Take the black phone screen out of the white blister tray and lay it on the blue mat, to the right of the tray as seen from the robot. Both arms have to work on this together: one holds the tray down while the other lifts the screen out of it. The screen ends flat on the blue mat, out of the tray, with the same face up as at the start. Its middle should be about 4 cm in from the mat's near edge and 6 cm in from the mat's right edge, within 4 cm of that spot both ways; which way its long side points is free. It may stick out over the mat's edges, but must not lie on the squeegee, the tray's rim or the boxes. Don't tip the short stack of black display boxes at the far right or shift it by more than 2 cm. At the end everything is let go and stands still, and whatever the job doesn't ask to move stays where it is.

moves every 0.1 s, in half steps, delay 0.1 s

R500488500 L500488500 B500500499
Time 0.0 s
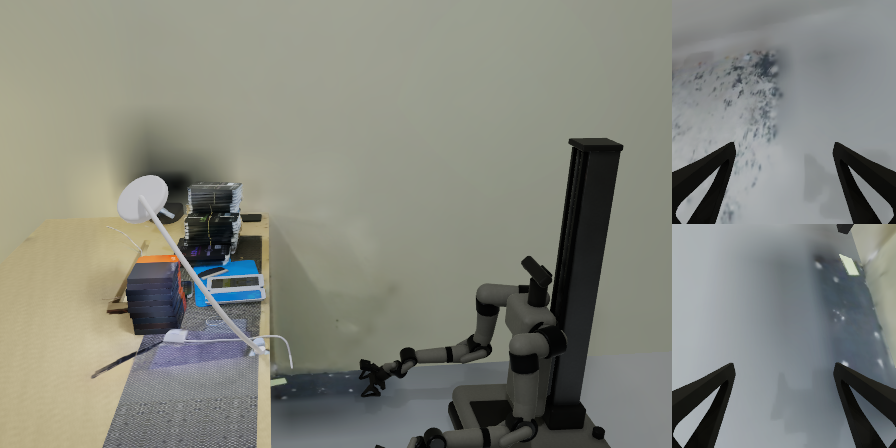C520 R526874778426566514495475597089e642820770 L531870633424563484496520598089e649820650

R500476500 L500474498
R496440500 L500442498
R496418500 L500416498
R498402500 L498398498
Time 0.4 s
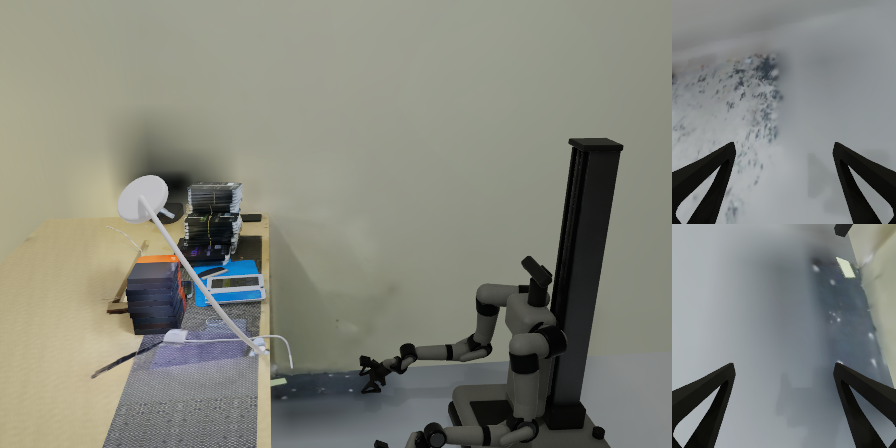C520 R526865778427567514495475597089e643820772 L531861634424564485497520598089e649820649

R500400498e500498506 L500392498
R500396494e494496504 L502386502502500500500
R500394492498500502500 L500378506502502500500
R503394486498498500500 L503380514504502500500
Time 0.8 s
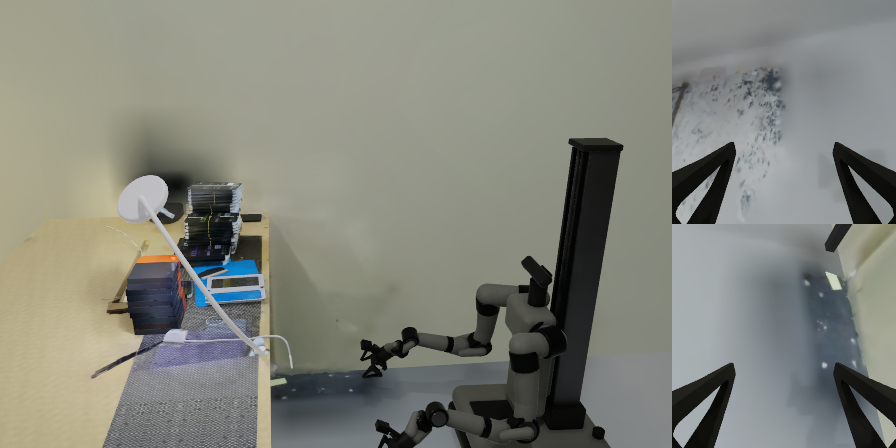C520 R527850778428568514495475597089e643819773 L532844635425565485497519598089e648819646

R499386484 L505380522506504500500
R501386482496498502500 L506380528508504498500
R505388480 L506378532508504498500
R505388476494498500500 L506374540510506501500
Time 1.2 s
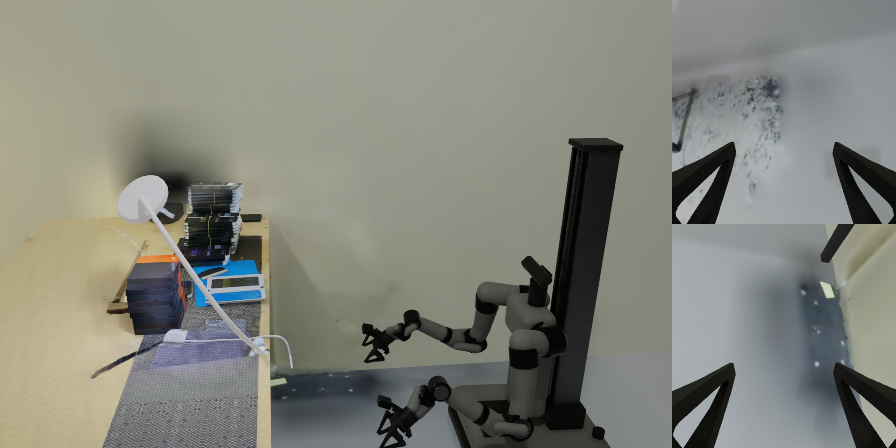C520 R529830775429569513495477597089e638816775 L534823639427568488498516599089e642814645

R506388470494498500500 L507374545512506499500
R506386470494498500500 L507378545514510505500
R503422476 L511414521506502496500
R503414488500500502500 L509412513504506502500
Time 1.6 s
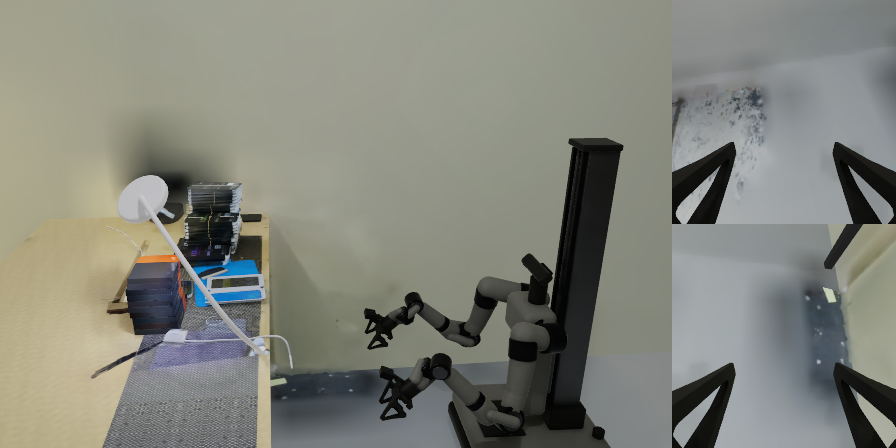C520 R530812769430571508492482598089e632809775 L535802648426567499504507600089e635806644

R506448498 L507444512504504498500
R504472498 L510464507500496492500
R507450490498500498500 L509446517504502498500
R510462493 L511450525506504498500
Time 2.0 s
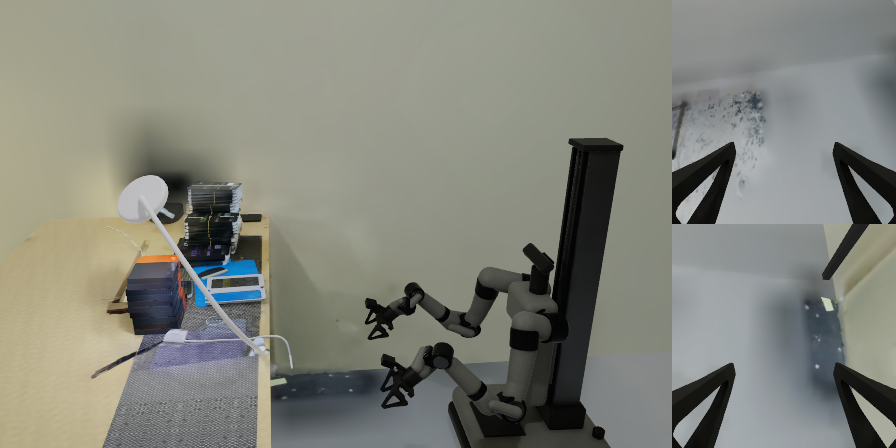C520 R532802768430571507492483598089e632798776 L536793650427568501505504600089e635796644

R504472498 L509458515502498492500
R505444488498502500500 L509440523504504500500
R511460491e507450474 L508448527506504496500
R502468496 L507460514502500494500
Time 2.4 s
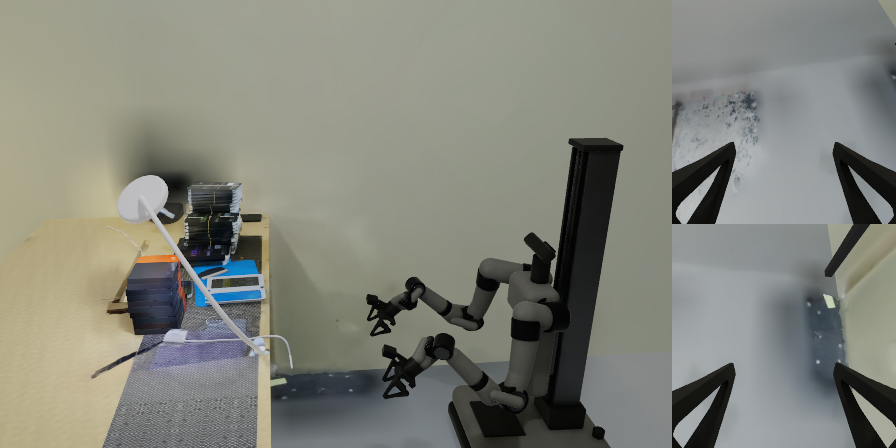C520 R533795767431572508493483598089e634790774 L537784654427568505508501600089e637788646

R498480492 L508482506501496490500
R509452480496498496500 L511452525506504496500
R509456486 L509450525506504496500
R500468492 L507460516502500494500
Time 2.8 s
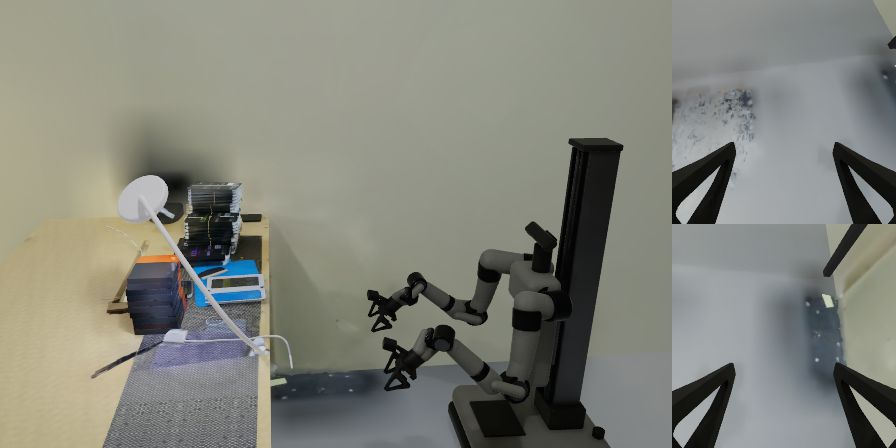C520 R534790765432573506492485598089e636782772 L539779657429570507508498600089e638780648

R505444484498500500500e507444478 L511440525506504498500
R511464489e511448477 L511450525506504496500
R505470490 L507462512502498494500
R507442480496498500500 L509444523506502498500
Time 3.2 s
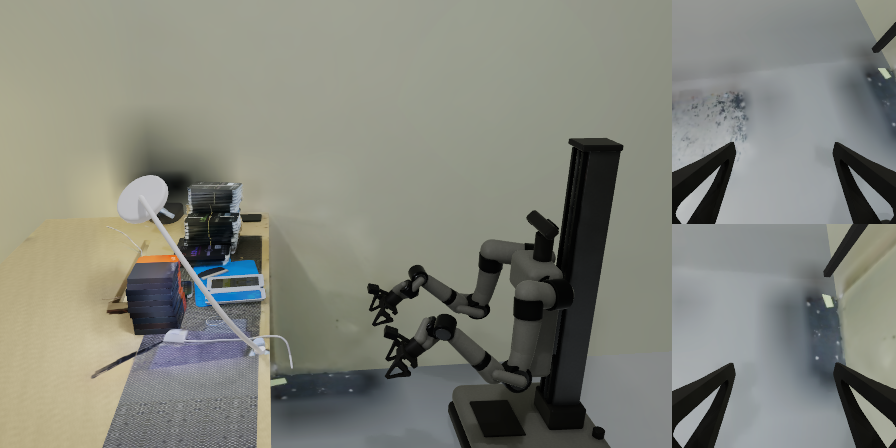C520 R534784763432573505492486599089e637774769 L540772659430571508508496600089e639771650

R509454486 L512450527506502492500
R507426476496498500500 L512426535508508502500
R503440482 L510442527506504498500
R505462486 L509458517503500490500
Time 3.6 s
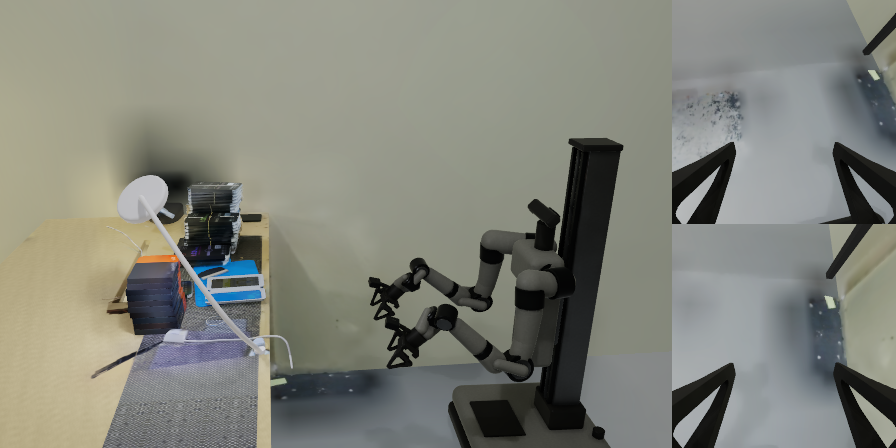C520 R536775760433574503491488599089e638765768 L541763665430570514511491599089e640763652

R509446484496502498500 L510444527506504496500
R511456489 L511452523504502496500
R500466494 L509462517502498492500
R503442488500500500500 L510444527506504496500
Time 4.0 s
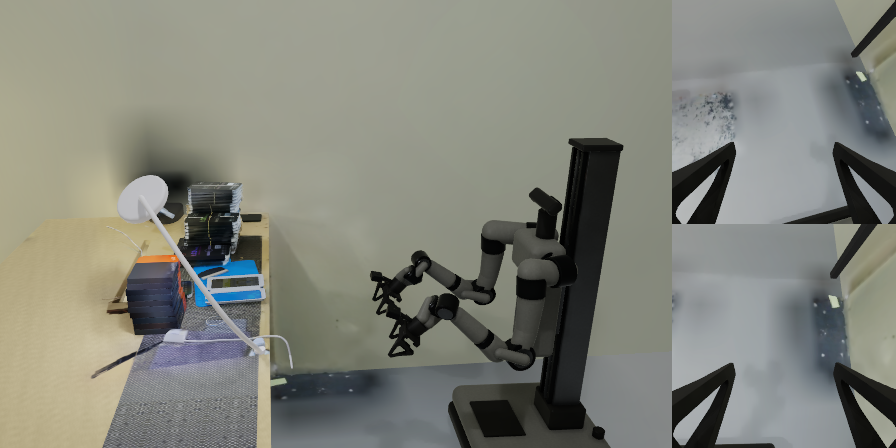C520 R536767758433574501491491599089e640756766 L542757668432572516511489599089e641754655

R512462493 L511450525506504494500
R504474496 L507464516502500492500
R507448488498502498500e509442478 L511444525504504496500
R510464493e511442479 L513452523504502492500
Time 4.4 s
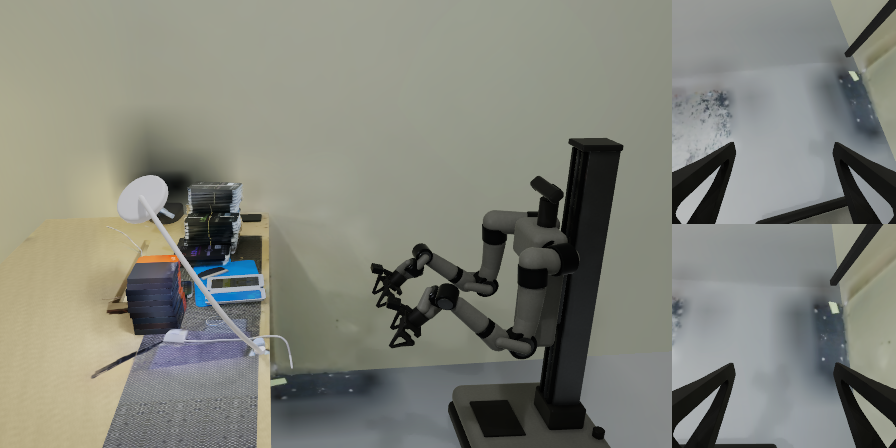C520 R538762757435576502491490599089e641747765 L544750671435573519512485598089e642745657

R509432476494498498500 L512428533508506500500
R507446482 L511446525506502496500
R505464488 L507460516502500492500
R507446482498500498500 L511444525506504496500
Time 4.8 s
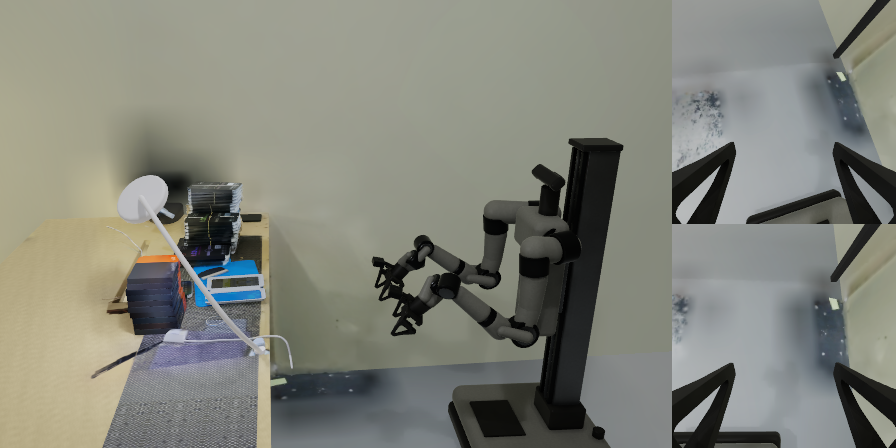C520 R538753754434576499490493599089e642738762 L545742676436573523514481597089e644737659

R509458488 L511450521504502492500
R507430482498500498500 L512428533508506500500
R504446492 L511442525504502492500
R509430484498500498500 L510428529508504500500
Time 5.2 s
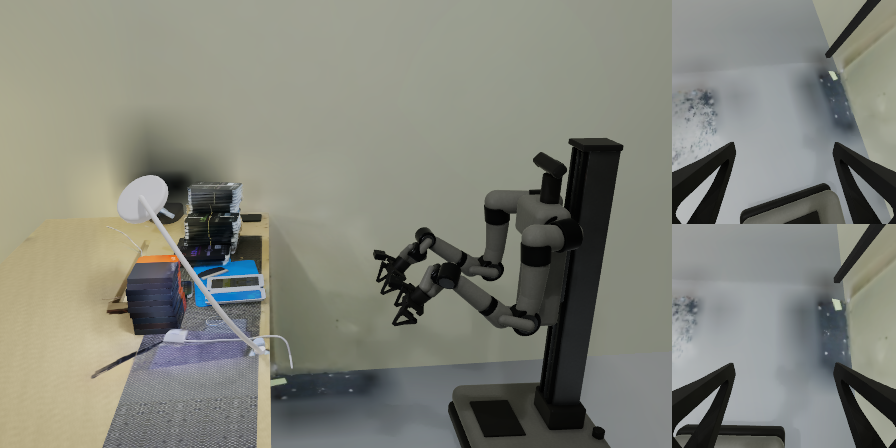C520 R540746751437577497490495599089e643730761 L547734679437573527516478596089e644729661

R505446490 L509444521504502496500
R500462494 L507462512501500490500
R505442490498502500500 L511444523504504496500
R510460493 L511450519502502492500
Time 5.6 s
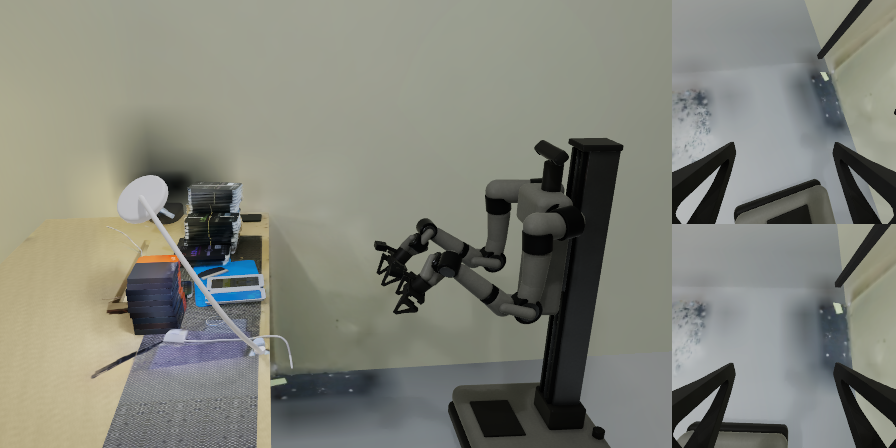C520 R541737749436577496489497599089e644720760 L548727683439573530516475595089e645719663

R509432488 L511428525506504500500
R504450492 L509442519504500494500
R507430486498500498500 L509428525506504500500
R504448494 L509442519502502492500
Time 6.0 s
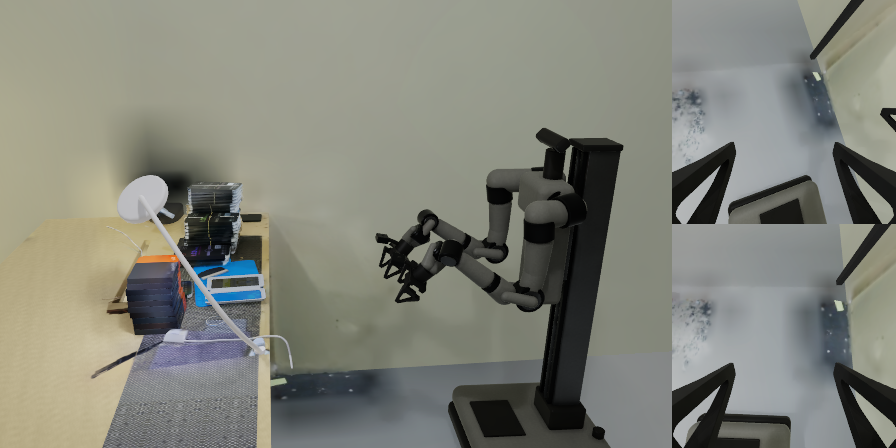C520 R542729747438579495489498599089e644711758 L549718686440573533517472594089e646710665

R507426490 L507428520506504500500
R502442492e507436484 L507444516504502496500
R502464494 L507464510501500490500
R505444490498500498500 L507444514502502496500
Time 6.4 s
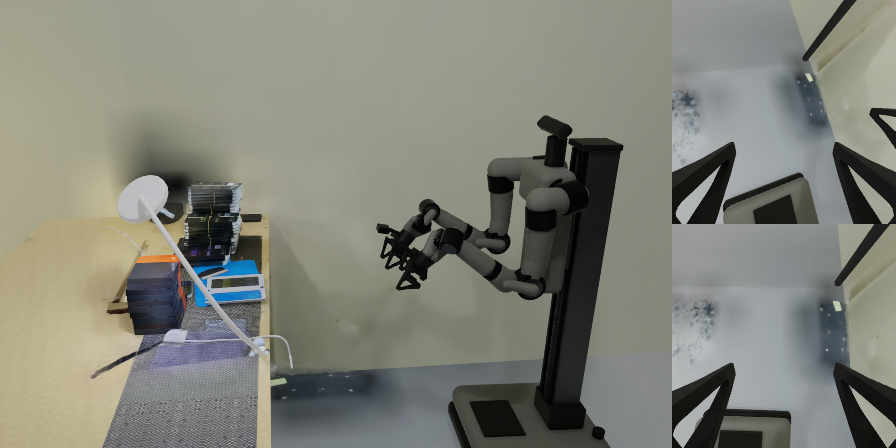C520 R543720747438578495490498599089e645701757 L550708689441573536518469593089e647700666

R509456490 L507450512502500494500
R503430488 L505426514504502500500
R498446494 L507442512500502496500
R502430492498500498500 L507428512502504500500
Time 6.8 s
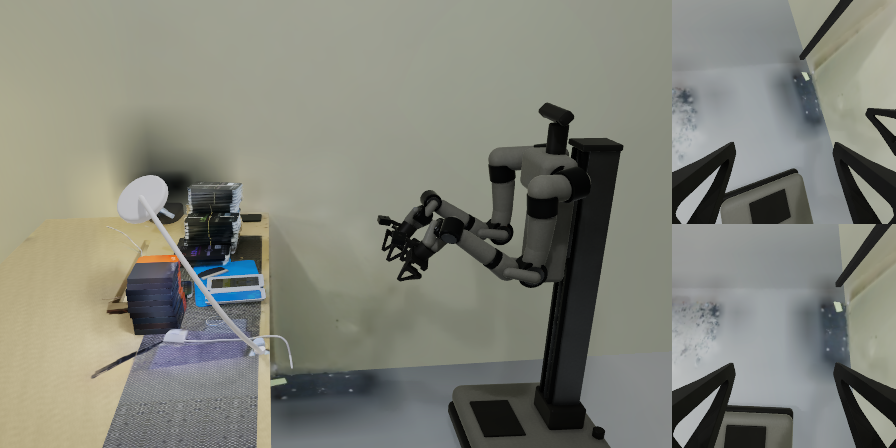C520 R544710745440579494489500599089e646691755 L551699691443573537518467593089e647690668

R500448496 L507442510500502496500
R502430496 L504428506502502500500
R500446498 L504444506500500496500
R502432496 L502428506502500500500
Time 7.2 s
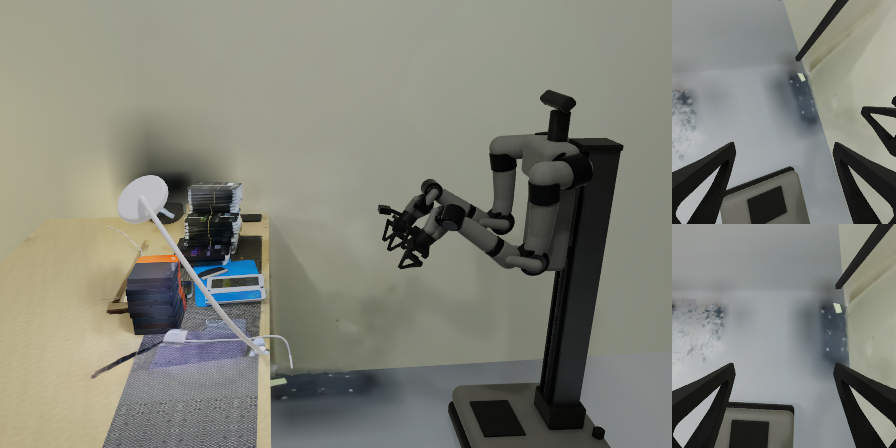C520 R544701744440580493489500599089e646682755 L551690692443573538519466592089e648681668

R498446498 L504444504500500496500
R500436498 L504432504
R498418498 L502418504502502504500
R502440498 L504434504500500496500
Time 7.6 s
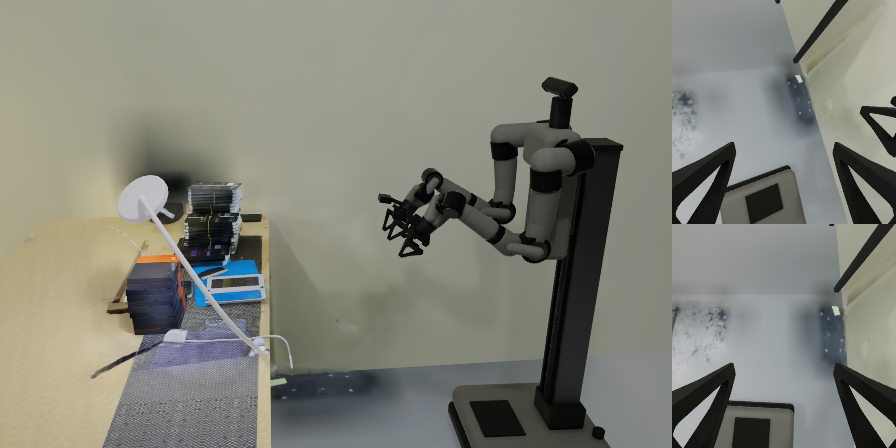C520 R544691744440580493489500599089e646672755 L551681692443573538518466592089e648671669

R496448498 L504448502
R498456498 L504460502498500494500
R504478500 L504472502
R502494500 L504484504
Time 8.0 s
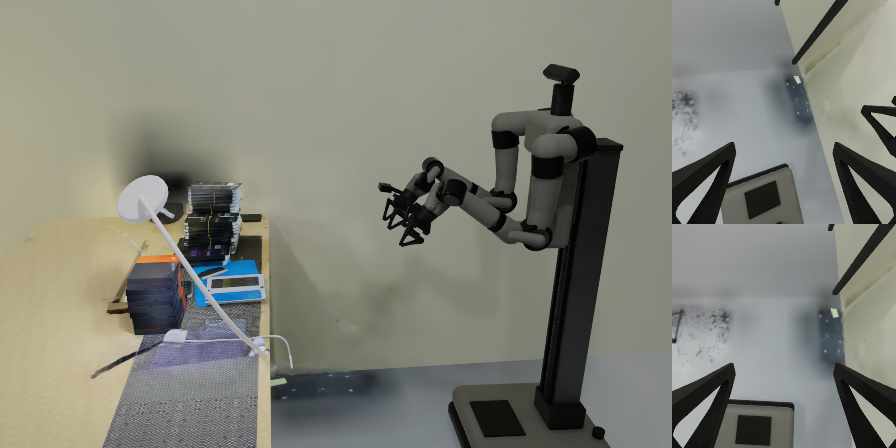C520 R544681744439579493489501599089e646663755 L552671692444574538518466592089e648662669

R502506500 L504494502
R502510498 L502498502
R502510498
R504510500
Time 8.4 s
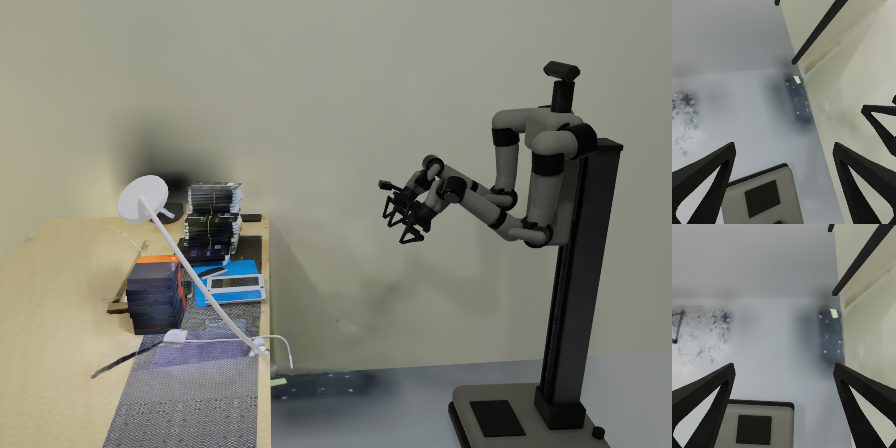C520 R544681744439579493489501599089e646661755 L552671692444574538518466592089e648660669

R502506502
hold
hold
hold
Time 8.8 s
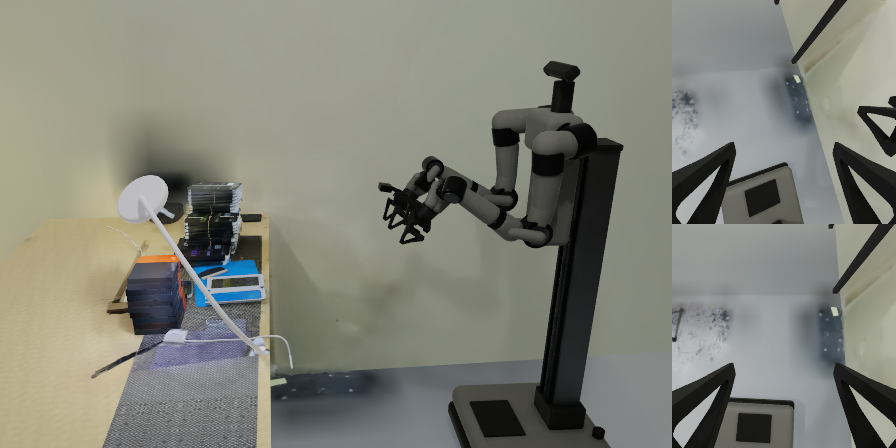C520 R544682744440580493489501599089e646661754 L552671693445574538518466592089e648660669

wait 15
B505502500
B510504500
B514506500
B517507500
B518508500
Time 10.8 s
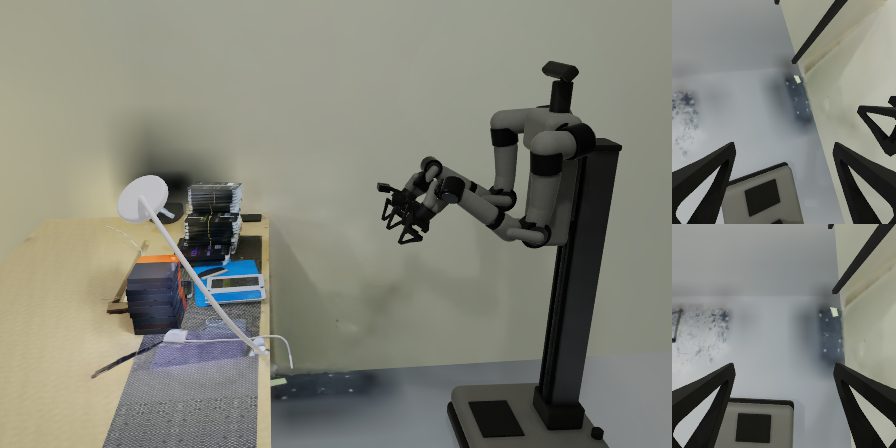C520 R542682743440580493489500599089e645661754 L550671692445574538518466592089e646660668

B518508500
B518508500
B518508500
B518508500
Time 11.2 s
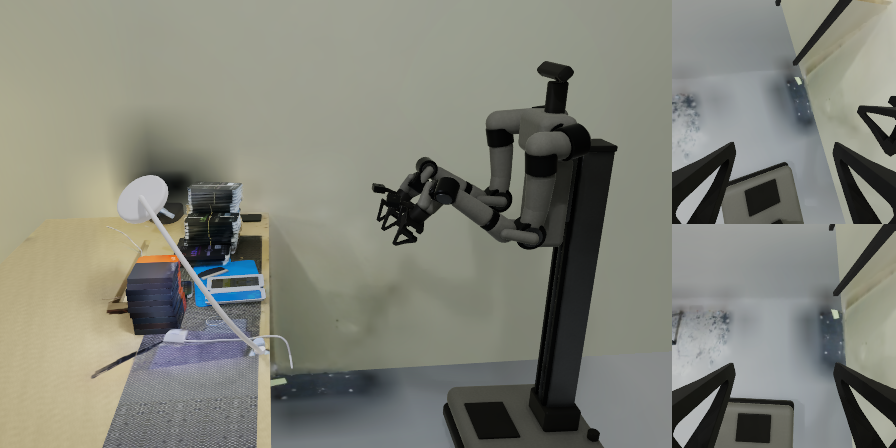C520 R537682741440580493489500599089e640661751 L545671690445574538518466592089e641660666

B518508500
B519508500
B519508500
B519508500
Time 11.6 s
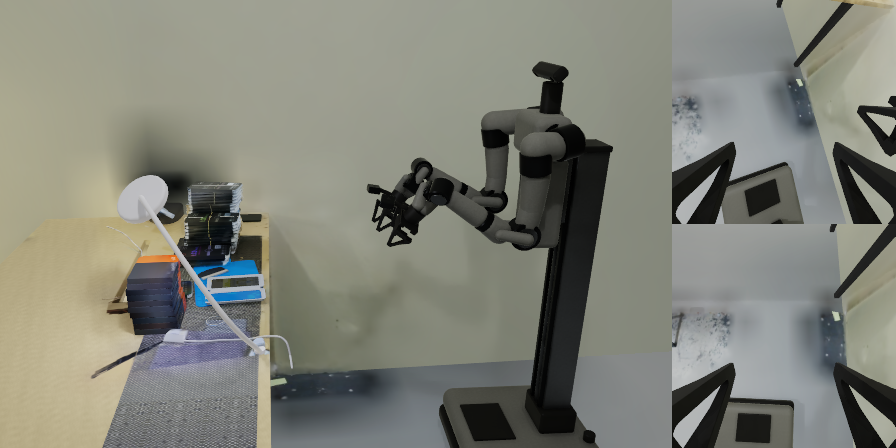C520 R533682739440580493489500599089e635661749 L541671687445574538518466592089e637660664

B518508500
B518508500
B518508500
B518508500
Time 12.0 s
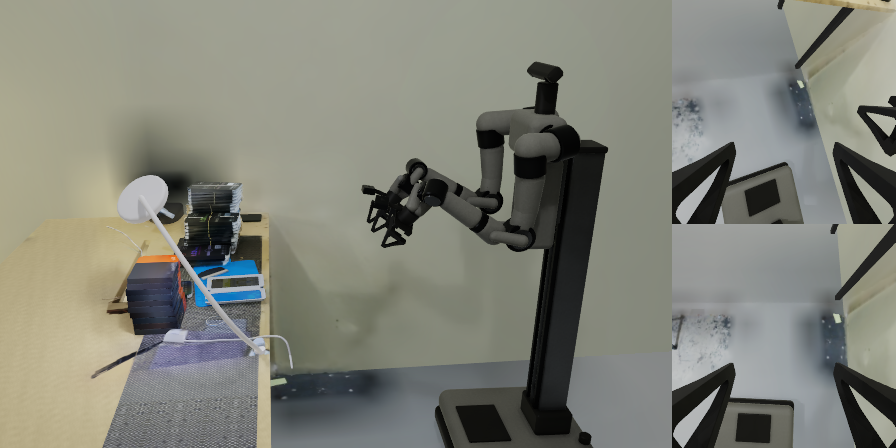C520 R529682737440580493489500599089e631661747 L537671686445574538518466592089e633660662

B518508500
B518508500
B518508500
B518508500
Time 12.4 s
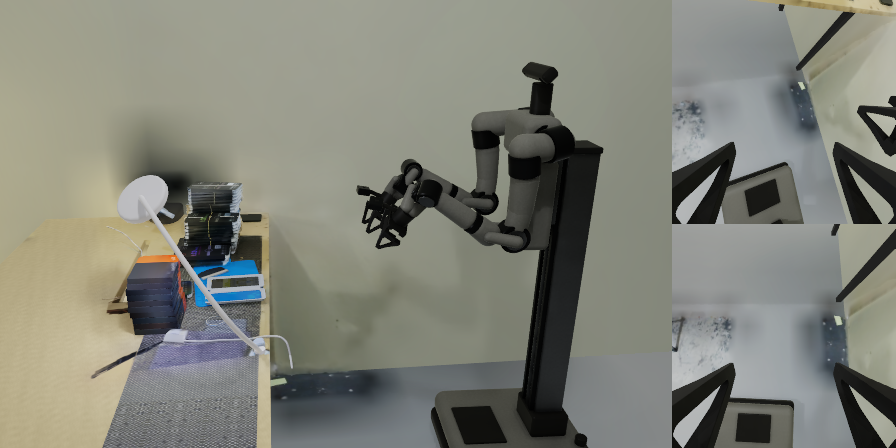C520 R524682734440580493489500599089e626661745 L532671683445574538518466592089e628660659

B519508500
B519508500
B519508500
B518508500
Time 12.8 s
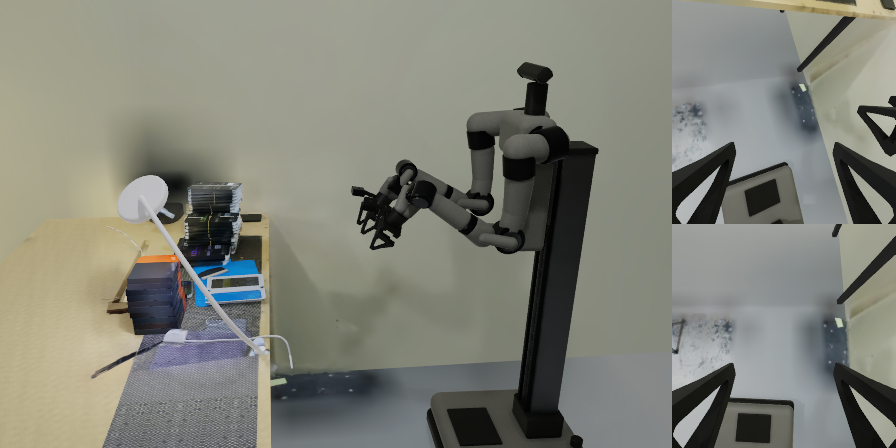C520 R520682732440580493489500599089e622661743 L528671681445574538518466592089e624660657

B518508500
B518508500
B518507500
B518508500
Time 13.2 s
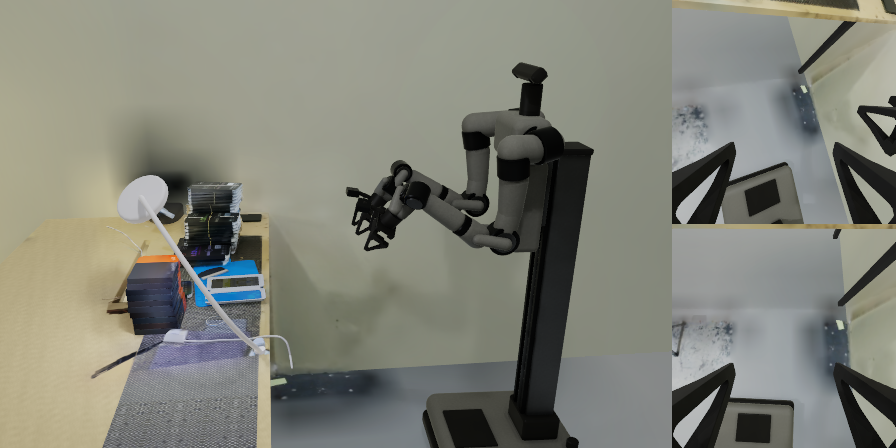C520 R515682730440580493489500599089e617661740 L523671679445574538518466592089e619660655

B518508500
B518508500
B518508500
B518508500
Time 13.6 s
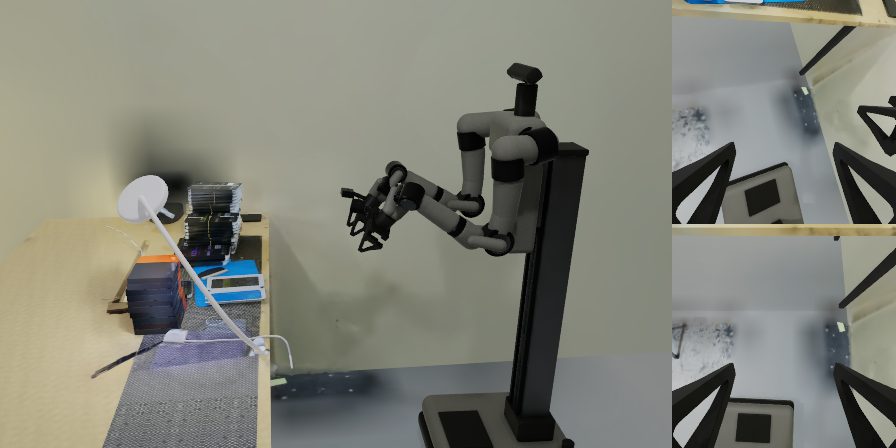C520 R511682728440580493489500599089e613661739 L519671677445574538518466592089e615660653

B518508500
B518508500
B519508500
B519508500
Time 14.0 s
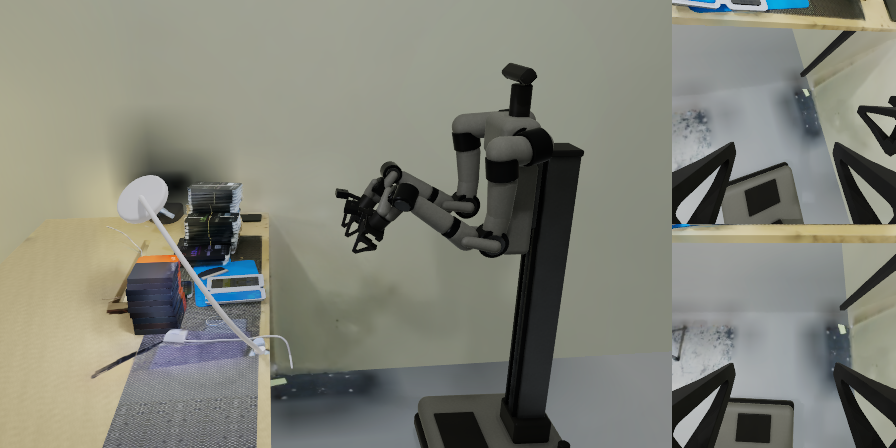C520 R506682726440580493489500599089e608661736 L514671674445574538518466592089e610660651

B519508500
B518508500
B518508500
B518508500
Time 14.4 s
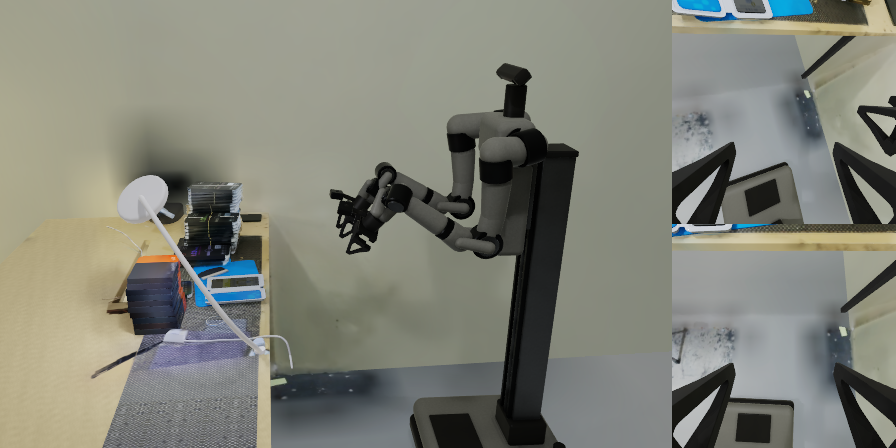C520 R502682724440580493489500599089e604661734 L510671672445574538518466592089e606660649

B518508500
B518508500
B518508500
B518508500
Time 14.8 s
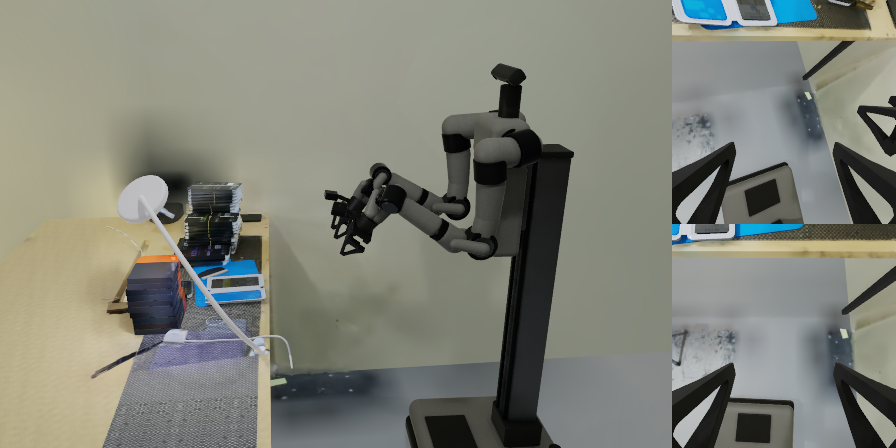C520 R497682722440580493489500599089e600661732 L505671670445574538518466592089e601660647

B518508500
B518508500
B519508500
B519508500
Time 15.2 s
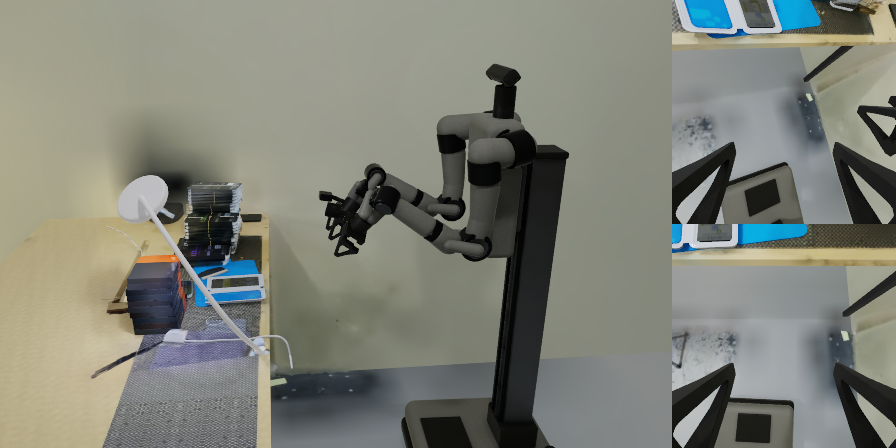C520 R493682719440580493489500599089e595661730 L501671668445574538518466592089e597660644

B519508500
B518508500
B518508500
B518507500
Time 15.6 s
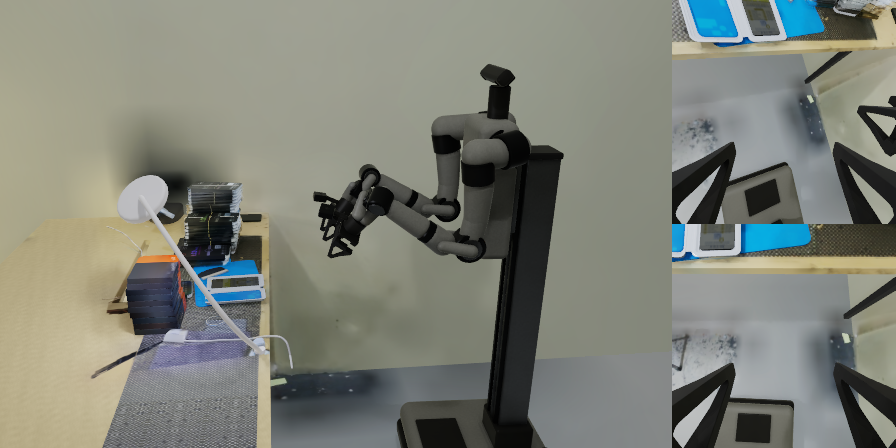C520 R488682717440580493489500599089e591661728 L496671666445574538518466592089e592660642

B518507500
B518508500
B518508500
B518508500
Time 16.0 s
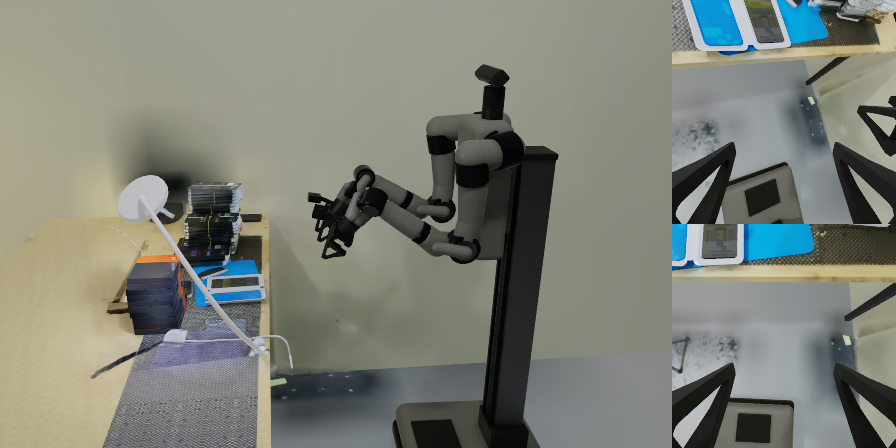C520 R484682715440580493489500599089e586661726 L492671664445574538518466592089e588660640

B518508500
B518508500
B518508500
B519508500
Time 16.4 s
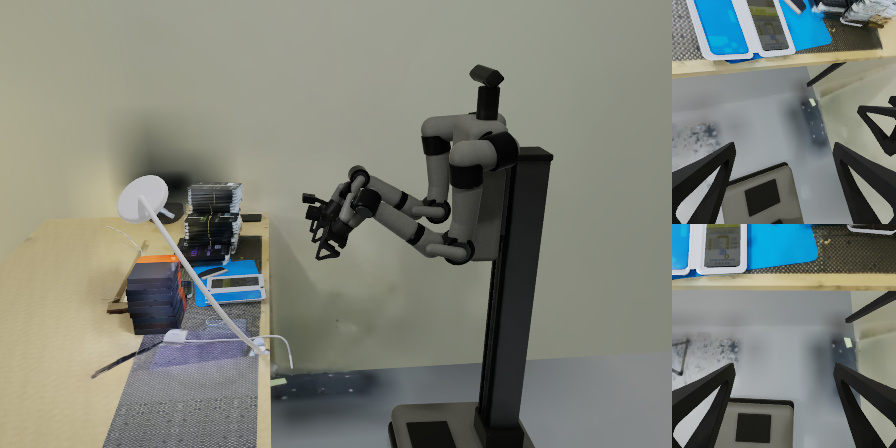C520 R479682713440580493489500599089e581661723 L487671661445574538518466592089e583660638

B519508500
B519508500
B518508500
B518508500
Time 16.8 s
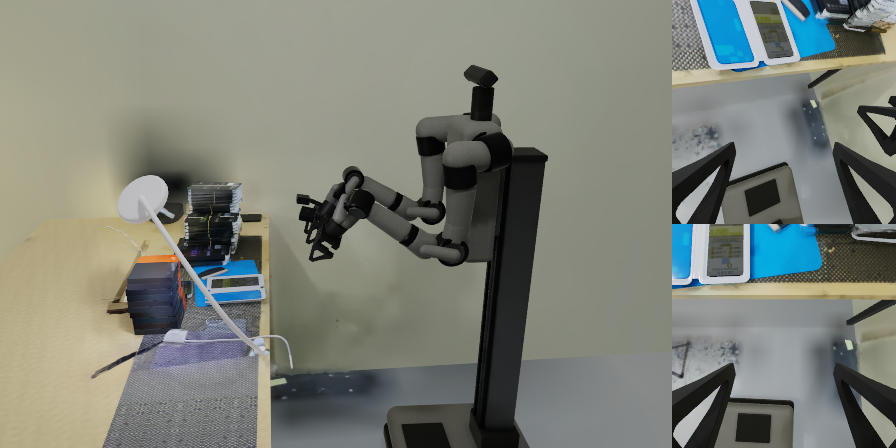C520 R474682710440580493490500599089e577661721 L482671659445574538518466592089e578660636

B518508500
B518508500
B518508500
B518508500
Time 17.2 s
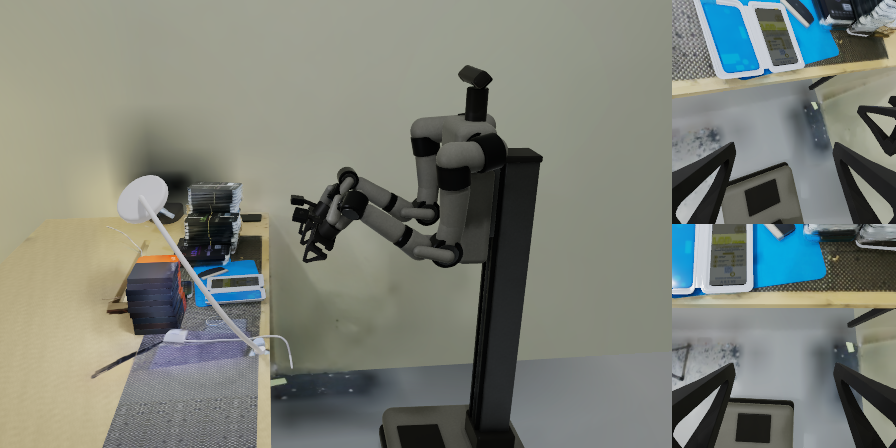C520 R470682709440580493490500599089e573661719 L478671657445574538518466592089e574660634

B518508500
B518508500
B519508500
B519508500
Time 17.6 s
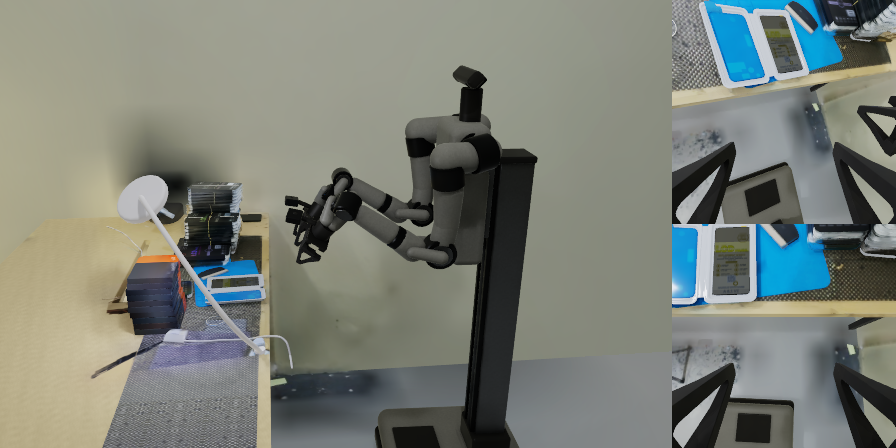C520 R465682706440580493490500599089e568661717 L473671655445574538518466592089e569660631

B519508500
B518508500
B518508500
B518508500
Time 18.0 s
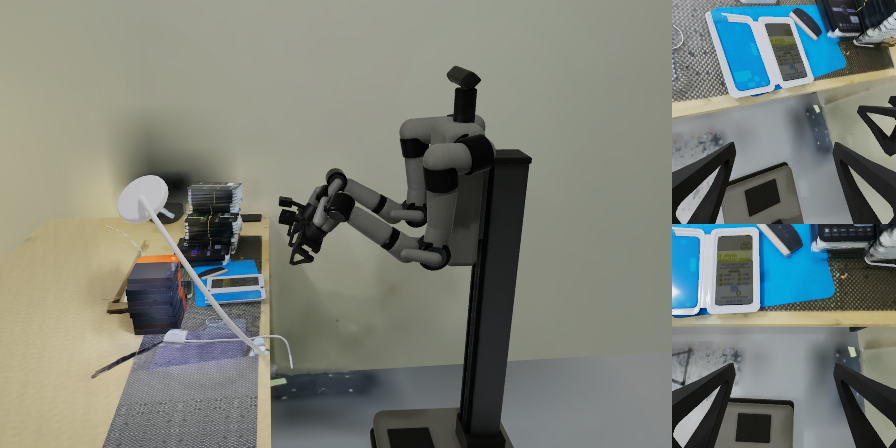C520 R461682704440580493490500599089e564661715 L469671653445574538518466592089e565660629

B518508500
B518508500
B518508500
B518508500
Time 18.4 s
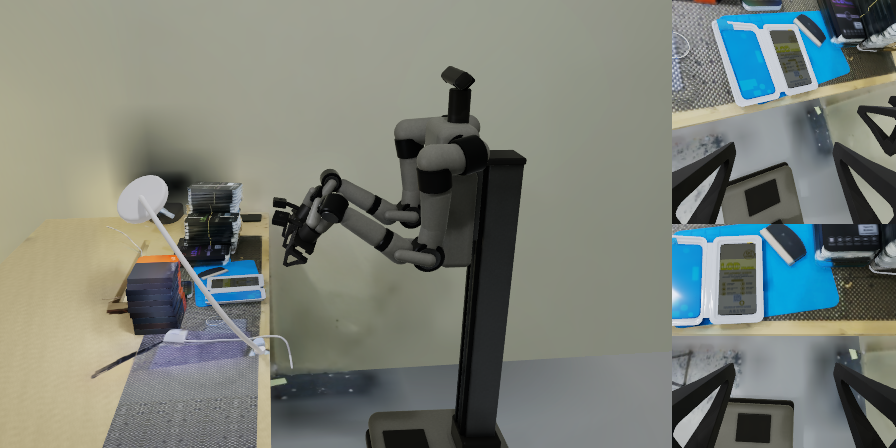C520 R456682702440580493490500599089e559661712 L464671651445574538518466592089e560660627

B518508500
B518508500
B519508500
B519508500
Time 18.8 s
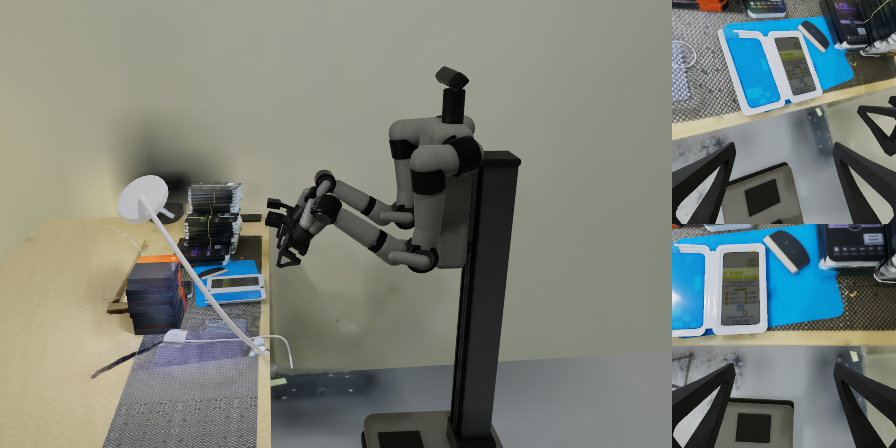C520 R453682700440580493490500599089e555661710 L460671649445574538518466592089e556660625

B519508500
B518508500
B518508500
B518508500
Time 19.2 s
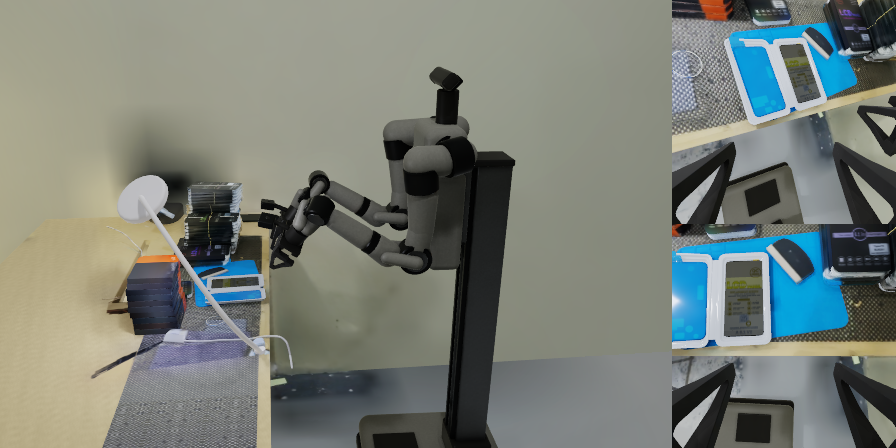C520 R448682698440580493490500599089e550661708 L456671646445574538518466592089e552660623

B518508500
B518508500
B518508500
B518508500
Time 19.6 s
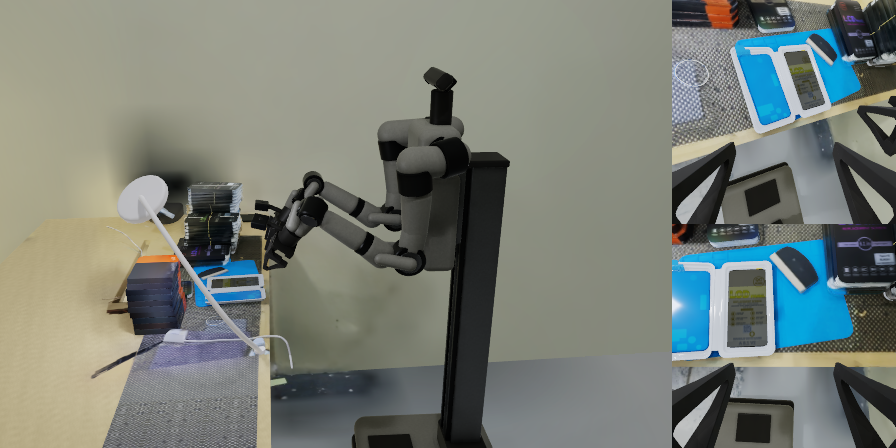C520 R443682696440580493490500599089e546661706 L451671644445574538518466592089e547660621

B518508500
B518508500
B518508500
B514506500
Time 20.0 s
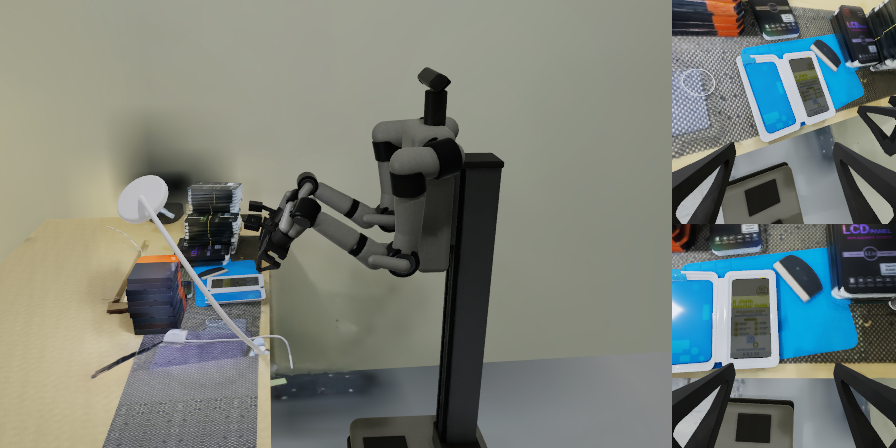C520 R439682693440580493490500599089e541661704 L446671642445574538518466592089e543660618

B509504500
B505502500
hold
hold
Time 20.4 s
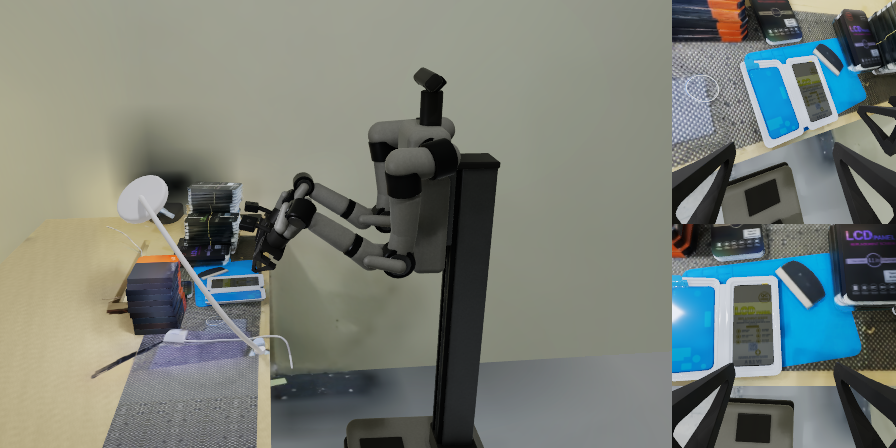C520 R437682692440580493490500599089e539661703 L444671641445574538518466592089e540660617

hold
hold
R490500491500500496500 L498504506504498500468
R481502485500498492500 L495512512506496500468
R460510470501498486487 L490536535512492499460
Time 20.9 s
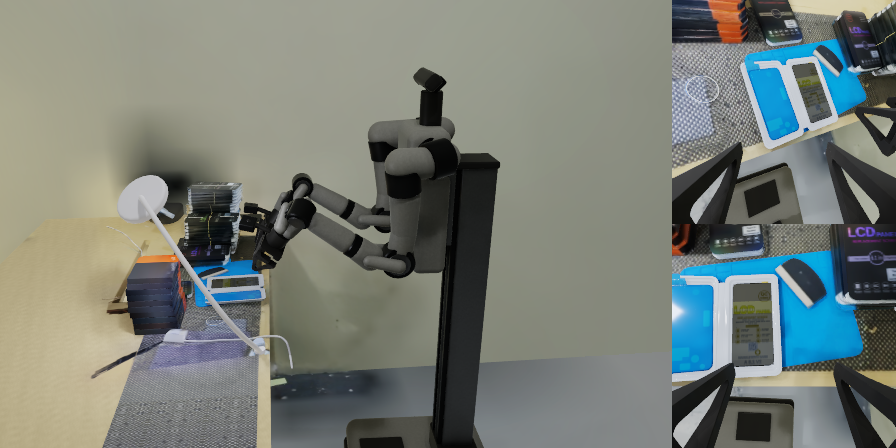C520 R436684692442581493489500599089e537660702 L444672641444574538517465592067e541660618

R442514461503498484487 L485556557516490499468e522506543
R437524452503498480493 L486570575518490499460e525504554
R437524452503498480500 L483572581518490499471
R458508472501498490500e447460473 L493542556512496499488e511498525
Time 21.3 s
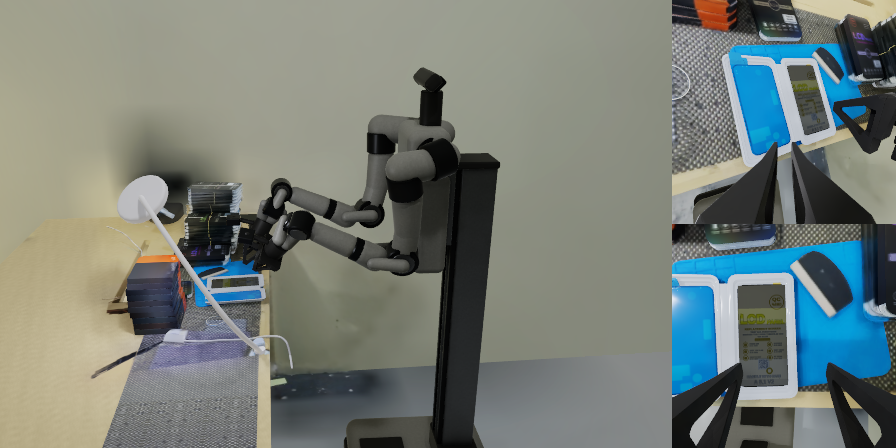C520 R427691684454589494488500599075e525654697 L440683651441570540510457590006e544662624

R478490493e479482489 L499512520e504498502
R475508483498500494500 L490524535508496502500
R479512483498500492500e469472484 L488524533506496502500e500496500
R485498487e480480491 L503520524e500498492
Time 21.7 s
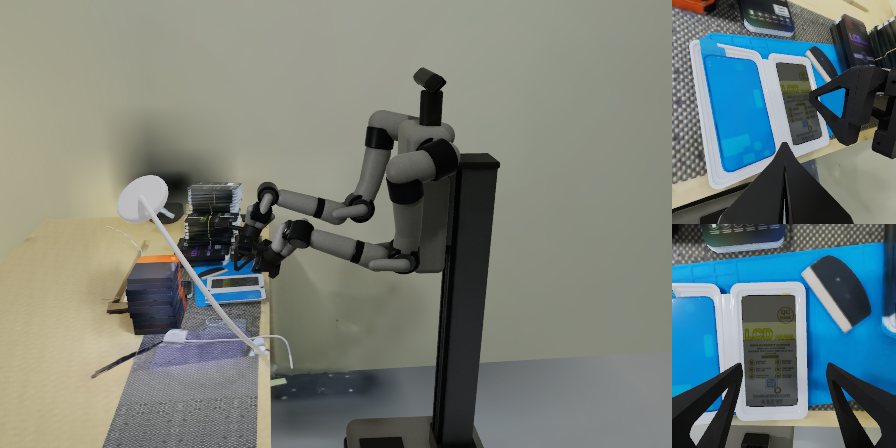C520 R422696680461592495487500599075e516648693 L439691661440568543508452587000e545662627

R471502480500500494500 L492528536506496500500
R475518479501500490500 L485538547506494502500
R485506481498498494500e475470489 L498530540e498496504
R489498489498498498500 L494516528506498500500
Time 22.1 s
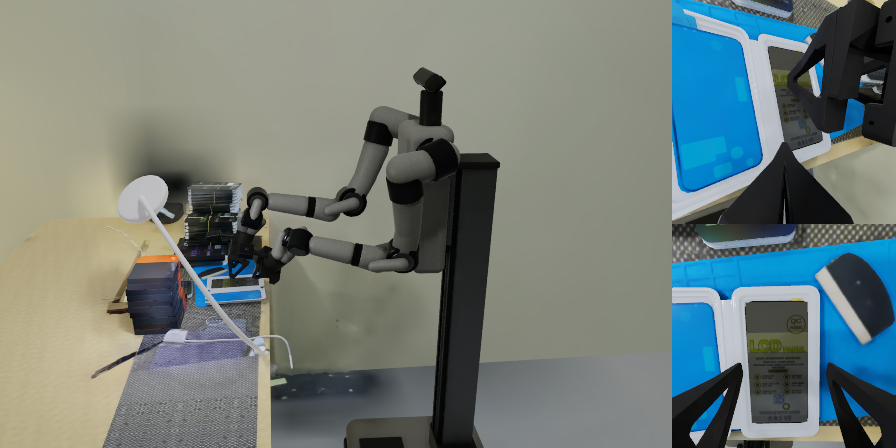C520 R418698678465594496487500599075e511643690 L438698667440567543505449586000e545661628

R492506498 L493512516
R496510496 L501514510
R496504496 L500502506
R496502496 L500504504
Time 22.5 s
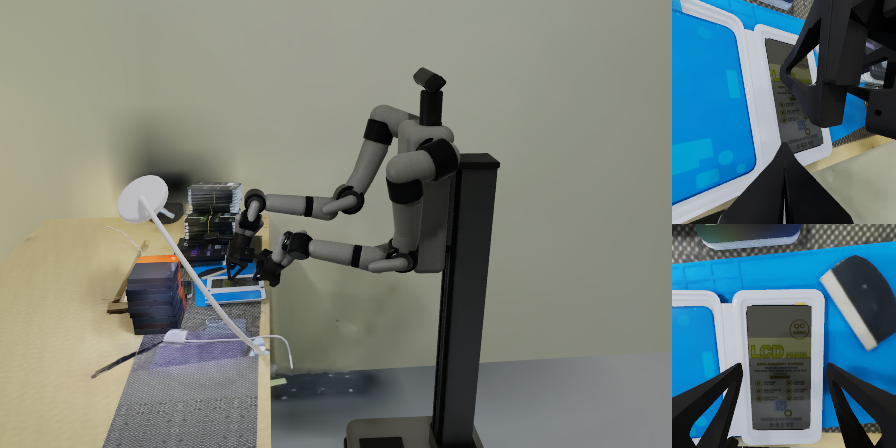C520 R418700678466594496486499599075e510642690 L437700668439566543504448585000e545661628

R496500498 L502506504
R498500498 L500504504
L500502504
R498498498 L502502502
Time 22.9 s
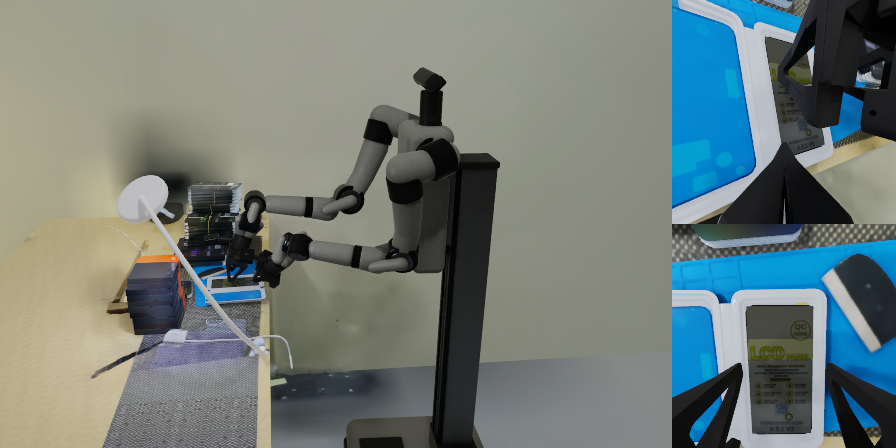C520 R417701677466594496486499599075e509642690 L437701669439566544504448585000e545661628

hold
hold
hold
hold
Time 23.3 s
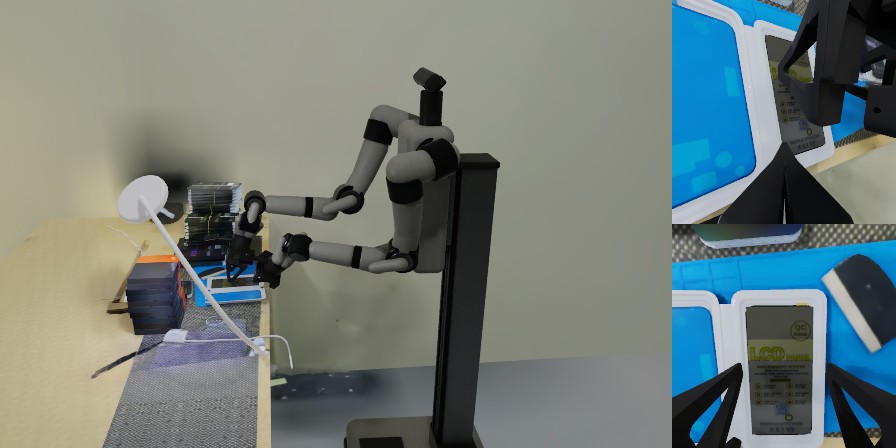C520 R417701677466594496486499599075e509642690 L437701669439566544504447585000e545661628

hold
hold
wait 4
R500500498 L500504502
R498504496 L500508500
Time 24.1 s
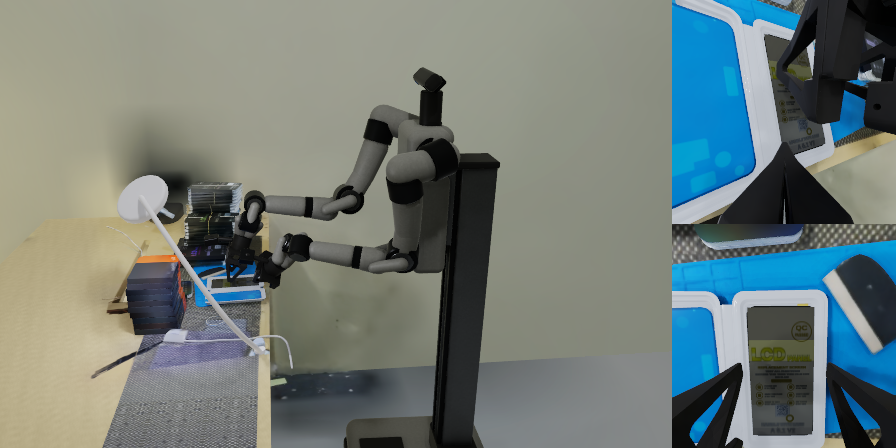C520 R417701677466594495486500599075e509641690 L437701669439566544505447585000e545661628

R500508496 L502516500
R500508498 L500516500
R500506500 L500516500
R502506502 L498512498
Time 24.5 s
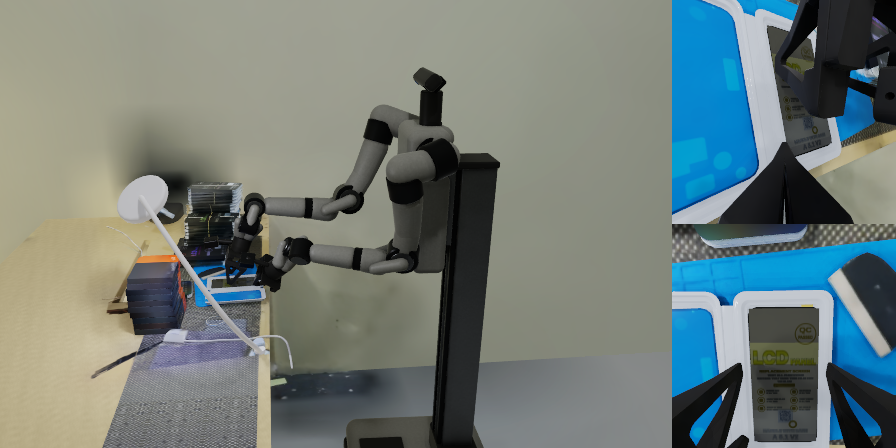C520 R417703676466594495486501599075e509641690 L437705669439565544505447585000e545661627

L500508496
L502506494
L502506494
L502506494
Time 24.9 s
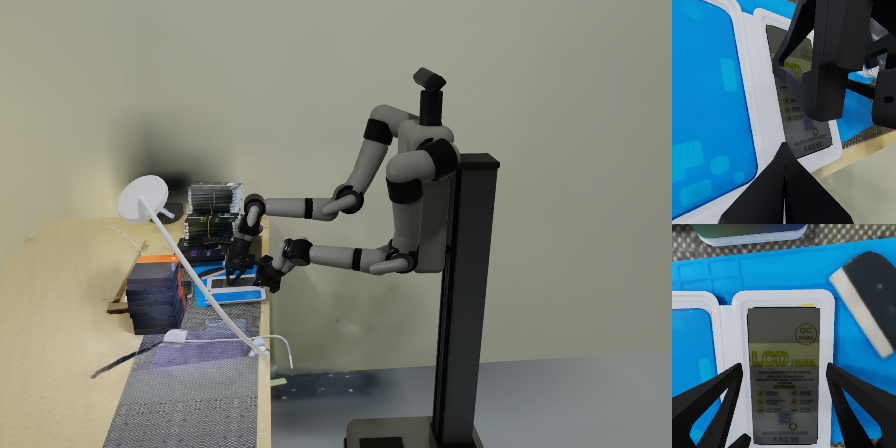C520 R417703676466594495486500599075e509641690 L437705670438565545505447585000e545661627

L502506494
L502504494
L502504496
L502504496
R500502502 L502502496
R500504500
R500506502
R500506500
R500508500
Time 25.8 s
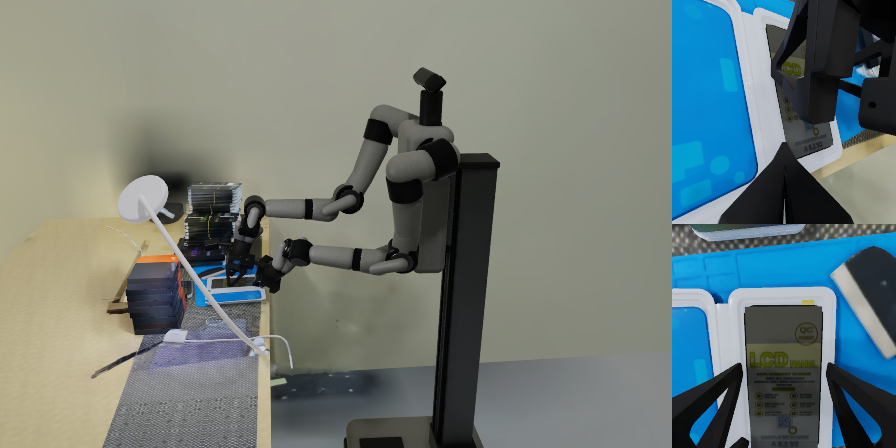C520 R417705677466594495486500599075e509641690 L437705670438565545505447585000e544661627

R500508500
hold
hold
R498498498500500498488
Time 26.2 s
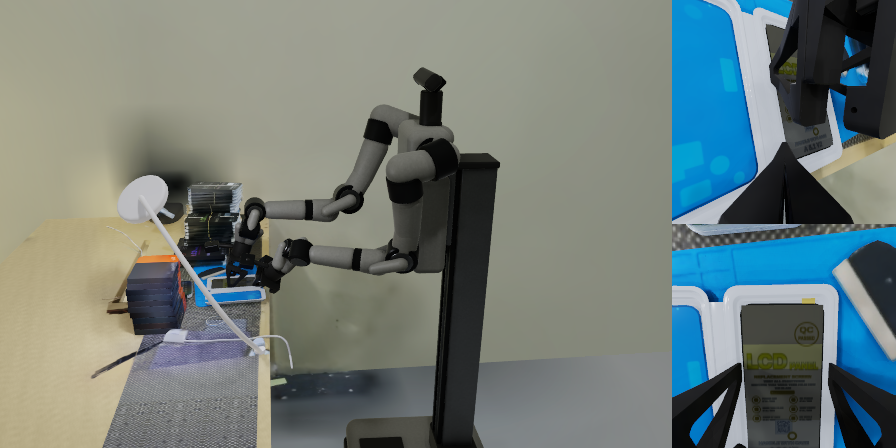C520 R417706677466594495486500599075e509641690 L437705670438565545506447585000e544661627

R498500498500500498488
R500500498500500500492
R500496498500500500494
R500496498500500500494
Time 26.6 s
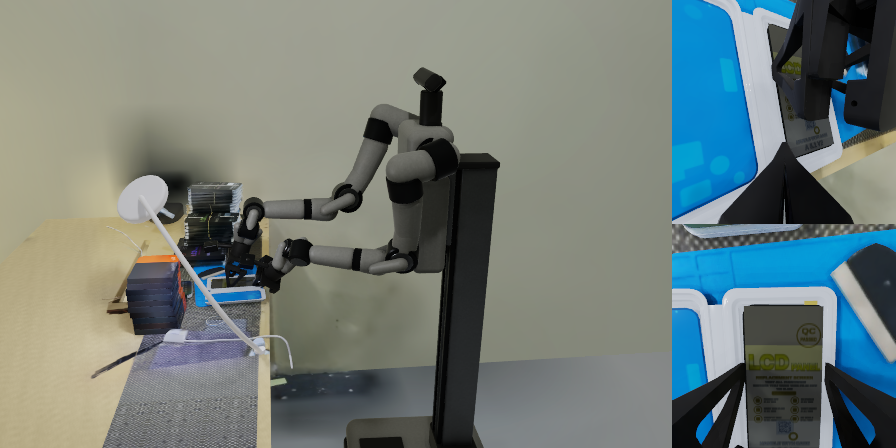C520 R417706677466594496487500599070e508640689 L437705670438565545506447585000e544661627

R500496500500500500494
R500496498500500500504
hold
R500488498
R500476498
R500462500
R492450500
R490460501
R492476502
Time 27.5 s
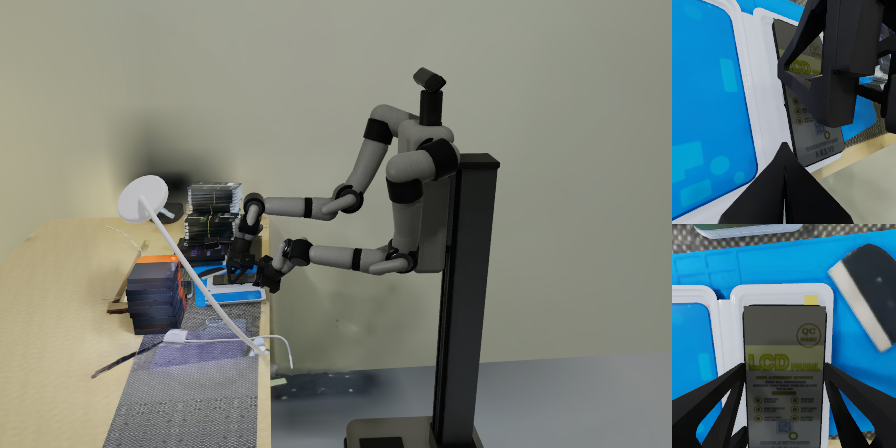C520 R418702677468595496487500599070e509641689 L437705670438565545506447585000e544661627

R492484500
R492482500
R492484500
R492484500
R494486500
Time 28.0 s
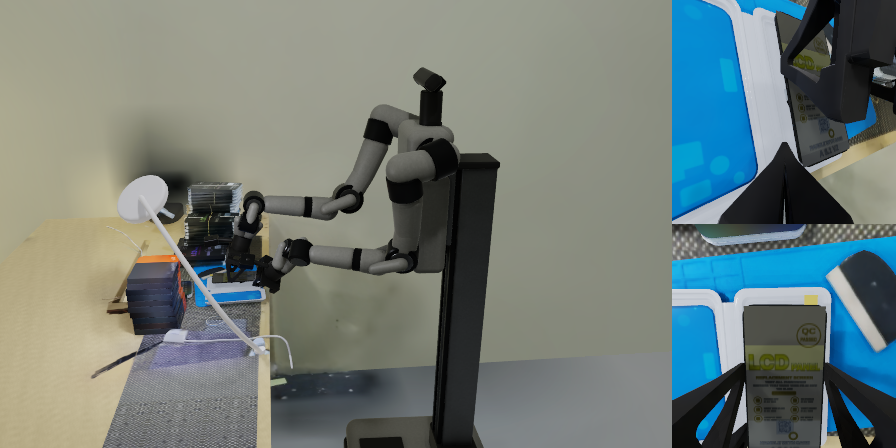C520 R418701677467594495487500599070e509641689 L437705670438565545506447585000e544661627

R494490500
R496492500
R498494500
hold
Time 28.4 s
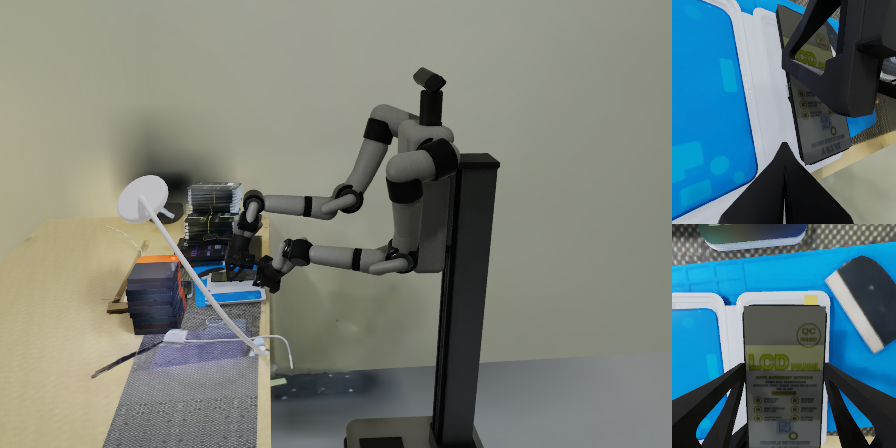C520 R417700676467594495487500599070e509641690 L437705670438565545506447585000e544661627

hold
R502494506500490500500 L498496500
R501492510500482500500 L498492502
R504492530498464500500 L498482502
R507492546500448500500 L498472500
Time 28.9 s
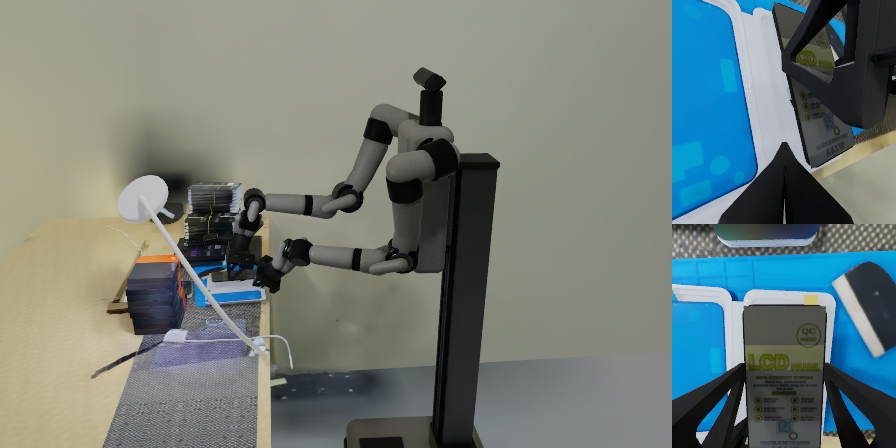C520 R418699676467594489472501596070e509639699 L437705670439565544505447585000e544661627

R512496571502442500500 L498460498
R511496591504442502500 L496450500502500502500
R511494593504442502500 L498444494502502504500
R513492589504440500500 L501442486502504502500
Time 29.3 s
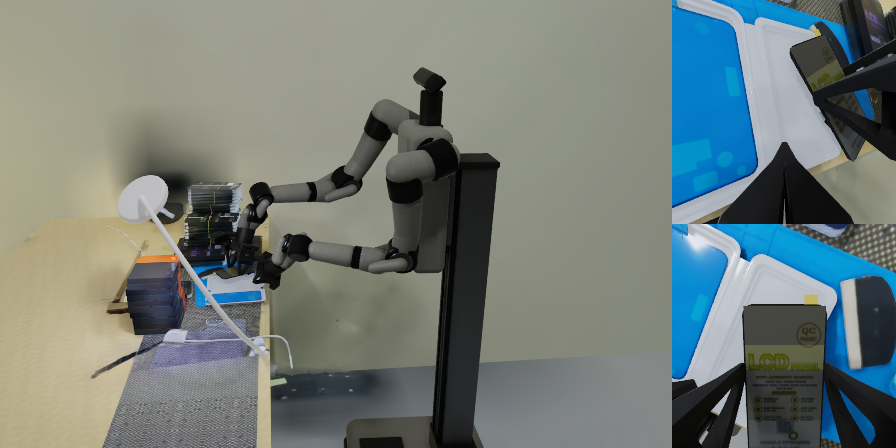C520 R421700687474594477435501576070e509632722 L437700668439567543506449586000e544661627

R513490585502440500500 L503444474504506502500
R513492585502440500500 L504452464502506502500e503498510
R513502585504442500500 L502456458502508502500e503498512
R518516581506442498500 L502454468506508502500
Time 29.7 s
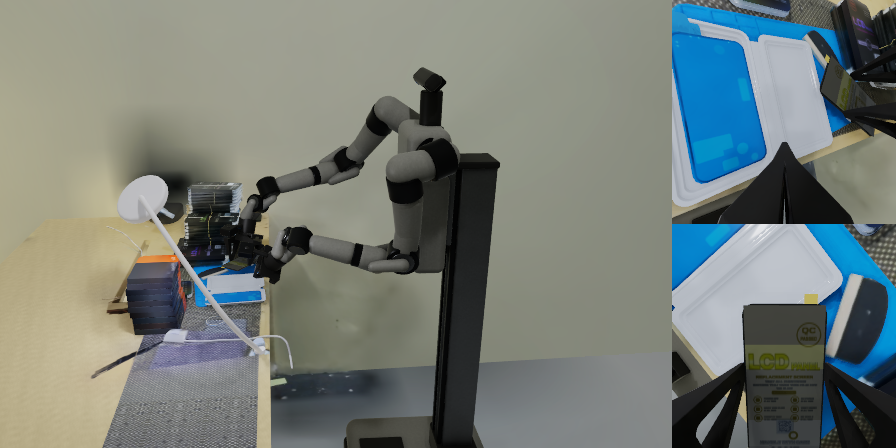C520 R423697697484593466410500544070e511623735 L439694662442567546510450586000e545662626

R517526563506442496500 L504464472506508502500
R515528547506444496500 L504472470502506504500
R508526531504460496500 L501476478502506504500
R503520510502472498500 L499478486
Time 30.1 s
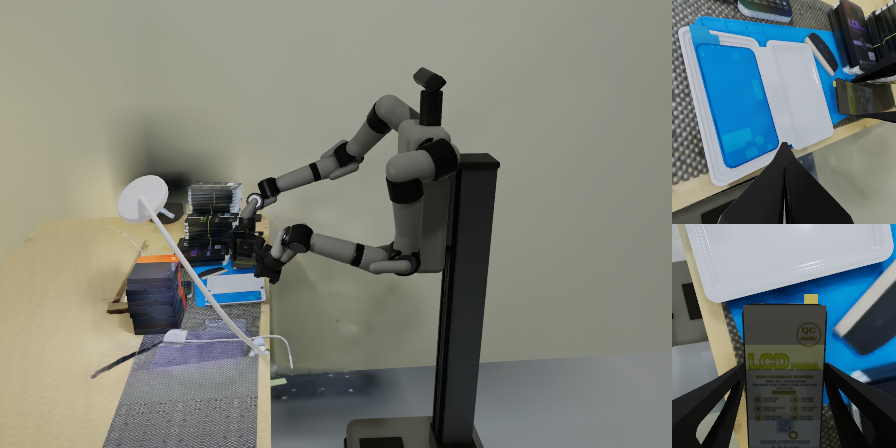C520 R426702708498594466400499503070e510620737 L440691656444567549514449585000e545662624

R502518502500486498500 L496480496e498496506
R504518506 L496480500e497496512
R505518512 L496480504
R509518513 L498480504
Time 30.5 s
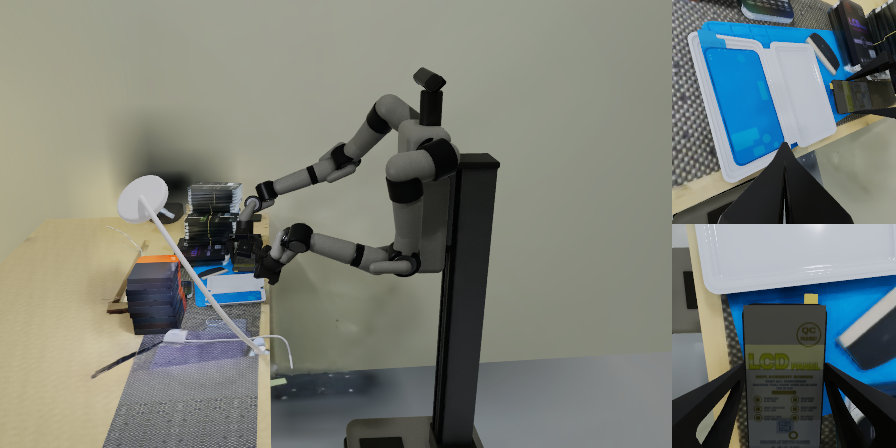C520 R425704707500594465400498497070e508620734 L440691654445567549515450585000e545662623

R509514511 L498482504
R507510512 L496482504
R507510512 L496486504
R507510514 L498490502
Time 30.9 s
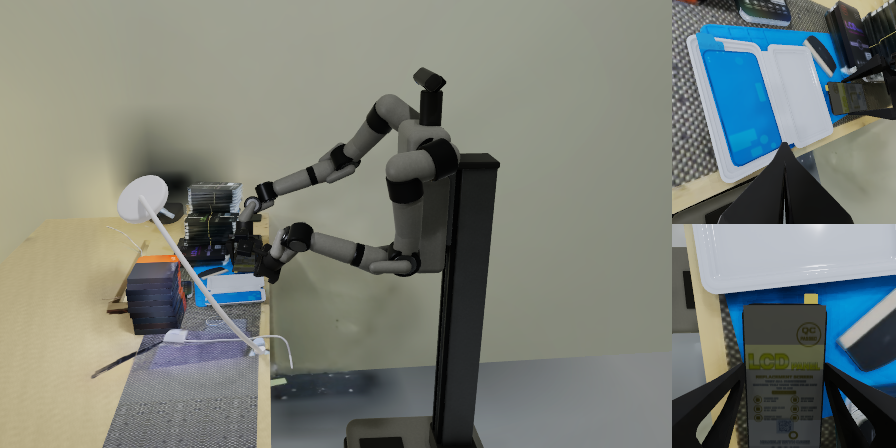C520 R424705707500594465400498497070e508621733 L440689655444566550515449585000e545662623

R508506508 L498492502
R506504504 L500496500
R504502502
hold
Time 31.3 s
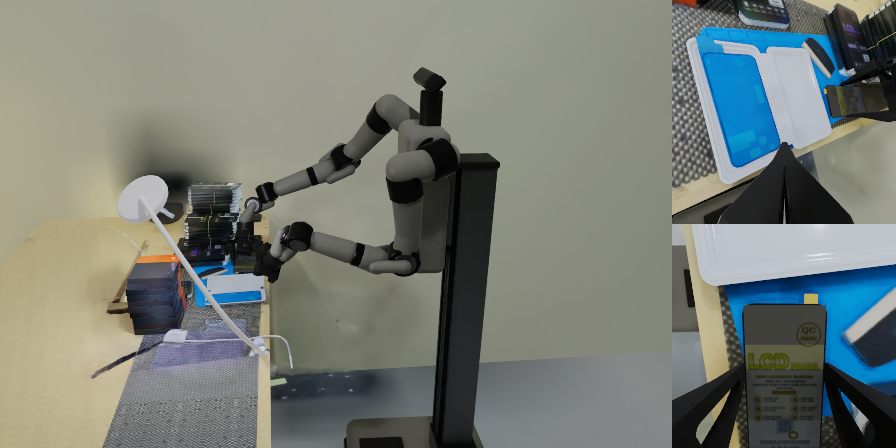C520 R425706708500594466400499497070e508621733 L440689655444566550516449584000e545662624

hold
hold
hold
R500498500500500500514
R500498500500500500511
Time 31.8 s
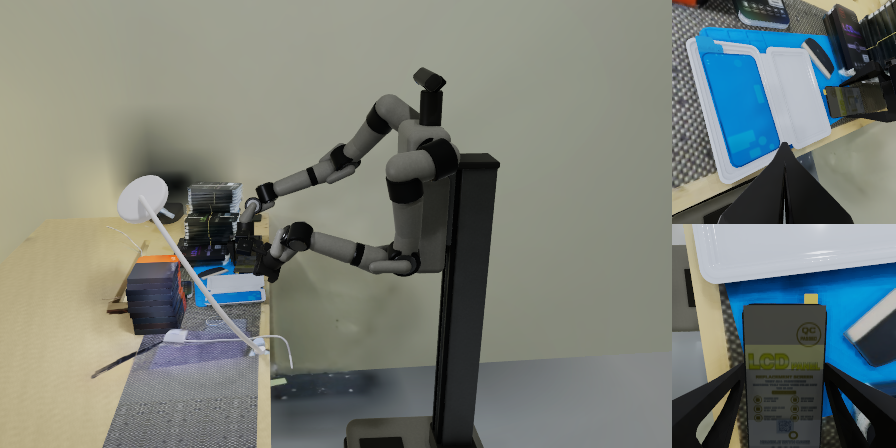C520 R425706708501594466400500497073e508621733 L440689655444566550516449584000e545662624

R500496500500500500507
hold
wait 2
R500482500
R500466500
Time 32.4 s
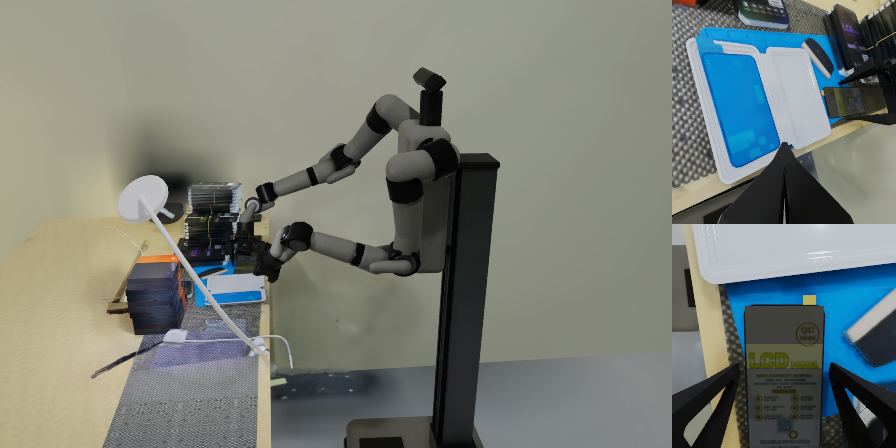C520 R426706708501594466400500497080e509620735 L440689655444566550516449584000e545662624

R514420495
R524382493
R512408501
R497456512
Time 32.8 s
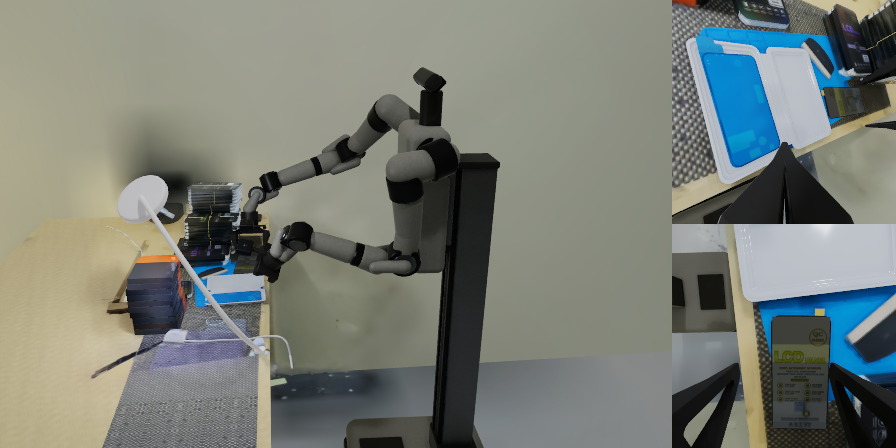C520 R429691708501594466400499497080e512615742 L440689655444566550516449584000e545662624

R502494502
R509502490
R505498490
R503494490
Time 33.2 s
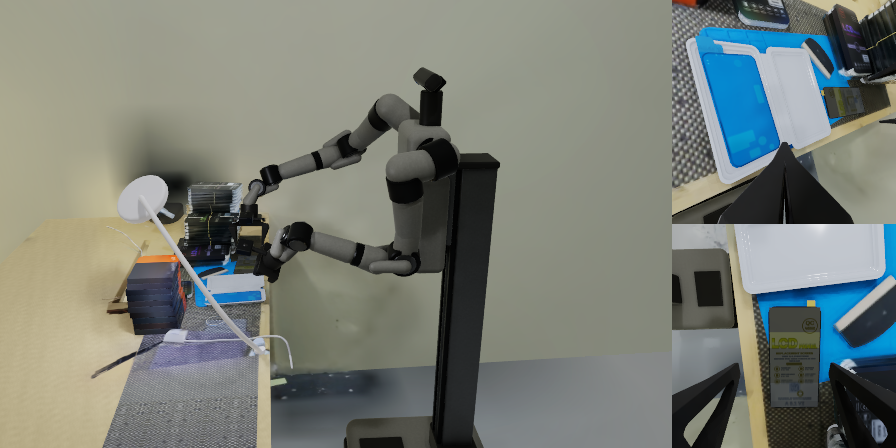C520 R429691709501594466400500497080e513613744 L440689655444566550516449584000e545662624

R501494490
R501494490
R500496494
R500496496
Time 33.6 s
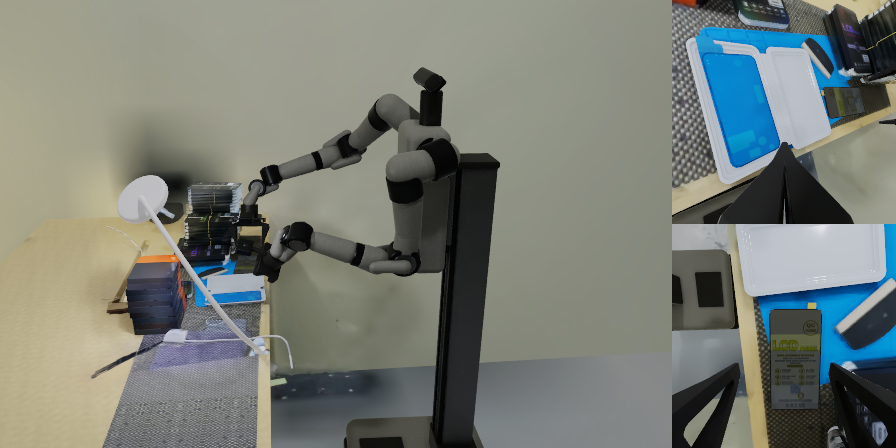C520 R429691708501594466400500497080e513613744 L440689655444566550516449584000e545662624

R500496498
hold
hold
hold
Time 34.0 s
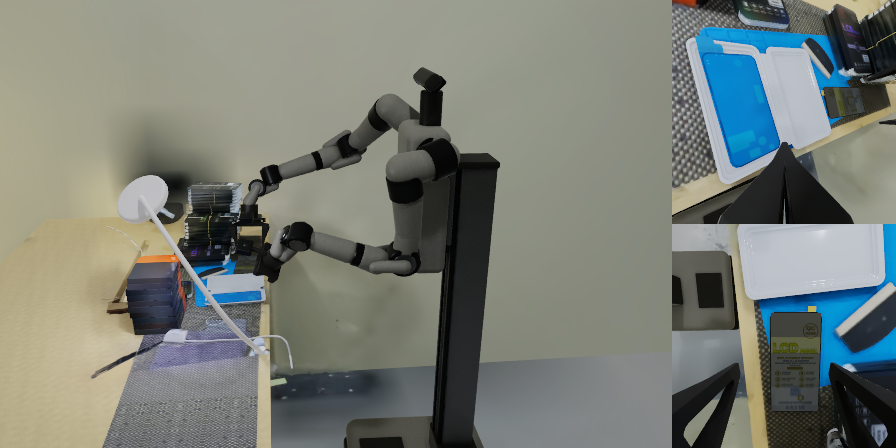C520 R429690708501594466400500496080e513613744 L440689655444566550516449584000e545662624

hold
hold
hold
hold
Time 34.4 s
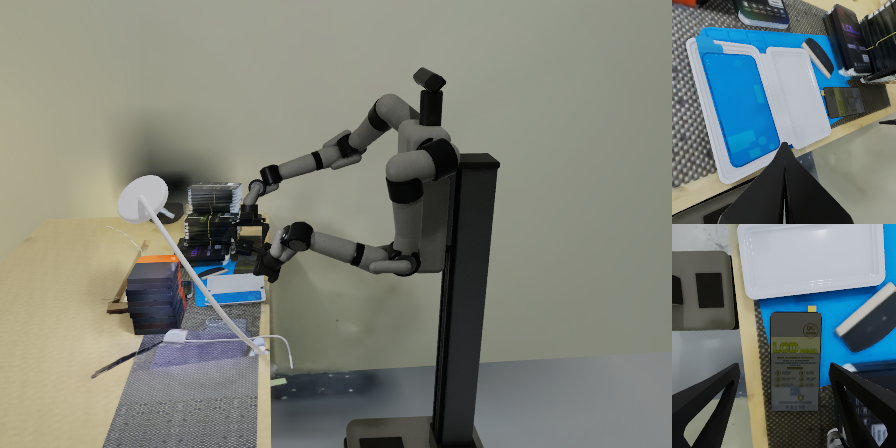C520 R429690708501594466400500497080e513613744 L440689655444566550516449584000e545662624

hold
hold
hold
hold
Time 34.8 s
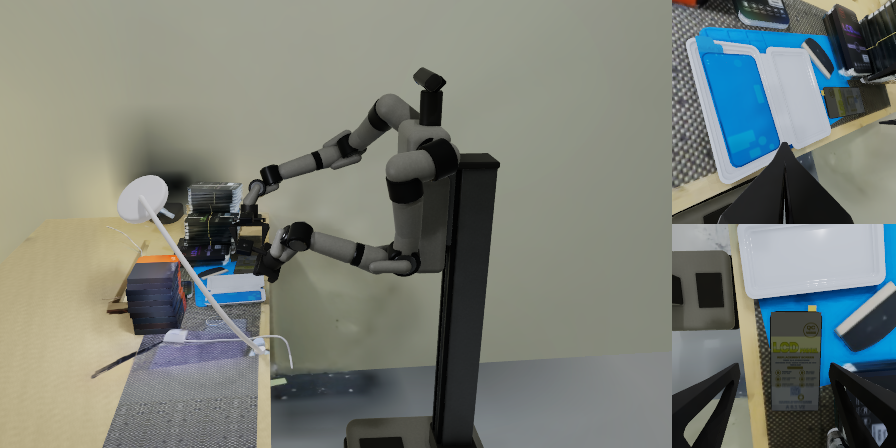C520 R429690708501594466400500497080e513613744 L440689655444566550516449584000e545662624

hold
hold
hold
hold
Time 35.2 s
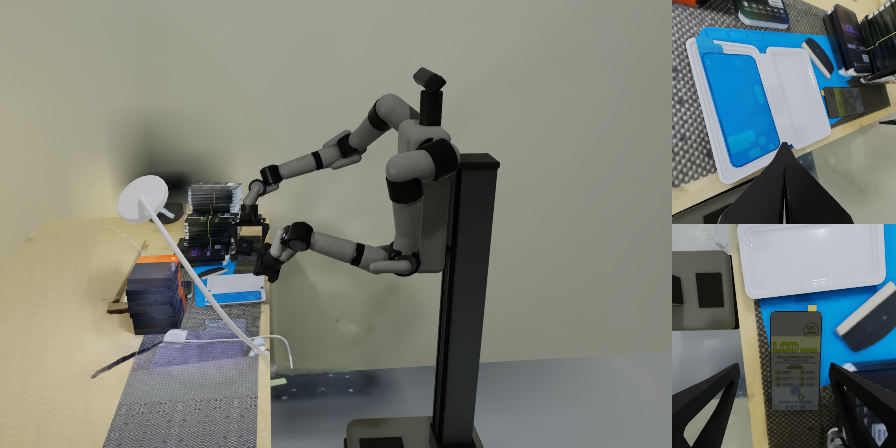C520 R429690708501594466400500497080e513613744 L440689655444566550516449584000e545662624

done
